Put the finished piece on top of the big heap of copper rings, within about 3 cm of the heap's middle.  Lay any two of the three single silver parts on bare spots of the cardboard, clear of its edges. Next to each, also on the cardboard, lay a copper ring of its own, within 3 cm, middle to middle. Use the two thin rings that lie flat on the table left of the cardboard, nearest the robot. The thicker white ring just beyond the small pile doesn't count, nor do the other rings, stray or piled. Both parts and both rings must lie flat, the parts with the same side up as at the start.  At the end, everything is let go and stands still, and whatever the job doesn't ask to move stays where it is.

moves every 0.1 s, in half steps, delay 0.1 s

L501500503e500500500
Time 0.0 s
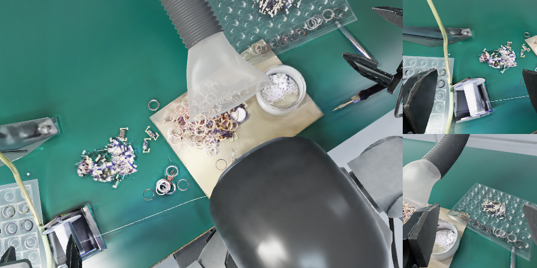C580 R555676320420527554557505582080e580683257 L442680243486558580598494521080e478678192

L503504507500504500500e498502503
L506508516500510500500e494504506
L508512524497516501500e492504509
L511518531497520501500e488504511
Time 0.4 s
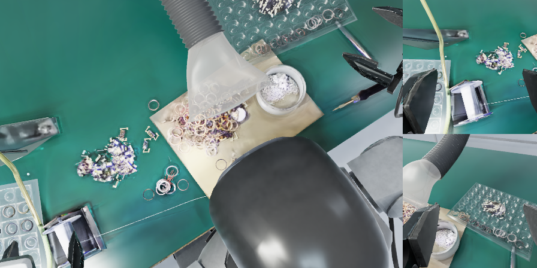C580 R555676320420527554557505582080e580683257 L443681246490557581598493517080e477678193

L513522538497524501500e487506513
L520526547496528502500e485508516
L525528553496532502500e481508518
L533530555495536504500e480508520
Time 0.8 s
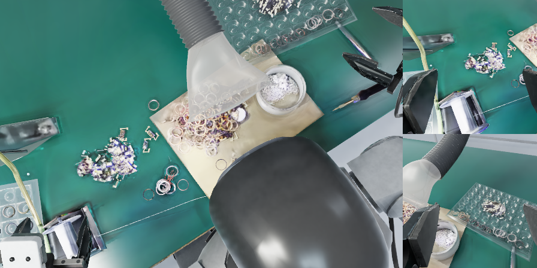C580 R555676320420527554557505582080e580683257 L446685253504558582600491501080e475679196

L539532557497540505500e480508523
L547534560497544505500e479506525
L554536560498548506500e478506526
L562538558497550508500e477506528
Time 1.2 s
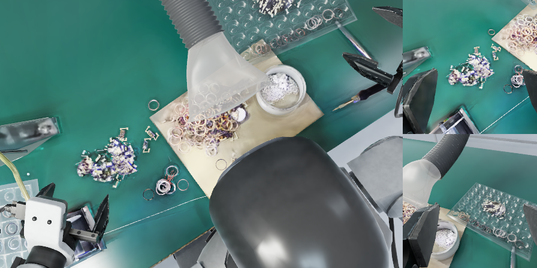C580 R555676320420527554557505582080e580683257 L453690263523558578597492477080e471681200

L570538553497552508500e479506529
L576538548497554508500e477504531
L579538540499554509500e479502529
L583540533498554511500e479500529
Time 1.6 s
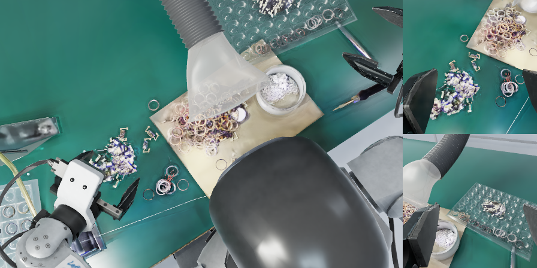C580 R555676320420527554557505582080e580683257 L466696273544560567585494448080e467682205

L584538525500554512500e480500530
L587538514501556510500e481500528
L585538506501554510500e482498527
L583538497501554510500e482498527
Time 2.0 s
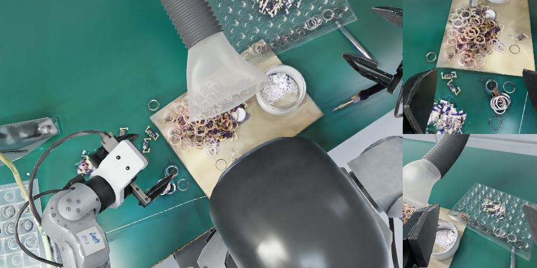C580 R555676320420527554557505582080e580683257 L482704277562563547562498421080e464682211

L579538490500550507500e485498526
L573536481500548507500e487496523
L564534475500546507500e487496520
L556530473501542506500e487494520
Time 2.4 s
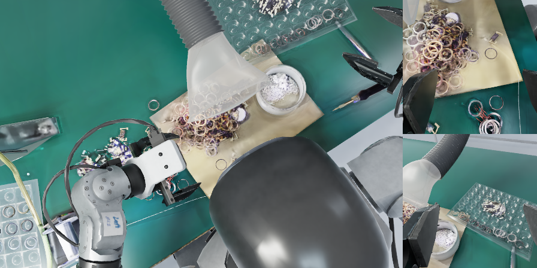C580 R555676320420527554557505582080e580683257 L495710274571565527537498407080e461682215

L550526471501538506500e489494517
L541522470501534506500e490496515
L535518473502530504500e493496514
L525516476501524503500e492496512
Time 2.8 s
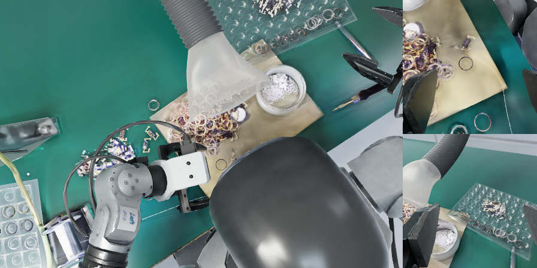C580 R555676320420527554557505582080e580683257 L502714270574567513520498402080e460681217

L518510483501518503500e493496510
L511506491503512502500e496498507
L504502498503508502500e498498503
L501498503503504502500
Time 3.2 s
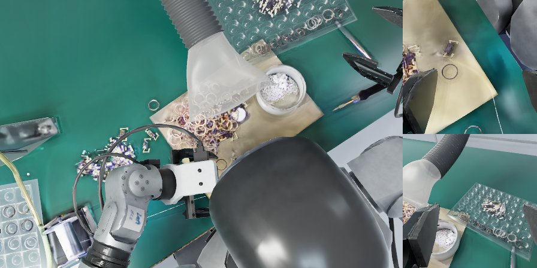C580 R555676320420527554557505582080e580683257 L505717267574567506510497401080e459681219

L499496504
L501496503
L502494504
L502494504
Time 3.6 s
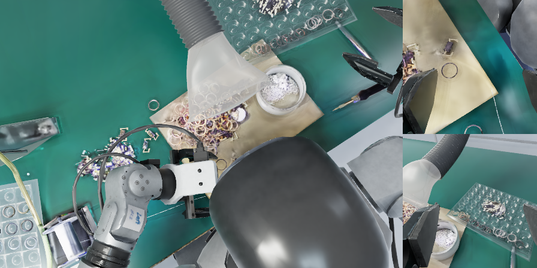C580 R555676320420527554557505582080e580683257 L505717267574567505510497401080e459681219

L501496503
hold
hold
L501504506502498501460
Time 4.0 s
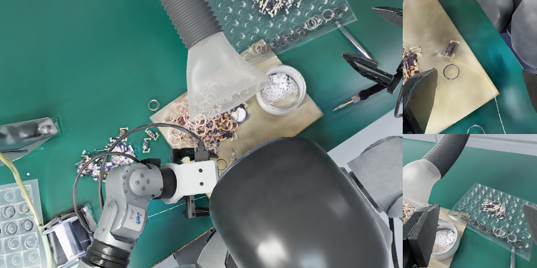C580 R555676320420527554557505582080e580683257 L505716267574567506509498400080e459681219

L503508509503494499460
L503508507500494500460
L501510506500494500470
L502510508500496500483
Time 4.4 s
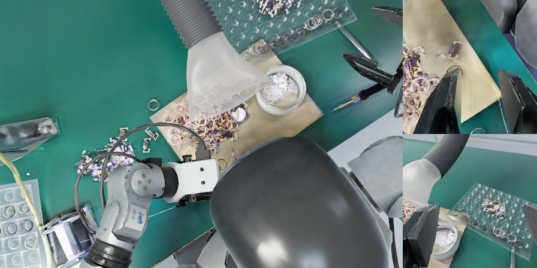C580 R555676320420527554557505582080e580683257 L505717268573568508511500401028e460681219

L502512508500496500494
L503512507500496500500
L500510507
L501508506
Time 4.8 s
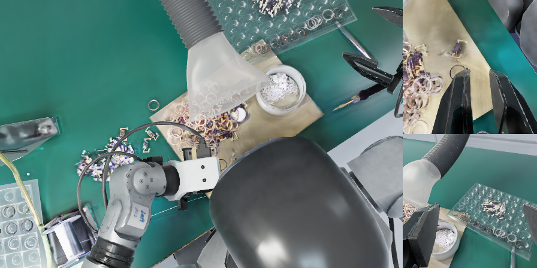C580 R555676320420527554557505582080e580683257 L506719270573568510513500401017e460682220

L501508506500496500500
L501506506
L501508506
L502508504
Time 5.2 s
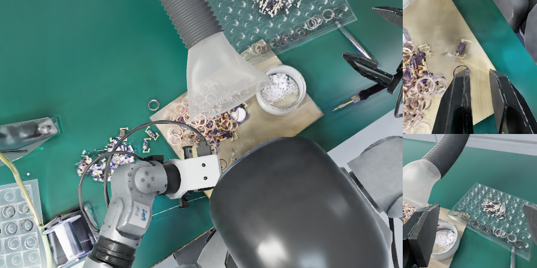C580 R555676320420527554557505582080e580683257 L506720271573568511515501401017e461683220

L501508506498496499500
L501508506
L501508506
L501508506
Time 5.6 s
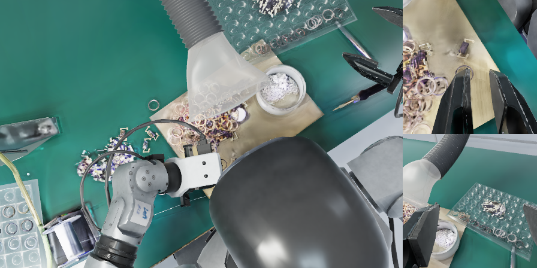C580 R555676320420527554557505582080e580683257 L506720272573567512516500401017e461683220

L503508507500498500500
L501508506
L501504503
hold
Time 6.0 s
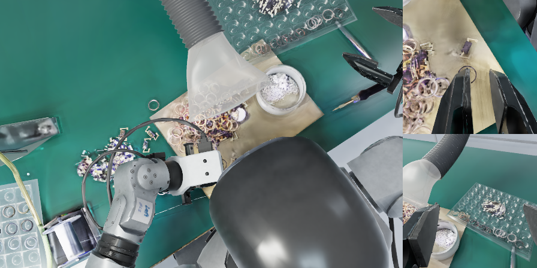C580 R555676320420527554557505582080e580683257 L507721272573567513517500401017e462684221

hold
hold
L501504503
L501508503
L501510503
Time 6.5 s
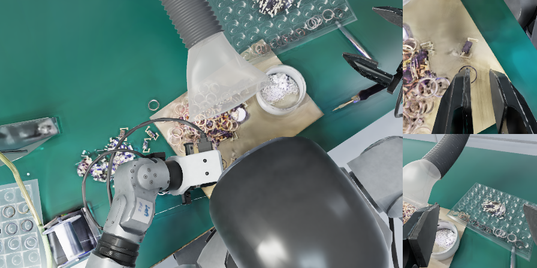C580 R555676320420527554557505582080e580683257 L507722273573567513517500401017e462684221

L500508500
L500508500
L500508500
L500508500
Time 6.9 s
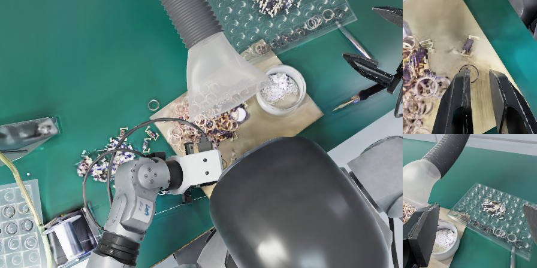C580 R555676320420527554557505582080e580683257 L507723273573567513517500401017e462684222

L500508500
L501508498
L501508498
L501508498
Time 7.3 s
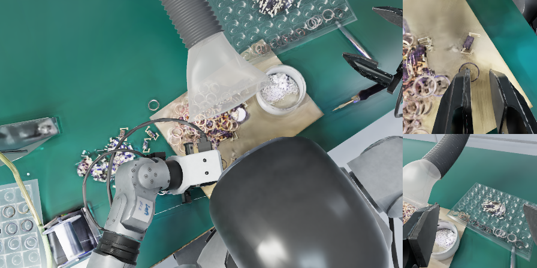C580 R555676320420527554557505582080e580683257 L507724273573567513517500401017e462685222

L501512498
L500500500500500500500
L500500500
hold
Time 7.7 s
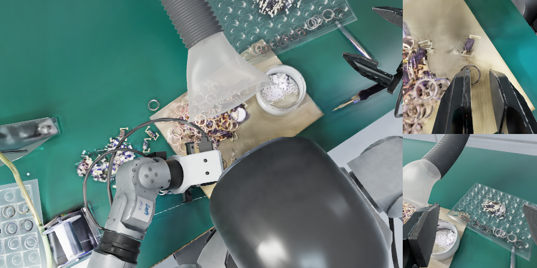C580 R555676320420527554557505582080e580683257 L507724273573567513516501401017e463685222

hold
L498504499
L498506499
L498506499500500500495
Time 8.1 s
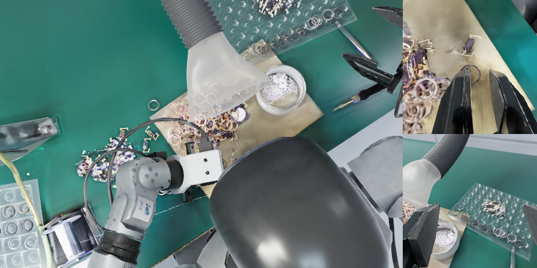C580 R555676320420527554557505582080e580683257 L507724273573567513516501401017e463685222

L498504499500500500495
L498504499500498500495
L497504501499498502495
L497504501499498502495
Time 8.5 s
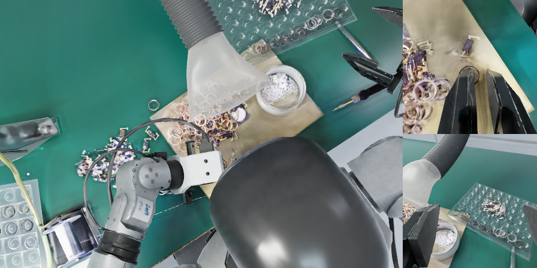C580 R555676320420527554557505582080e580683257 L507724273574566513515502401010e463685222

L497504501497498501495
L496504502499498502495
L496504502
L496504502
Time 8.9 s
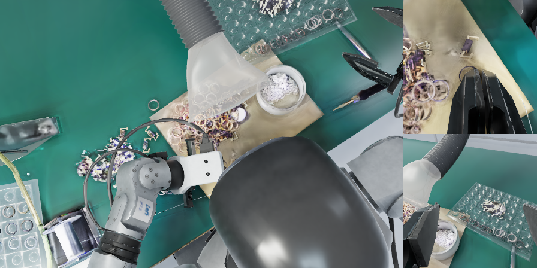C580 R555676320420527554557505582080e580683257 L507724273574566512515502401002e463685222

L496504502
L496488502499498502508
L496474502
L495460516507484497500
L496450531517474492500
L501464524513478492500
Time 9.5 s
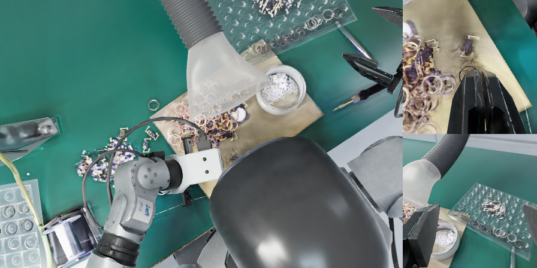C580 R555676320420527554557505582080e580683257 L506721274572567518522503402003e462684221

L500478514508490496500
L502488504
L506490499
L506490499
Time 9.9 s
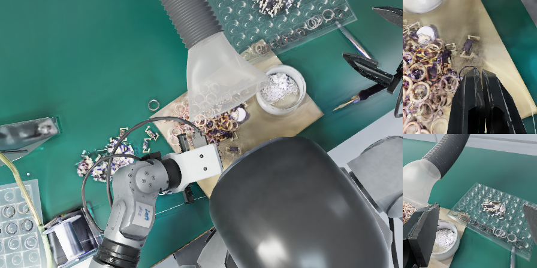C580 R555676320420527554557505582080e580683257 L505719277571566526529506405003e463684219

L506492499
L504494498
L503496499
L503496499
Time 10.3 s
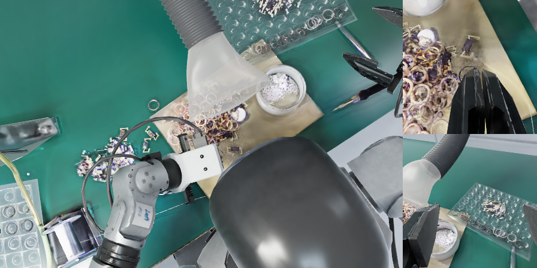C580 R555676320420527554557505582080e580683257 L506718277571565526529506405003e463684219

hold
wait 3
L503498507504498498500e506504499
L510496521511490495500e522516495
L519492541521478490500e548532489
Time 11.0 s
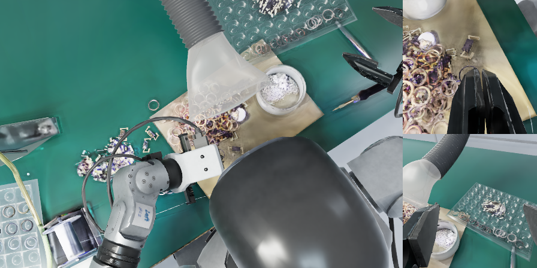C580 R555676320420527554557505582080e580683257 L507717277573563527529507405003e464685219

L514490559527464489500e573542484
L499490567528452490500e591540478
L479494565525442495500e601534478
L465504553518440498500e604522477
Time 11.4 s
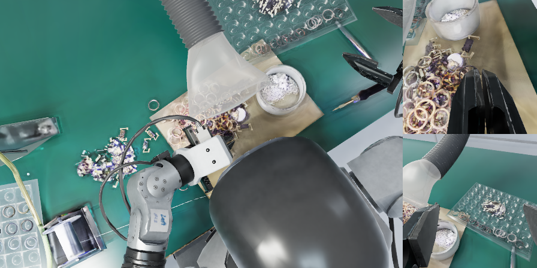C580 R555676320420527554557505582080e580683257 L510715287569550552552516416003e477691216

L456514538510442499500e596512482
L458520520503452502500e578502487
L471516507499470504500e550498493
L489510502499488504500e524498497
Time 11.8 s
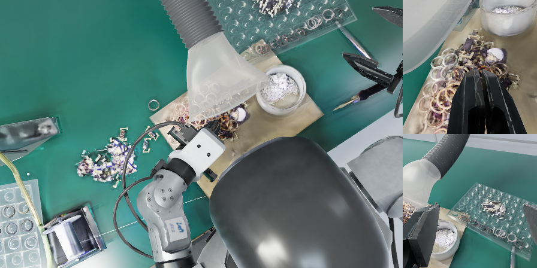C580 R555676320420527554557505582080e580683257 L503716293547544576578519441003e493694212

L500504500
L508502498
L510502499
L513502499
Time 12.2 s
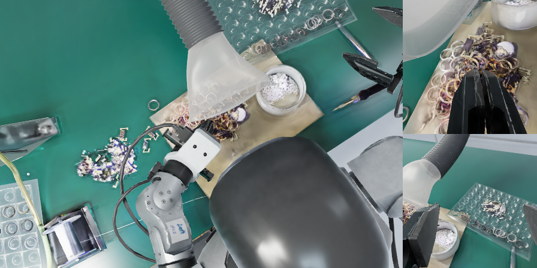C580 R555676320420527554557505582080e580683257 L501717293545545577579520442003e495694212

L513502499
L511502498
L510502499
L507500500
hold
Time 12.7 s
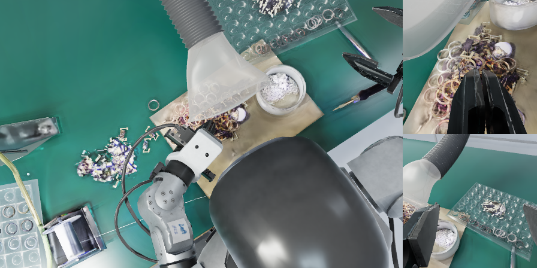C580 R555676320420527554557505582080e580683257 L502717293545545577579520442003e495694212

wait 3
L498506499
L499514497
L501516498
L499514497
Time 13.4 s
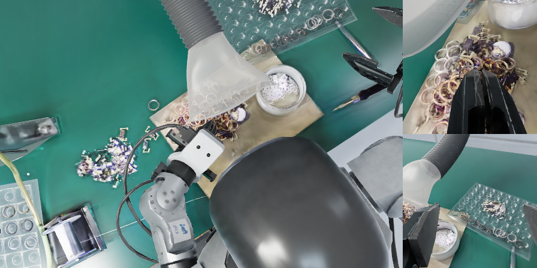C580 R555676320420527554557505582080e580683257 L503718293545545577579521442003e495694212

L498508499
L498504499
L498504499500500500514
L498502499500500500507
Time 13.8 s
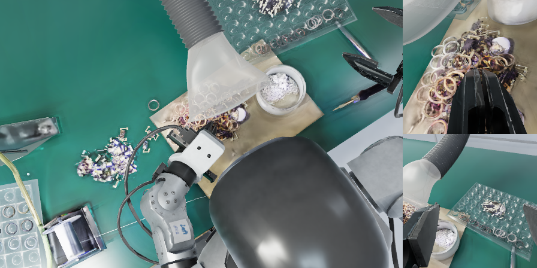C580 R555676320420527554557505582080e580683257 L503720293545545577579521442008e495694212

hold
hold
hold
hold
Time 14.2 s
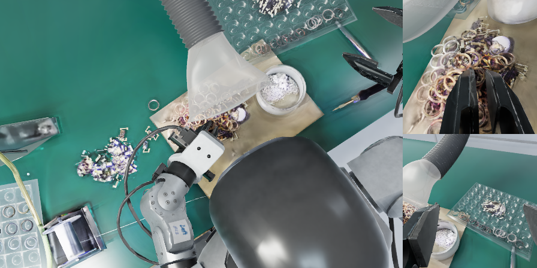C580 R555676320420527554557505582080e580683257 L503720293545546577579521442009e495694212

hold
L500476500
L500456500
L463436480486502507505
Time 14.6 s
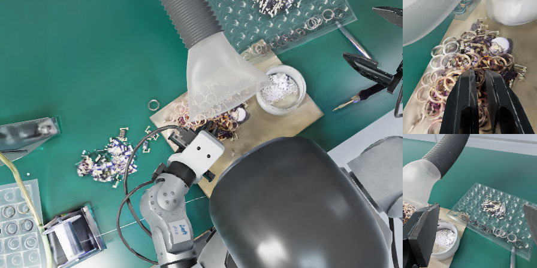C580 R555676320420527554557505582080e580683257 L503717292546545577579520442009e493694213

L430434461473506516505
L403432448464504522500
L397434442461502520500
L397434442459502519500
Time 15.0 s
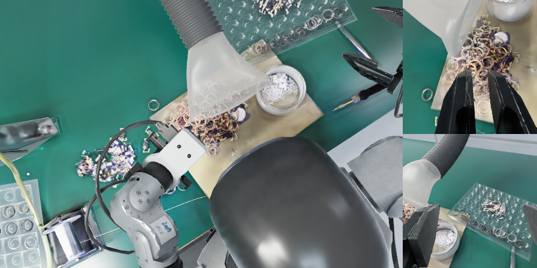C580 R555676320420527554557505582080e580683257 L492706286546560565572517433014e484693215

L395434441460500517500e339422516
L433458460473496508500
L477480480488496497500
L500494500500494493500
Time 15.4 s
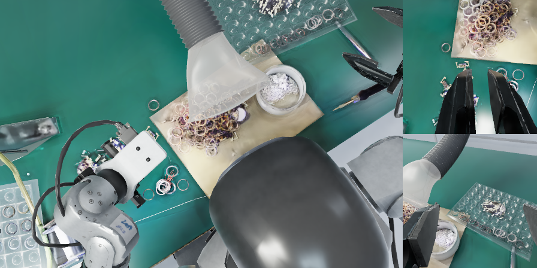C580 R555676320420527554557505582080e580683257 L478697277541577549568509428014e462684218

L491494503503494499500
L488494504502494501500
L488494504502494501500
L491496503
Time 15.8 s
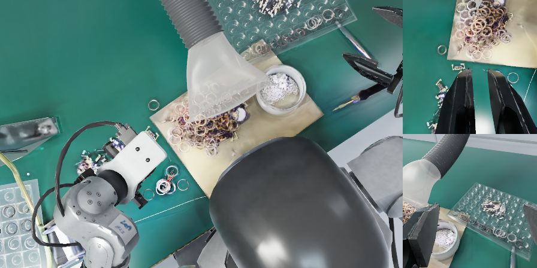C580 R555676320420527554557505582080e580683257 L478696277541576549569509428014e462684218

L492498502
L494500501
L494500501
hold
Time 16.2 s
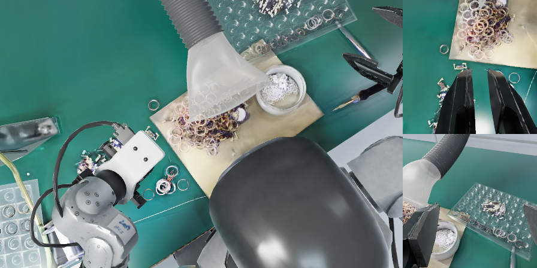C580 R555676320420527554557505582080e580683257 L478696277541576550570509429014e462684218

hold
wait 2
L496516495497500505500e502498489
L489558476484500513500e505494467
L489606447471504519500e510484442
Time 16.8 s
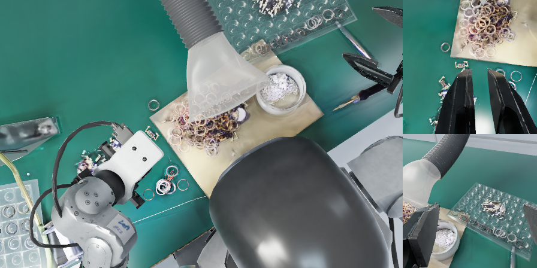C580 R555676320420527554557505582080e580683257 L476698277539578549570509430014e462683217

L496632423462510521500e511476428
L508624415466516516500e510472434
L518586433476514508500e507478457
L519542464490510501500e504488479
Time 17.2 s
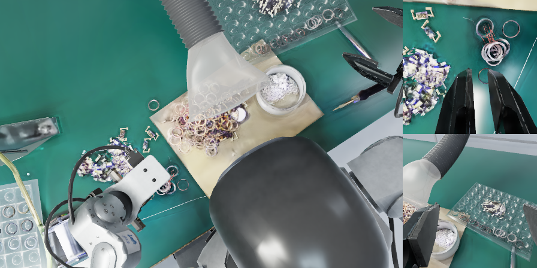C580 R555676320420527554557505582080e580683257 L474719264529591530567503426014e464680206

L514514490
L511504495
L511502495
L511502495
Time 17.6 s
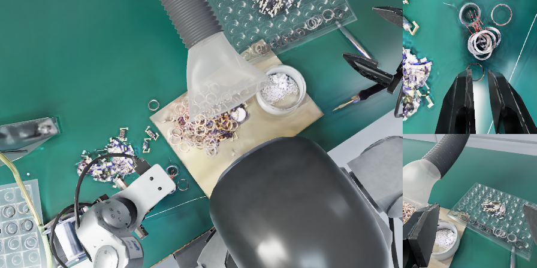C580 R555676320420527554557505582080e580683257 L475722261528592527565502424014e464678204

L508502496
L507500497
L504500498
hold
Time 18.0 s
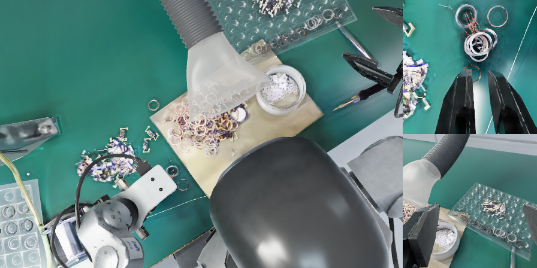C580 R555676320420527554557505582080e580683257 L476722261530592527565501424014e464678204

hold
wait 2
L500502500
L501504498
L499506497
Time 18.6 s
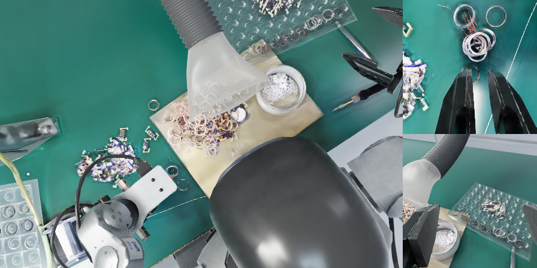C580 R555676320420527554557505582080e580683257 L476722261530592526564501423014e464678204

L499508497
L498508499
L498508499
L500508500
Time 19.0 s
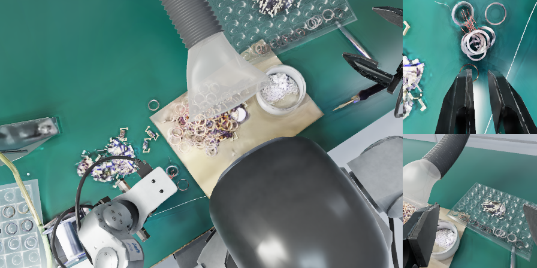C580 R555676320420527554557505582080e580683257 L476723260530592526564501423014e465678203

L502508501
L502510501
L502508501
L502508501
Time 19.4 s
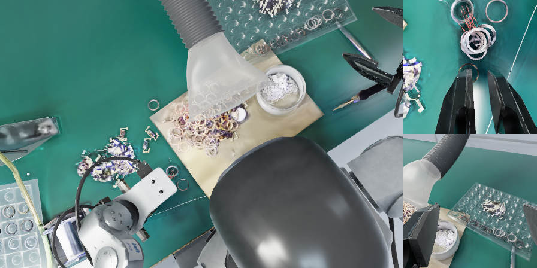C580 R555676320420527554557505582080e580683257 L476724260530592526564501423014e465678203

L503510499
L503508499
L500500500500500500500
hold
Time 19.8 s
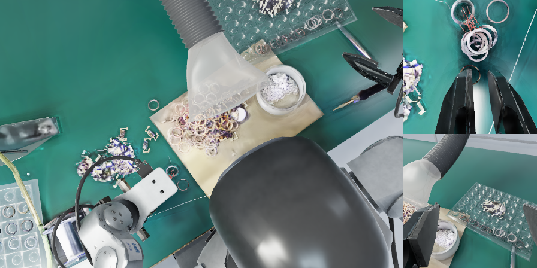C580 R555676320420527554557505582080e580683257 L476725261530592527563502423014e465678203

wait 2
L500502500
L500504500
L500504500500500500495
L502504501500500500495
L502504501500500500495
L500504500500500500495
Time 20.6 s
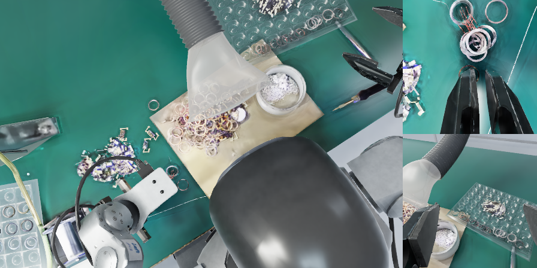C580 R555676320420527554557505582080e580683257 L476725260530592526563502423008e465678203

L499504502500500500495
hold
hold
hold
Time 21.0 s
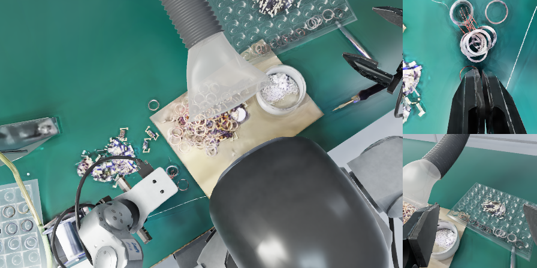C580 R555676320420527554557505582080e580683257 L476725261530592526563502422003e465678203

L500502500500498500508
L500478500
L500454500
L518444509502516501500
L534450520502532501500
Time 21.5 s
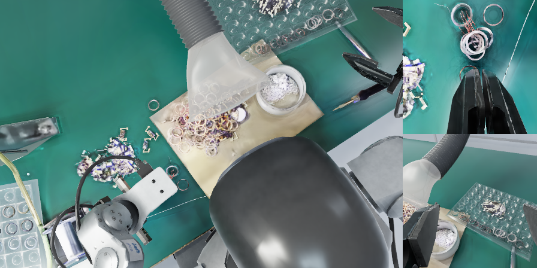C580 R555676320420527554557505582080e580683257 L476721261530592526563502422003e464678205

L549460520500544500500
L552466515497544501500
L533482505497528501500
L516494498497512501500e486492517
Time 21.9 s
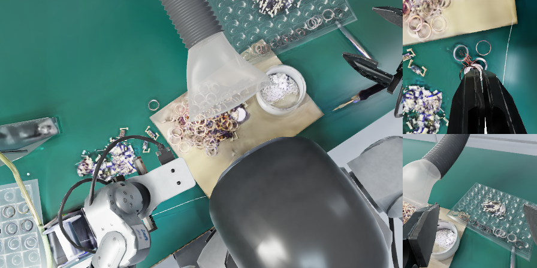C580 R555676320420527554557505582080e580683257 L483713265535591520543503410003e458677213

L505502496e493492503
hold
hold
hold
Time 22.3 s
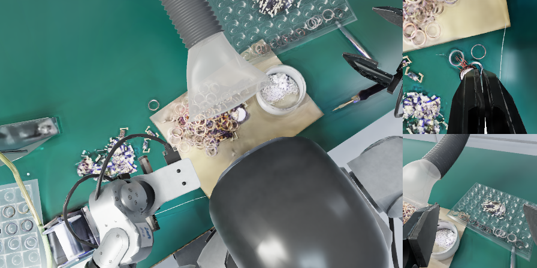C580 R555676320420527554557505582080e580683257 L485713265536592517541501409003e457677215

hold
hold
hold
hold
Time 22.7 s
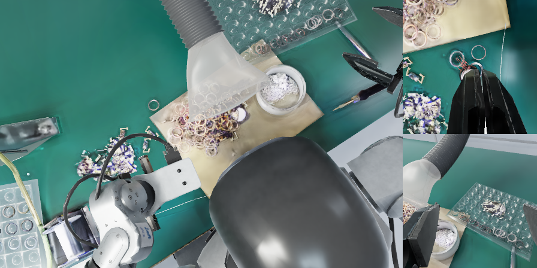C580 R555676320420527554557505582080e580683257 L485713265536592517540502408003e457677215

hold
L503502502e501502503
L513510509499500497500e503510514
L529520517499500494500e507520526
L542530523e512526539
L548536525497502498500e514528548
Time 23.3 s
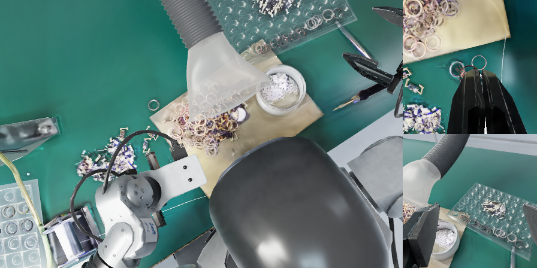C580 R555676320420527554557505582080e580683257 L490715268539590517539501408003e458679219

L551538521496504502500e516526552
L547538516497506505500e516522549
L538532511497506508500e514516540
L523522505498504506500e511510527
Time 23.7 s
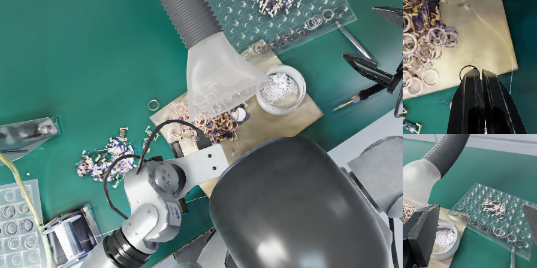C580 R555676320420527554557505582080e580683257 L498720271539591515536500407003e460683227

L511512502e507506512
L502506501
L501502506
L501500506
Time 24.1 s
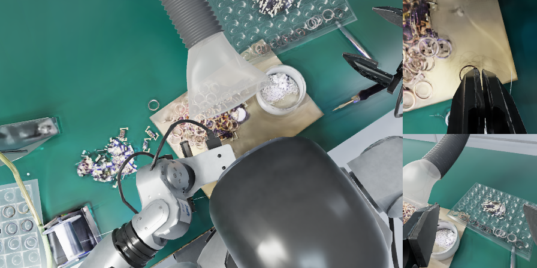C580 R555676320420527554557505582080e580683257 L500722271538592513535499406003e461684229

L501500506
L499500504
L499500504
hold
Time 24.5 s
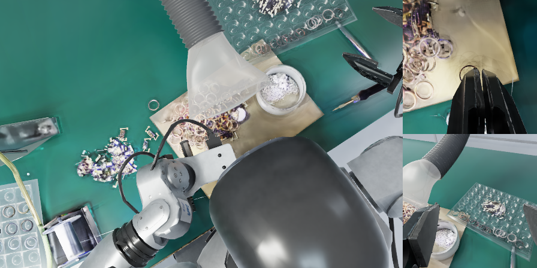C580 R555676320420527554557505582080e580683257 L500722271537592513535500406003e461684229

hold
hold
hold
L501506498
L504512498
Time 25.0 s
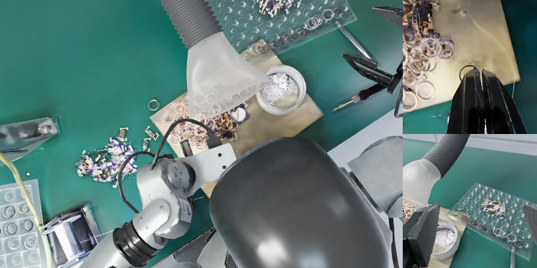C580 R555676320420527554557505582080e580683257 L500722271537592514535500406003e461684229

L503512499
L500510500
L501506498
L501504498
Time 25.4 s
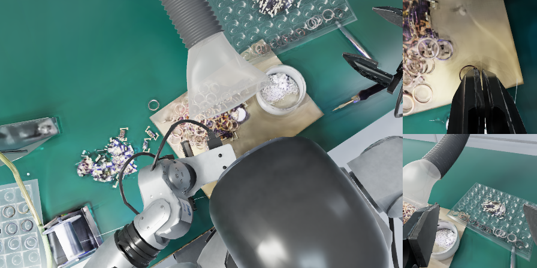C580 R555676320420527554557505582080e580683257 L500724271537592514535501406003e462684229

L501502498500500500514
L501502498500500500507
hold
L502500497
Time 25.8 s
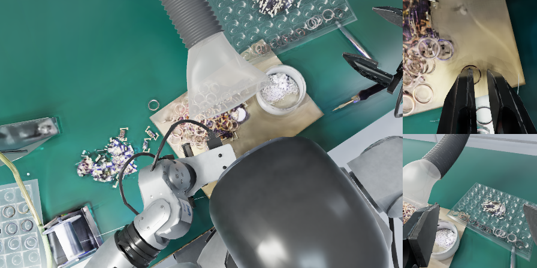C580 R555676320420527554557505582080e580683257 L500724272537592515535501406011e462685228

hold
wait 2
L501488498
L501476498
L465456491501486498507
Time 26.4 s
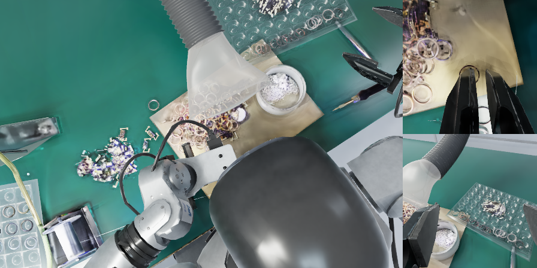C580 R555676320420527554557505582080e580683257 L500723271537592515535501406009e461684228

L428442481502468497507
L441454488504472498505
L478470500505488496500
L497490505
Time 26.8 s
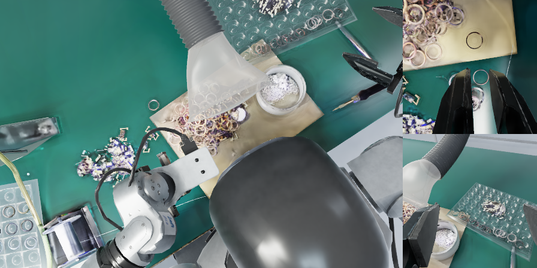C580 R555676320420527554557505582080e580683257 L491716269535591521547502412016e458681223

L499496502
hold
hold
hold
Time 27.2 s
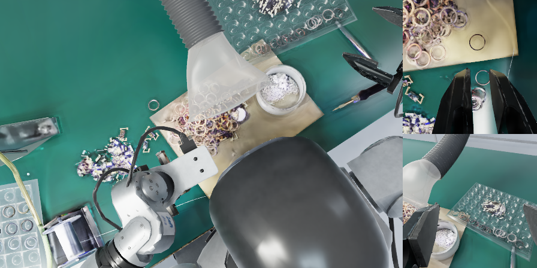C580 R555676320420527554557505582080e580683257 L491715269536591521548502412016e458680223

hold
hold
L490500512503494502500e502502501
L470502542508478503500e510512507
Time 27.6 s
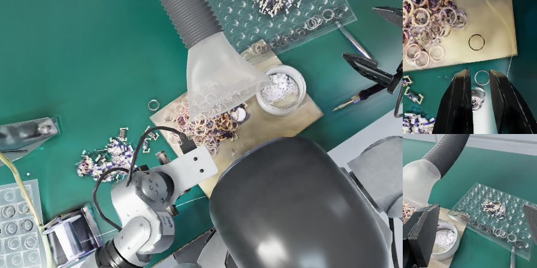C580 R555676320420527554557505582080e580683257 L491715269536591521548502412016e458681223

L441504578515454503500e523526515
L407506601518432502500e533534522
L380512595514416500500e542536523
L371522573508410496500e547536524
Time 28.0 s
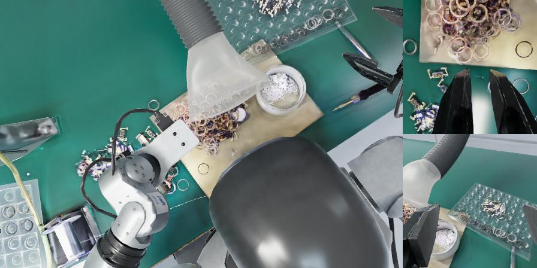C580 R555676320420527554557505582080e580683257 L483716282529588537570507428016e462685226

L379532542501414491500e546530521
L399538515495428489500e538522518
L432532501493452493500e526514512
L463518497495476497500e511506505
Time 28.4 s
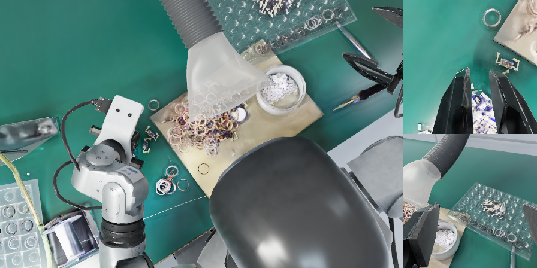C580 R555676320420527554557505582080e580683257 L465721290515587548595501468016e470690229

L485508497497492501500
L496502499
hold
hold
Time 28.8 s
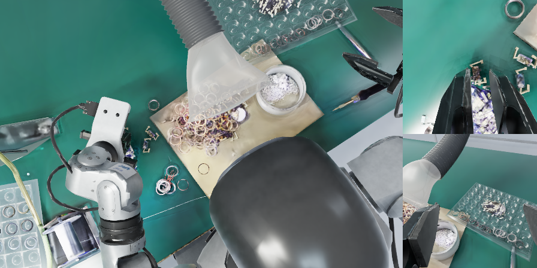C580 R555676320420527554557505582080e580683257 L462722289513587547597499474016e471691230

L497502501
L497504498
L497506498
L498506496
L498508499
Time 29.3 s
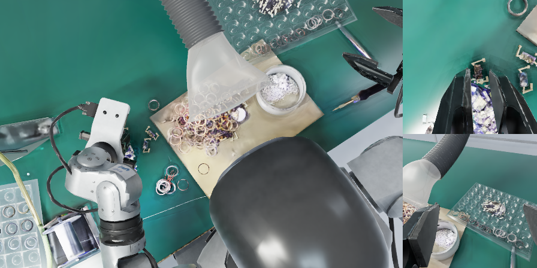C580 R555676320420527554557505582080e580683257 L462723289512587547597500474016e471691230

L503508499
L504508501
L504508501
L504508501
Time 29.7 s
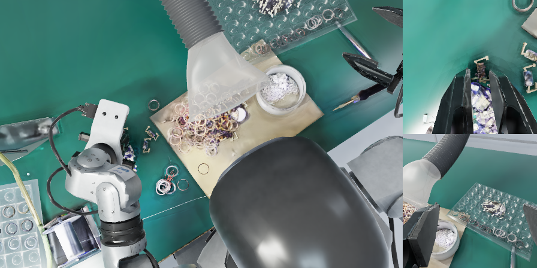C580 R555676320420527554557505582080e580683257 L461724289511588547597501475016e472691229

L504506501
L506506502
L506510502
L506510499
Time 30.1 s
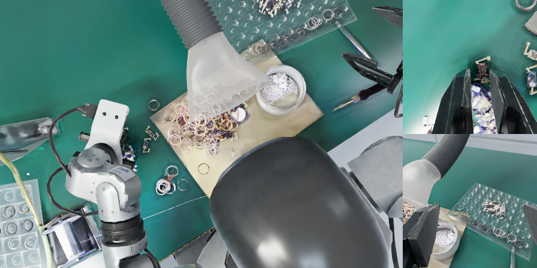C580 R555676320420527554557505582080e580683257 L461725289511587548597502474016e472691229

L507512497
L500500500500500500500
hold
hold
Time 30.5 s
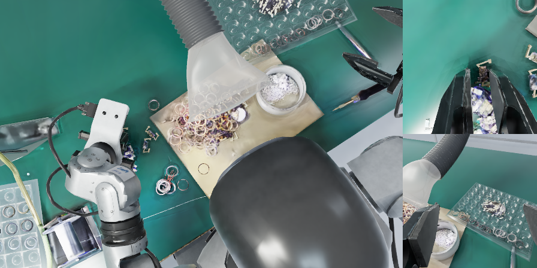C580 R555676320420527554557505582080e580683257 L460725290511587548597502474016e472692229

hold
L503500499500500500493
L503500499500502500493
L500500500500502500490
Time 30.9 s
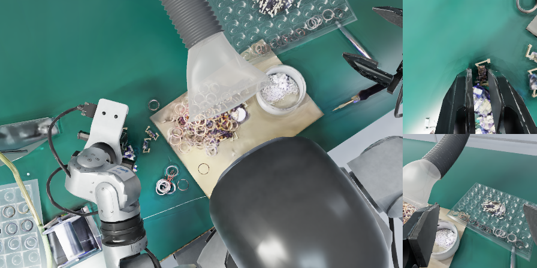C580 R555676320420527554557505582080e580683257 L460725289511587548597502475012e472691229

L502500501500502500492
L502500501500500500494
L502500501500500500495
L502500501501500498495
L502488501
L502474501
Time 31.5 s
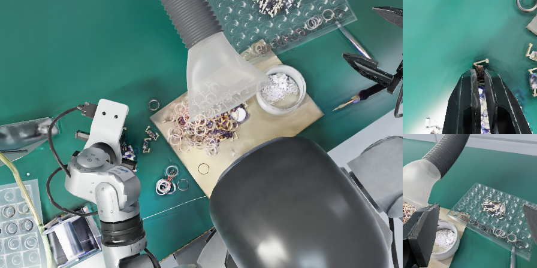C580 R555676320420527554557505582080e580683257 L460725289511587548597502474007e472691229

L518460483504514505494
L535452465508530513494
L546450456512540515494
L551446459514542514494
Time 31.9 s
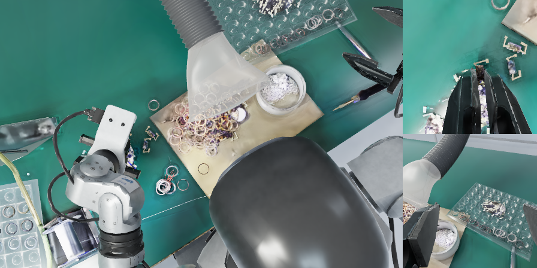C580 R555676320420527554557505582080e580683257 L466718284515586548592506461007e469689223

L550444461514542514494
L547444457513542516494e479472448
L529462474511526512494e483478467
L518482490507514504494
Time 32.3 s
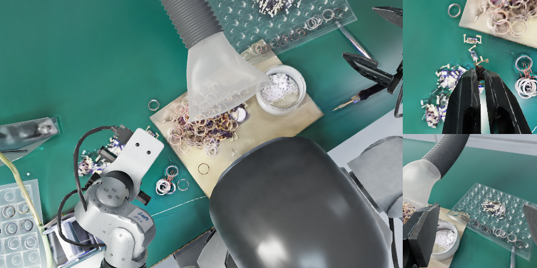C580 R555676320420527554557505582080e580683257 L472711277518585550581516443007e468687216

L509496501
hold
hold
hold
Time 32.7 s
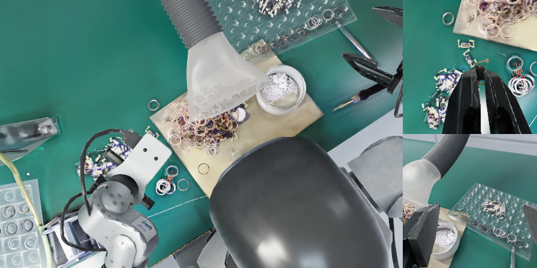C580 R555676320420527554557505582080e580683257 L474709277520584551578518440007e467686214

hold
L504502501498502499494e499500502
L525510502495510497494e499502509
L552524501492522494494e499504516
L578536499488532492494e500506522
L595544493487540491494e502508526
L606546484485544490494e502508530
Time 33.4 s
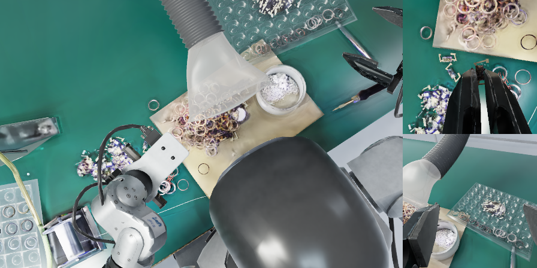C580 R555676320420527554557505582080e580683257 L483713277529585544570513429007e466686217

L603546475484544492494e503508528
L593540468483542493494e504506527
L574532467486536496494e503506521
L548522474489524498494e503504514
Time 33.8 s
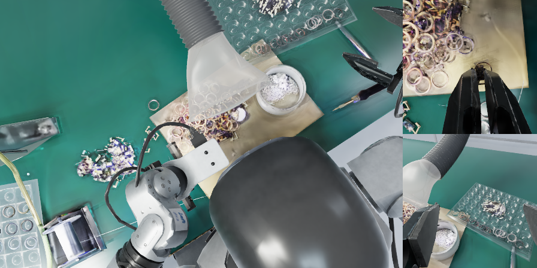C580 R555676320420527554557505582080e580683257 L500720273542587526548503412007e466687222

L526512486496512499494e501502506
L513504494
L506502499
hold
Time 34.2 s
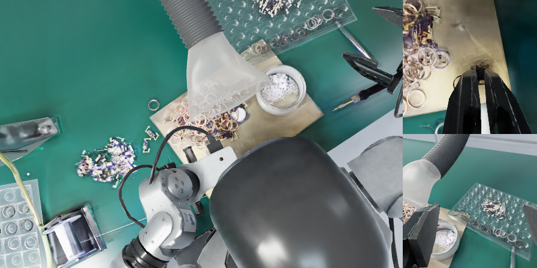C580 R555676320420527554557505582080e580683257 L503722271543588522543501410007e466688223

L503498502
hold
hold
hold
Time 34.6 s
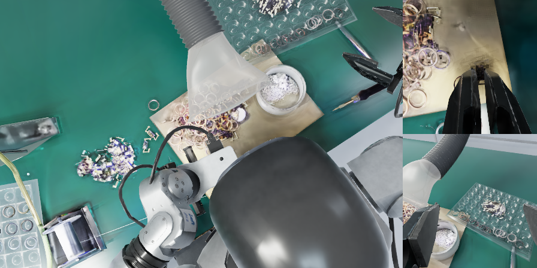C580 R555676320420527554557505582080e580683257 L503722271543588522543501410007e466688223

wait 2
L501506498
L502514497
L501514498
L500512500
L499506502
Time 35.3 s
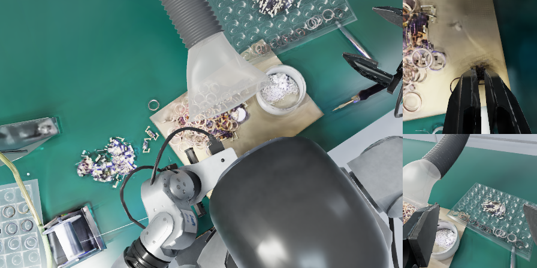C580 R555676320420527554557505582080e580683257 L504724271543588521543501410007e467688222

L500504500
L500502500501500498514
L500502500500500500506
hold
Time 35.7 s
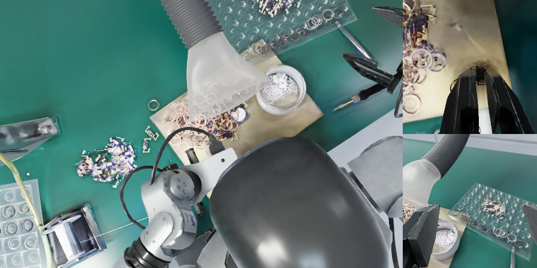C580 R555676320420527554557505582080e580683257 L504724271544587522542502409012e467688222

hold
hold
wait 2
L498488499
L498476499
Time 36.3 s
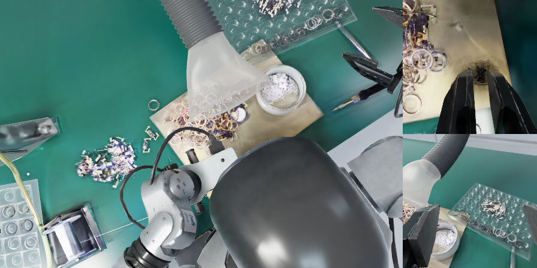C580 R555676320420527554557505582080e580683257 L504724271543587522543501410013e467688222

L479464498499500502500
L456460497500498507500
L462472499500498507500
L483482503
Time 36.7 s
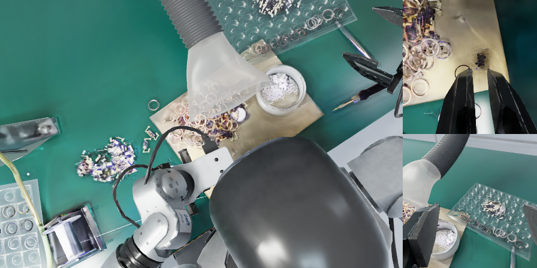C580 R555676320420527554557505582080e580683257 L499719270541589520543500410013e464686223

L495492504
L495494504
L495496504
L495496504
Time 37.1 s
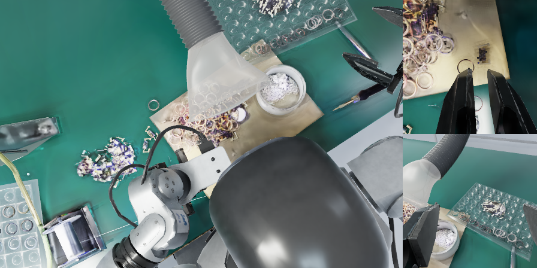C580 R555676320420527554557505582080e580683257 L499718270541589520543500410013e463685224

L498496503
hold
hold
hold
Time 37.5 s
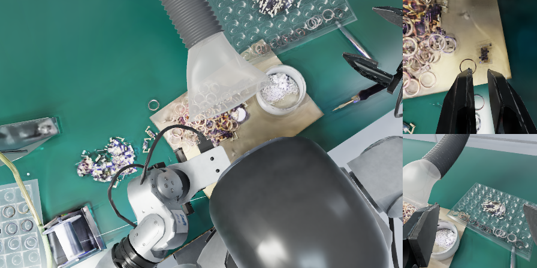C580 R555676320420527554557505582080e580683257 L499718270541589520543501410013e463685223

hold
L495504497e499498490
L481514490e497494472
L468522479e497486450
L459524475e496480440
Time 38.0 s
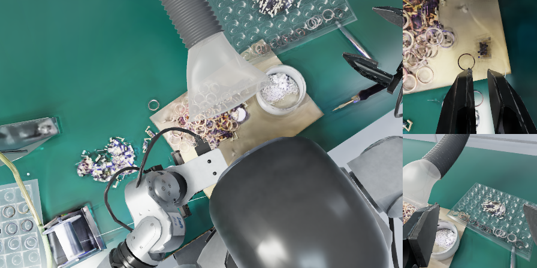C580 R555676320420527554557505582080e580683257 L497719268541589520543501410013e463684220

L462516477e498478446
L473508487e498484463
L486502496e499492483
L494500501
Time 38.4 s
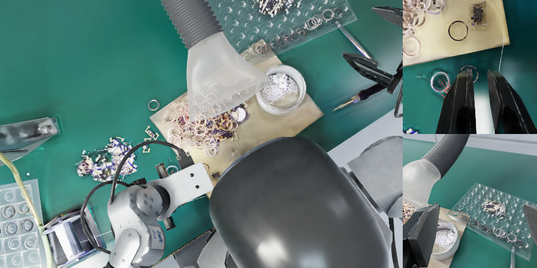C580 R555676320420527554557505582080e580683257 L491722264541589520543501410013e462681212

hold
hold
hold
hold
hold
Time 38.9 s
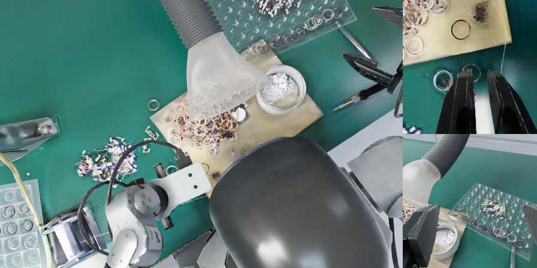C580 R555676320420527554557505582080e580683257 L490722265541589521543501410013e462681211

hold
hold
L501504498
L503506499
L504508498
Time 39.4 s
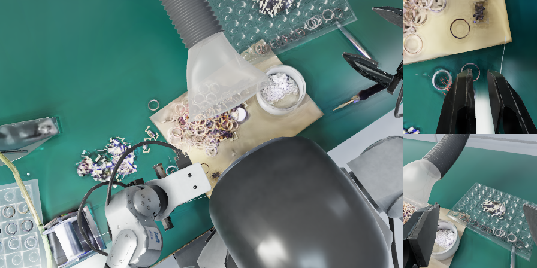C580 R555676320420527554557505582080e580683257 L490722264541589521543501410013e462681211

L504506498
L506506499
L504508501
L504508501
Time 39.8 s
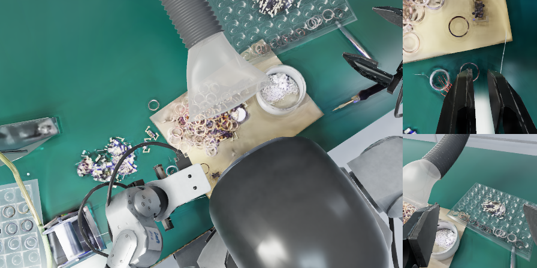C580 R555676320420527554557505582080e580683257 L490723264541589520543501410013e462681211

L504508501
L506508499
L506506499
L504506501
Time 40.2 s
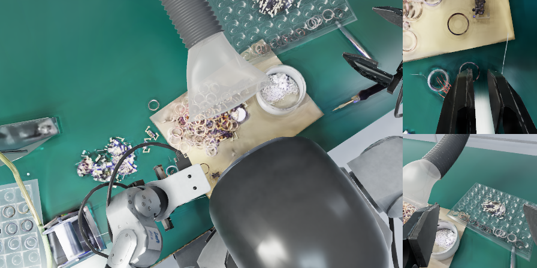C580 R555676320420527554557505582080e580683257 L490725264541589520543501410013e463681211

L504508501
L500500500
L500500500500500500500
hold
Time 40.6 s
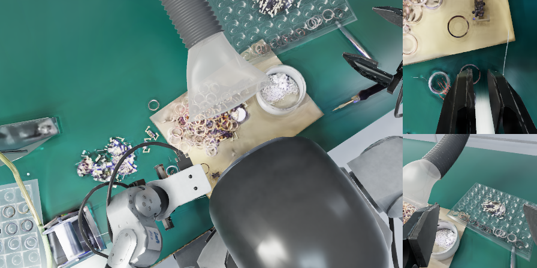C580 R555676320420527554557505582080e580683257 L491725264541589521542502409013e463681210

hold
L500502500
L500504500
L500504500500500500495
L498504499500500500495
L498504499500498500495
L498504499499498502495
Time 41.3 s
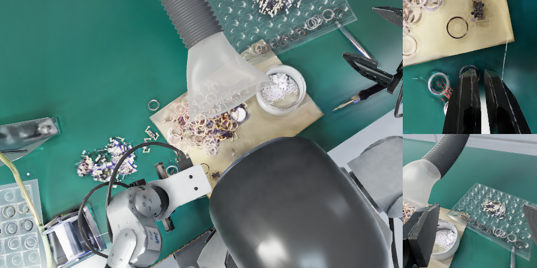C580 R555676320420527554557505582080e580683257 L491725264542589521541502409005e463681210

hold
hold
hold
hold
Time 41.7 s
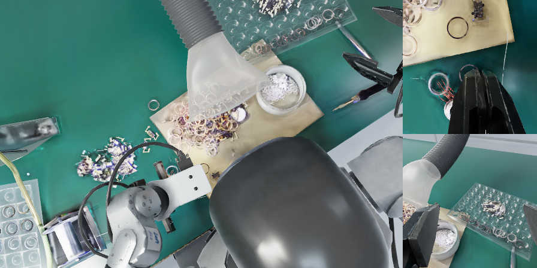C580 R555676320420527554557505582080e580683257 L491725264542588521541502409002e463681210

L500488500500500500508
L500474500
L518462498500516500500
L536460500502532501500
L549464494499544502500
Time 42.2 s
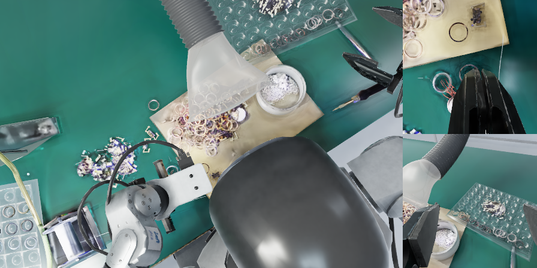C580 R555676320420527554557505582080e580683257 L492721265542589519538502407002e461680212

L553468489499546502500
L540480490500530500500
L520492492500514500500
L507498497
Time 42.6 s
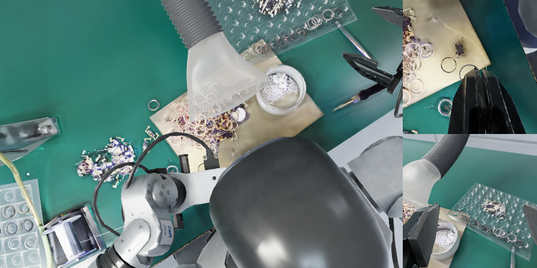C580 R555676320420527554557505582080e580683257 L499716264545589509517501401002e459681220

L503498502
L503498502
L502498504
L502498504
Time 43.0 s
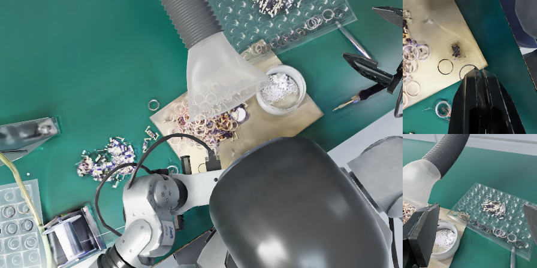C580 R555676320420527554557505582080e580683257 L499716263545589508516501401002e459681220

hold
hold
hold
hold
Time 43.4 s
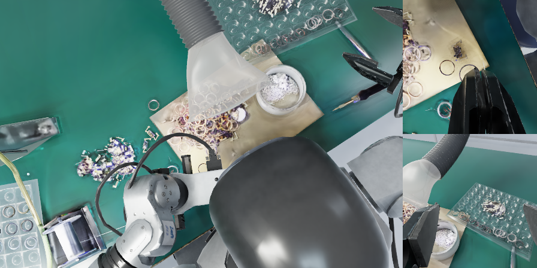C580 R555676320420527554557505582080e580683257 L499716264545589509515502401002e459681221

L508504510499500497500e502504511
L524514533499500494500e507514540
L542526556497502493500e513518575
L556536564493506496500e519514599
L553540554492510502500e521506595
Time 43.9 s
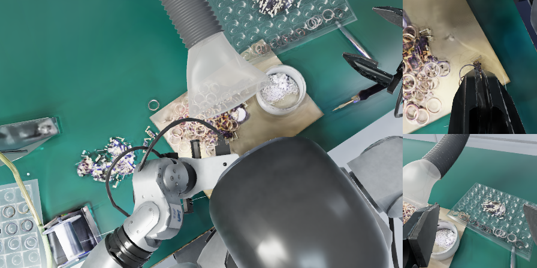C580 R555676320420527554557505582080e580683257 L506717274547587510513505401002e461683230

L537534531489508505500e517500569
L515524510492502504500e510500533
L503512499494498501500
L499504497
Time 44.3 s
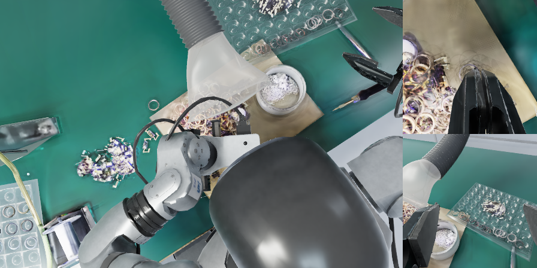C580 R555676320420527554557505582080e580683257 L511721278546589506509502400002e463684240

hold
hold
L499508497
L499514497
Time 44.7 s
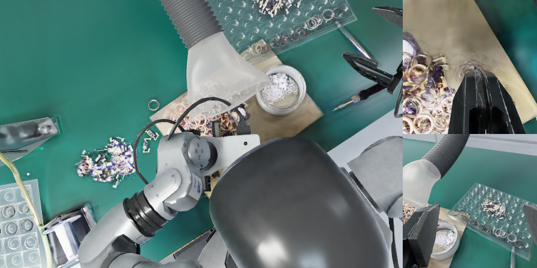C580 R555676320420527554557505582080e580683257 L511722278546589506509502400002e463684240

L498514499
L498510499
L498506499
L498504499
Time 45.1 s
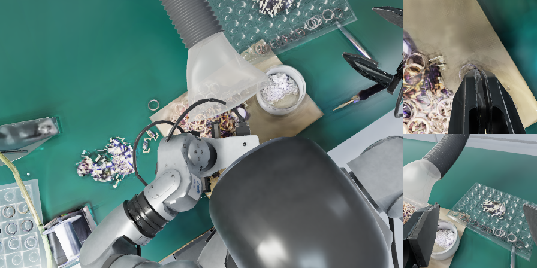C580 R555676320420527554557505582080e580683257 L511724278546589506510501400002e464684240

L500502500499502502514
L500502500499500502508
hold
hold
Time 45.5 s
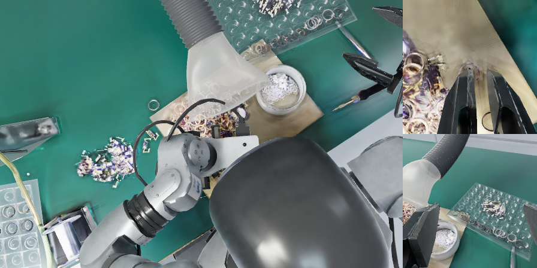C580 R555676320420527554557505582080e580683257 L510724278545589505509501400011e464684240

hold
hold
hold
L500488500
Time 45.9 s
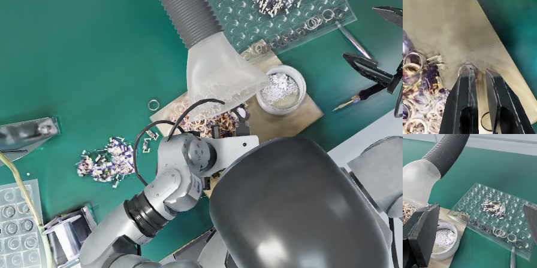C580 R555676320420527554557505582080e580683257 L510724277545589505510501400010e464684240

L500476500
L490466486502486497506
L477462473503470495506
L469460467506458494500
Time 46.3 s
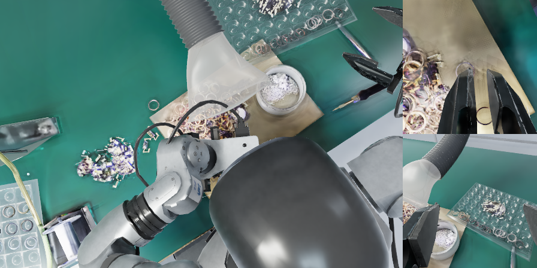C580 R555676320420527554557505582080e580683257 L510721275546589506514499401013e463684239

L468456472509456497500
L478468486508470498500
L487482498507486500500
L494492506
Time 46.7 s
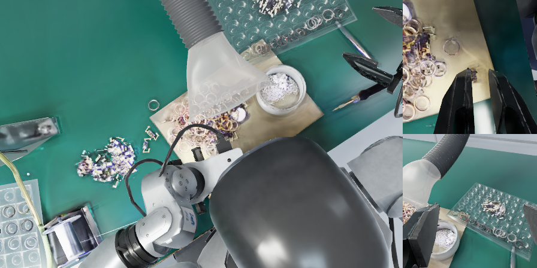C580 R555676320420527554557505582080e580683257 L506716270545587517535500406015e461684230

L496496502
L498496503
L498496503
hold
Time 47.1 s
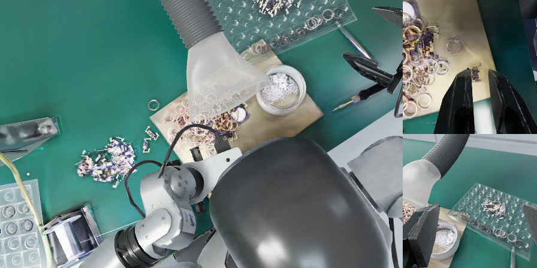C580 R555676320420527554557505582080e580683257 L505715270545587519536501407015e461684230

hold
hold
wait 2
L497498508501496498500e502502501
L493494529507486497500e513510499
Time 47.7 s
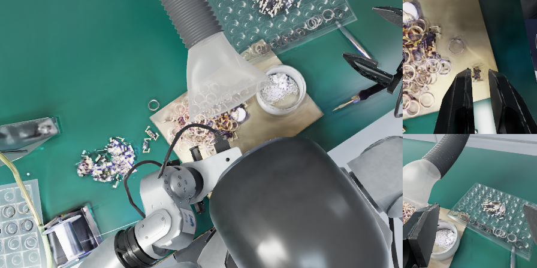C580 R555676320420527554557505582080e580683257 L505715271545587520537503407015e462685230

L483490556513470494500e527522496
L467488579520452492500e542532491
L440488587520436492500e549534487
L414494583518426490500e558534485
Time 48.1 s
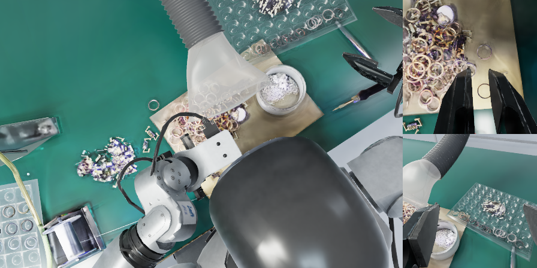C580 R555676320420527554557505582080e580683257 L502713280543583535554507416015e466688229

L393508561510418492500e563532481
L380524533500416493500e565528481
L381538503492418494500e561522483
L395548478484428495500e556516484
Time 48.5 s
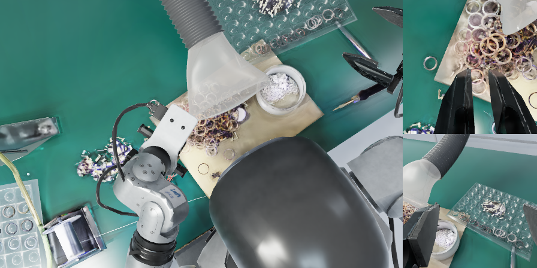C580 R555676320420527554557505582080e580683257 L485715289525578557588506452015e477693226

L418548465484444495500e543510485
L449534471488464497500e530506491
L478518483494484498500e513502494
L496508495
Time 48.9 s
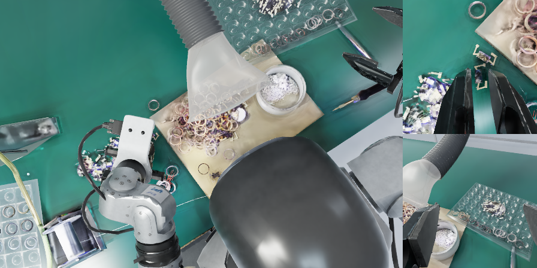C580 R555676320420527554557505582080e580683257 L471722285508582556599502484015e485695223

L507504497
L510504499
L512504500
L512504500
L512504500
L509502501
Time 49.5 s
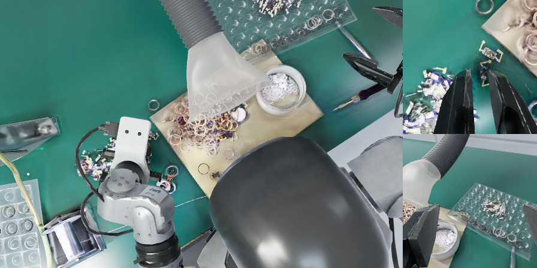C580 R555676320420527554557505582080e580683257 L471722284508583556599501484015e485695223

L506502499
hold
hold
hold
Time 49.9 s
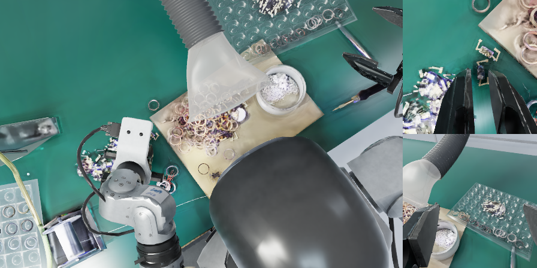C580 R555676320420527554557505582080e580683257 L472722284508583555599501484015e485695223

hold
L502502501
L503504499
L504506498
L502506497
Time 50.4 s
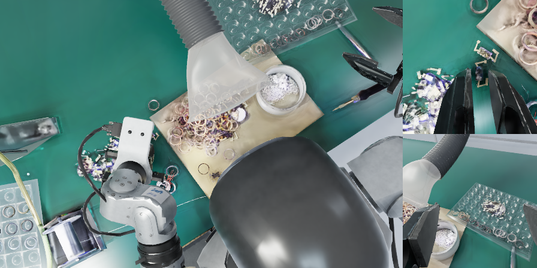C580 R555676320420527554557505582080e580683257 L472723284509583556599501483015e486695223

L501508498
L498508499
L497506501
L496506499
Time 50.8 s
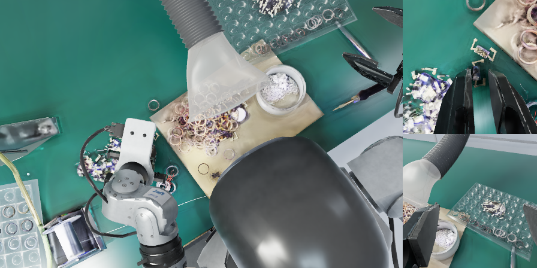C580 R555676320420527554557505582080e580683257 L473724284509583555598501483015e487695222

L498508499
L498508499
L498508499
L497508498
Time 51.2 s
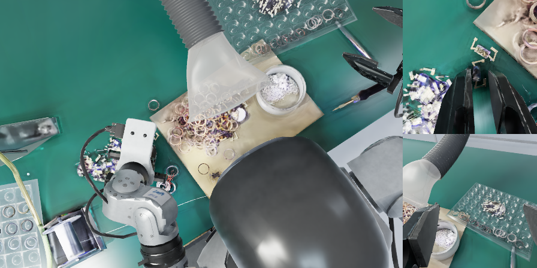C580 R555676320420527554557505582080e580683257 L473725284509582556598501482015e487696222

L498510496
L500500500500500500500
L500500500
hold
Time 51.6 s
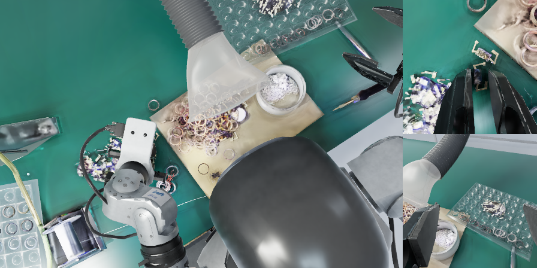C580 R555676320420527554557505582080e580683257 L473725285509582557598502482015e488696222

hold
L498500499500500500494
L498500499500500500494
L498500499500500500491
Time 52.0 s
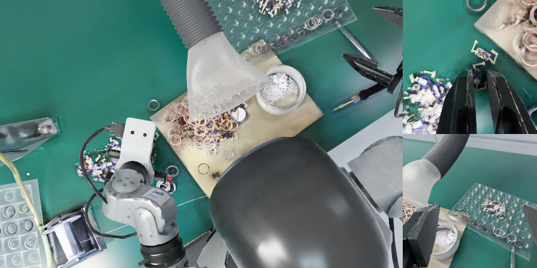C580 R555676320420527554557505582080e580683257 L473725285509582557598501482011e488696222

L500500500500500500493
L500500500500500500495
L498500499500500500495
L500500500500500500495
L500488500
L500474500
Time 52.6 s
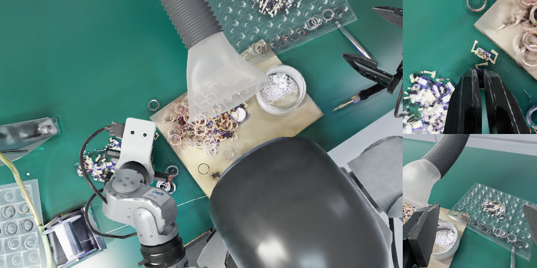C580 R555676320420527554557505582080e580683257 L473725285509582556598501482006e487696222

L519460489503514507495
L540454476507528512495
L557450468510540514495
L561446469511542512495
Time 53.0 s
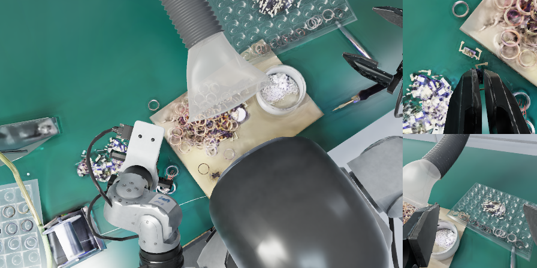C580 R555676320420527554557505582080e580683257 L477719282513582556596504471006e484695220

L563446470511542512495
L561448469511542512495
L539466480506526509495
L515482491504510505495
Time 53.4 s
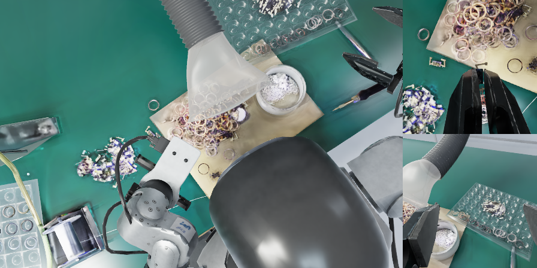C580 R555676320420527554557505582080e580683257 L488711276523580556584513448006e481693215

L501494498
hold
hold
L496500499
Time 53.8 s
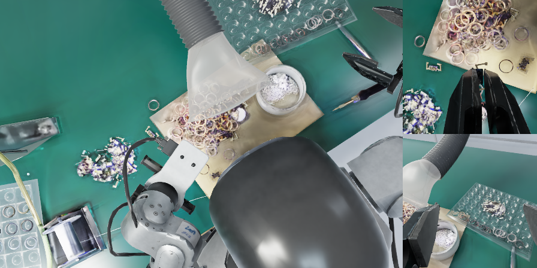C580 R555676320420527554557505582080e580683257 L489709276523580556583514445006e480693214

hold
hold
hold
hold
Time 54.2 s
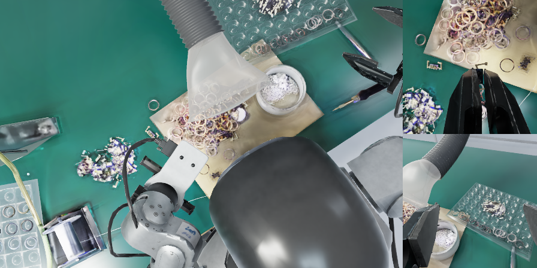C580 R555676320420527554557505582080e580683257 L489709275523580556583514446006e480693215

L511504505500508500495e498500506
L542518516498530503495e493502517
L585540520493560503495e485504533
L620560514489580502495e481504543
L631566500488586500495e482502546
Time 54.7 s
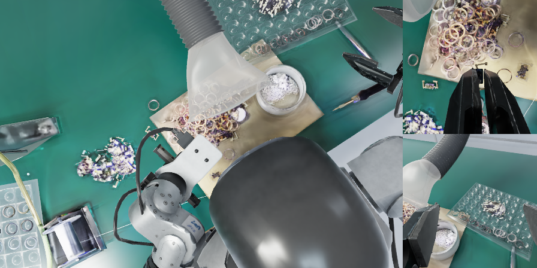C580 R555676320420527554557505582080e580683257 L499714280533581548565518426006e478693219

L618560484489576498495e485500541
L585544480491554496495e490498527
L549524484493528496495e496500514
L521512490495510497495
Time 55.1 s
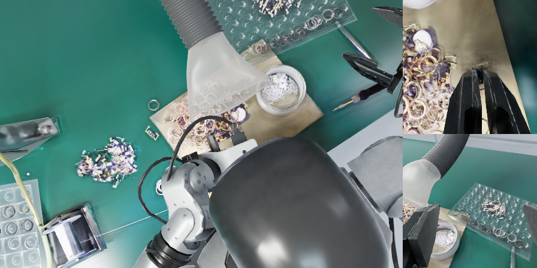C580 R555676320420527554557505582080e580683257 L513721278546583532537515408006e476693224

L511504495
L507502497
L506502499
L506502499
L503502499
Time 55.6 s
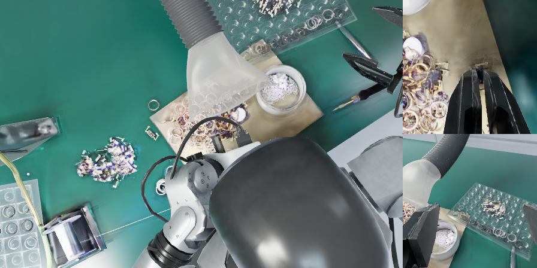C580 R555676320420527554557505582080e580683257 L514722278548583530535513407006e476693225

hold
hold
hold
hold
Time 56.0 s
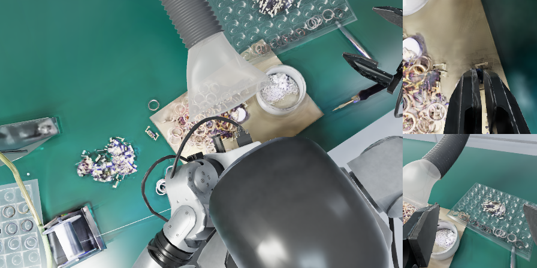C580 R555676320420527554557505582080e580683257 L515722278548583529534512407006e476693225

L501506498489500495495
L502512497476500489495
L501514498478500490495
L497512498487498494495
L497508498
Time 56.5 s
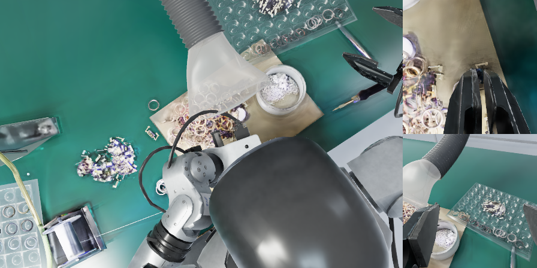C580 R555676320420527554557505582080e580683257 L515724277552583520534501406006e476693227

hold
L497502501500500500514
L497502501500500500507
hold
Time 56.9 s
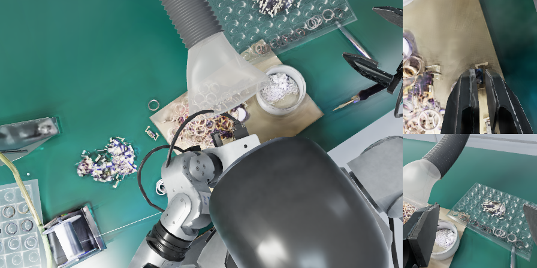C580 R555676320420527554557505582080e580683257 L515724277553582520534501406012e476693227

hold
hold
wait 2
L498488499
L498476499
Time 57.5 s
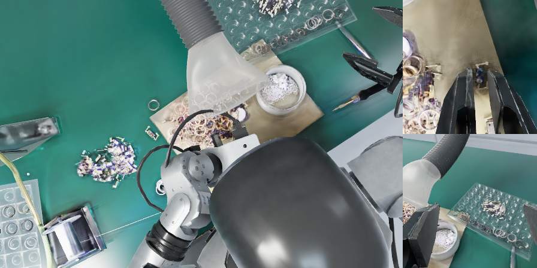C580 R555676320420527554557505582080e580683257 L515724277553582520534501406013e475693227

L482458488502500501517e467486510
L463450476502500501517e452478497
L458444462500500500509
L461438465
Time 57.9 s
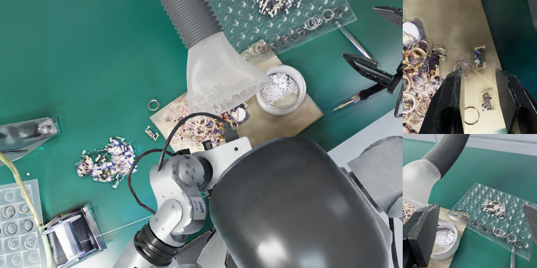C580 R555676320420527554557505582080e580683257 L509717273552584519535500406029e470690227

L473456482
L490476493
L500492500
L500496500
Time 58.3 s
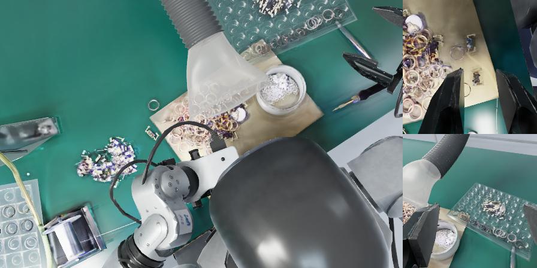C580 R555676320420527554557505582080e580683257 L506712271552583520535501406029e466688225

hold
hold
hold
hold
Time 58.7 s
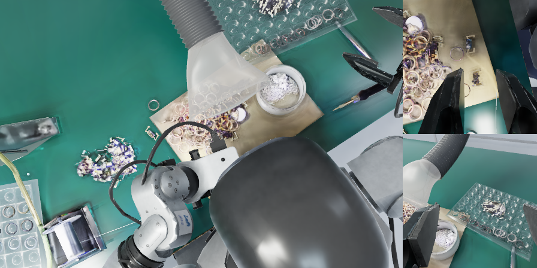C580 R555676320420527554557505582080e580683257 L506712271552583520535501406029e466688225

hold
hold
hold
hold
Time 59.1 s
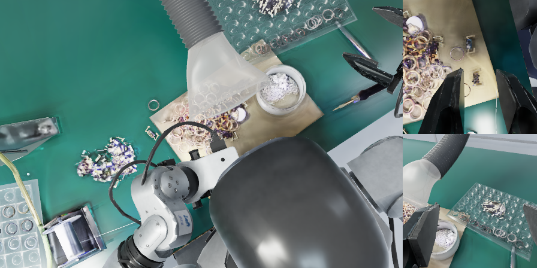C580 R555676320420527554557505582080e580683257 L506712271552583520535501406029e466688225

hold
hold
hold
hold
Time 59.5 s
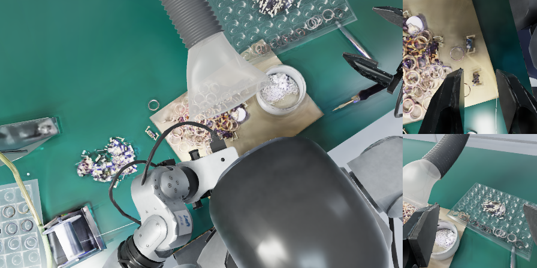C580 R555676320420527554557505582080e580683257 L506712271552583520535501406029e466688225

hold
hold
hold
hold
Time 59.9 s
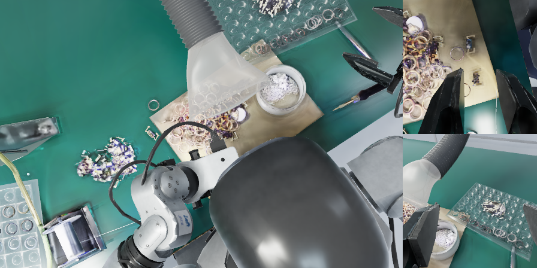C580 R555676320420527554557505582080e580683257 L506712271552583520535501406029e466688225

done
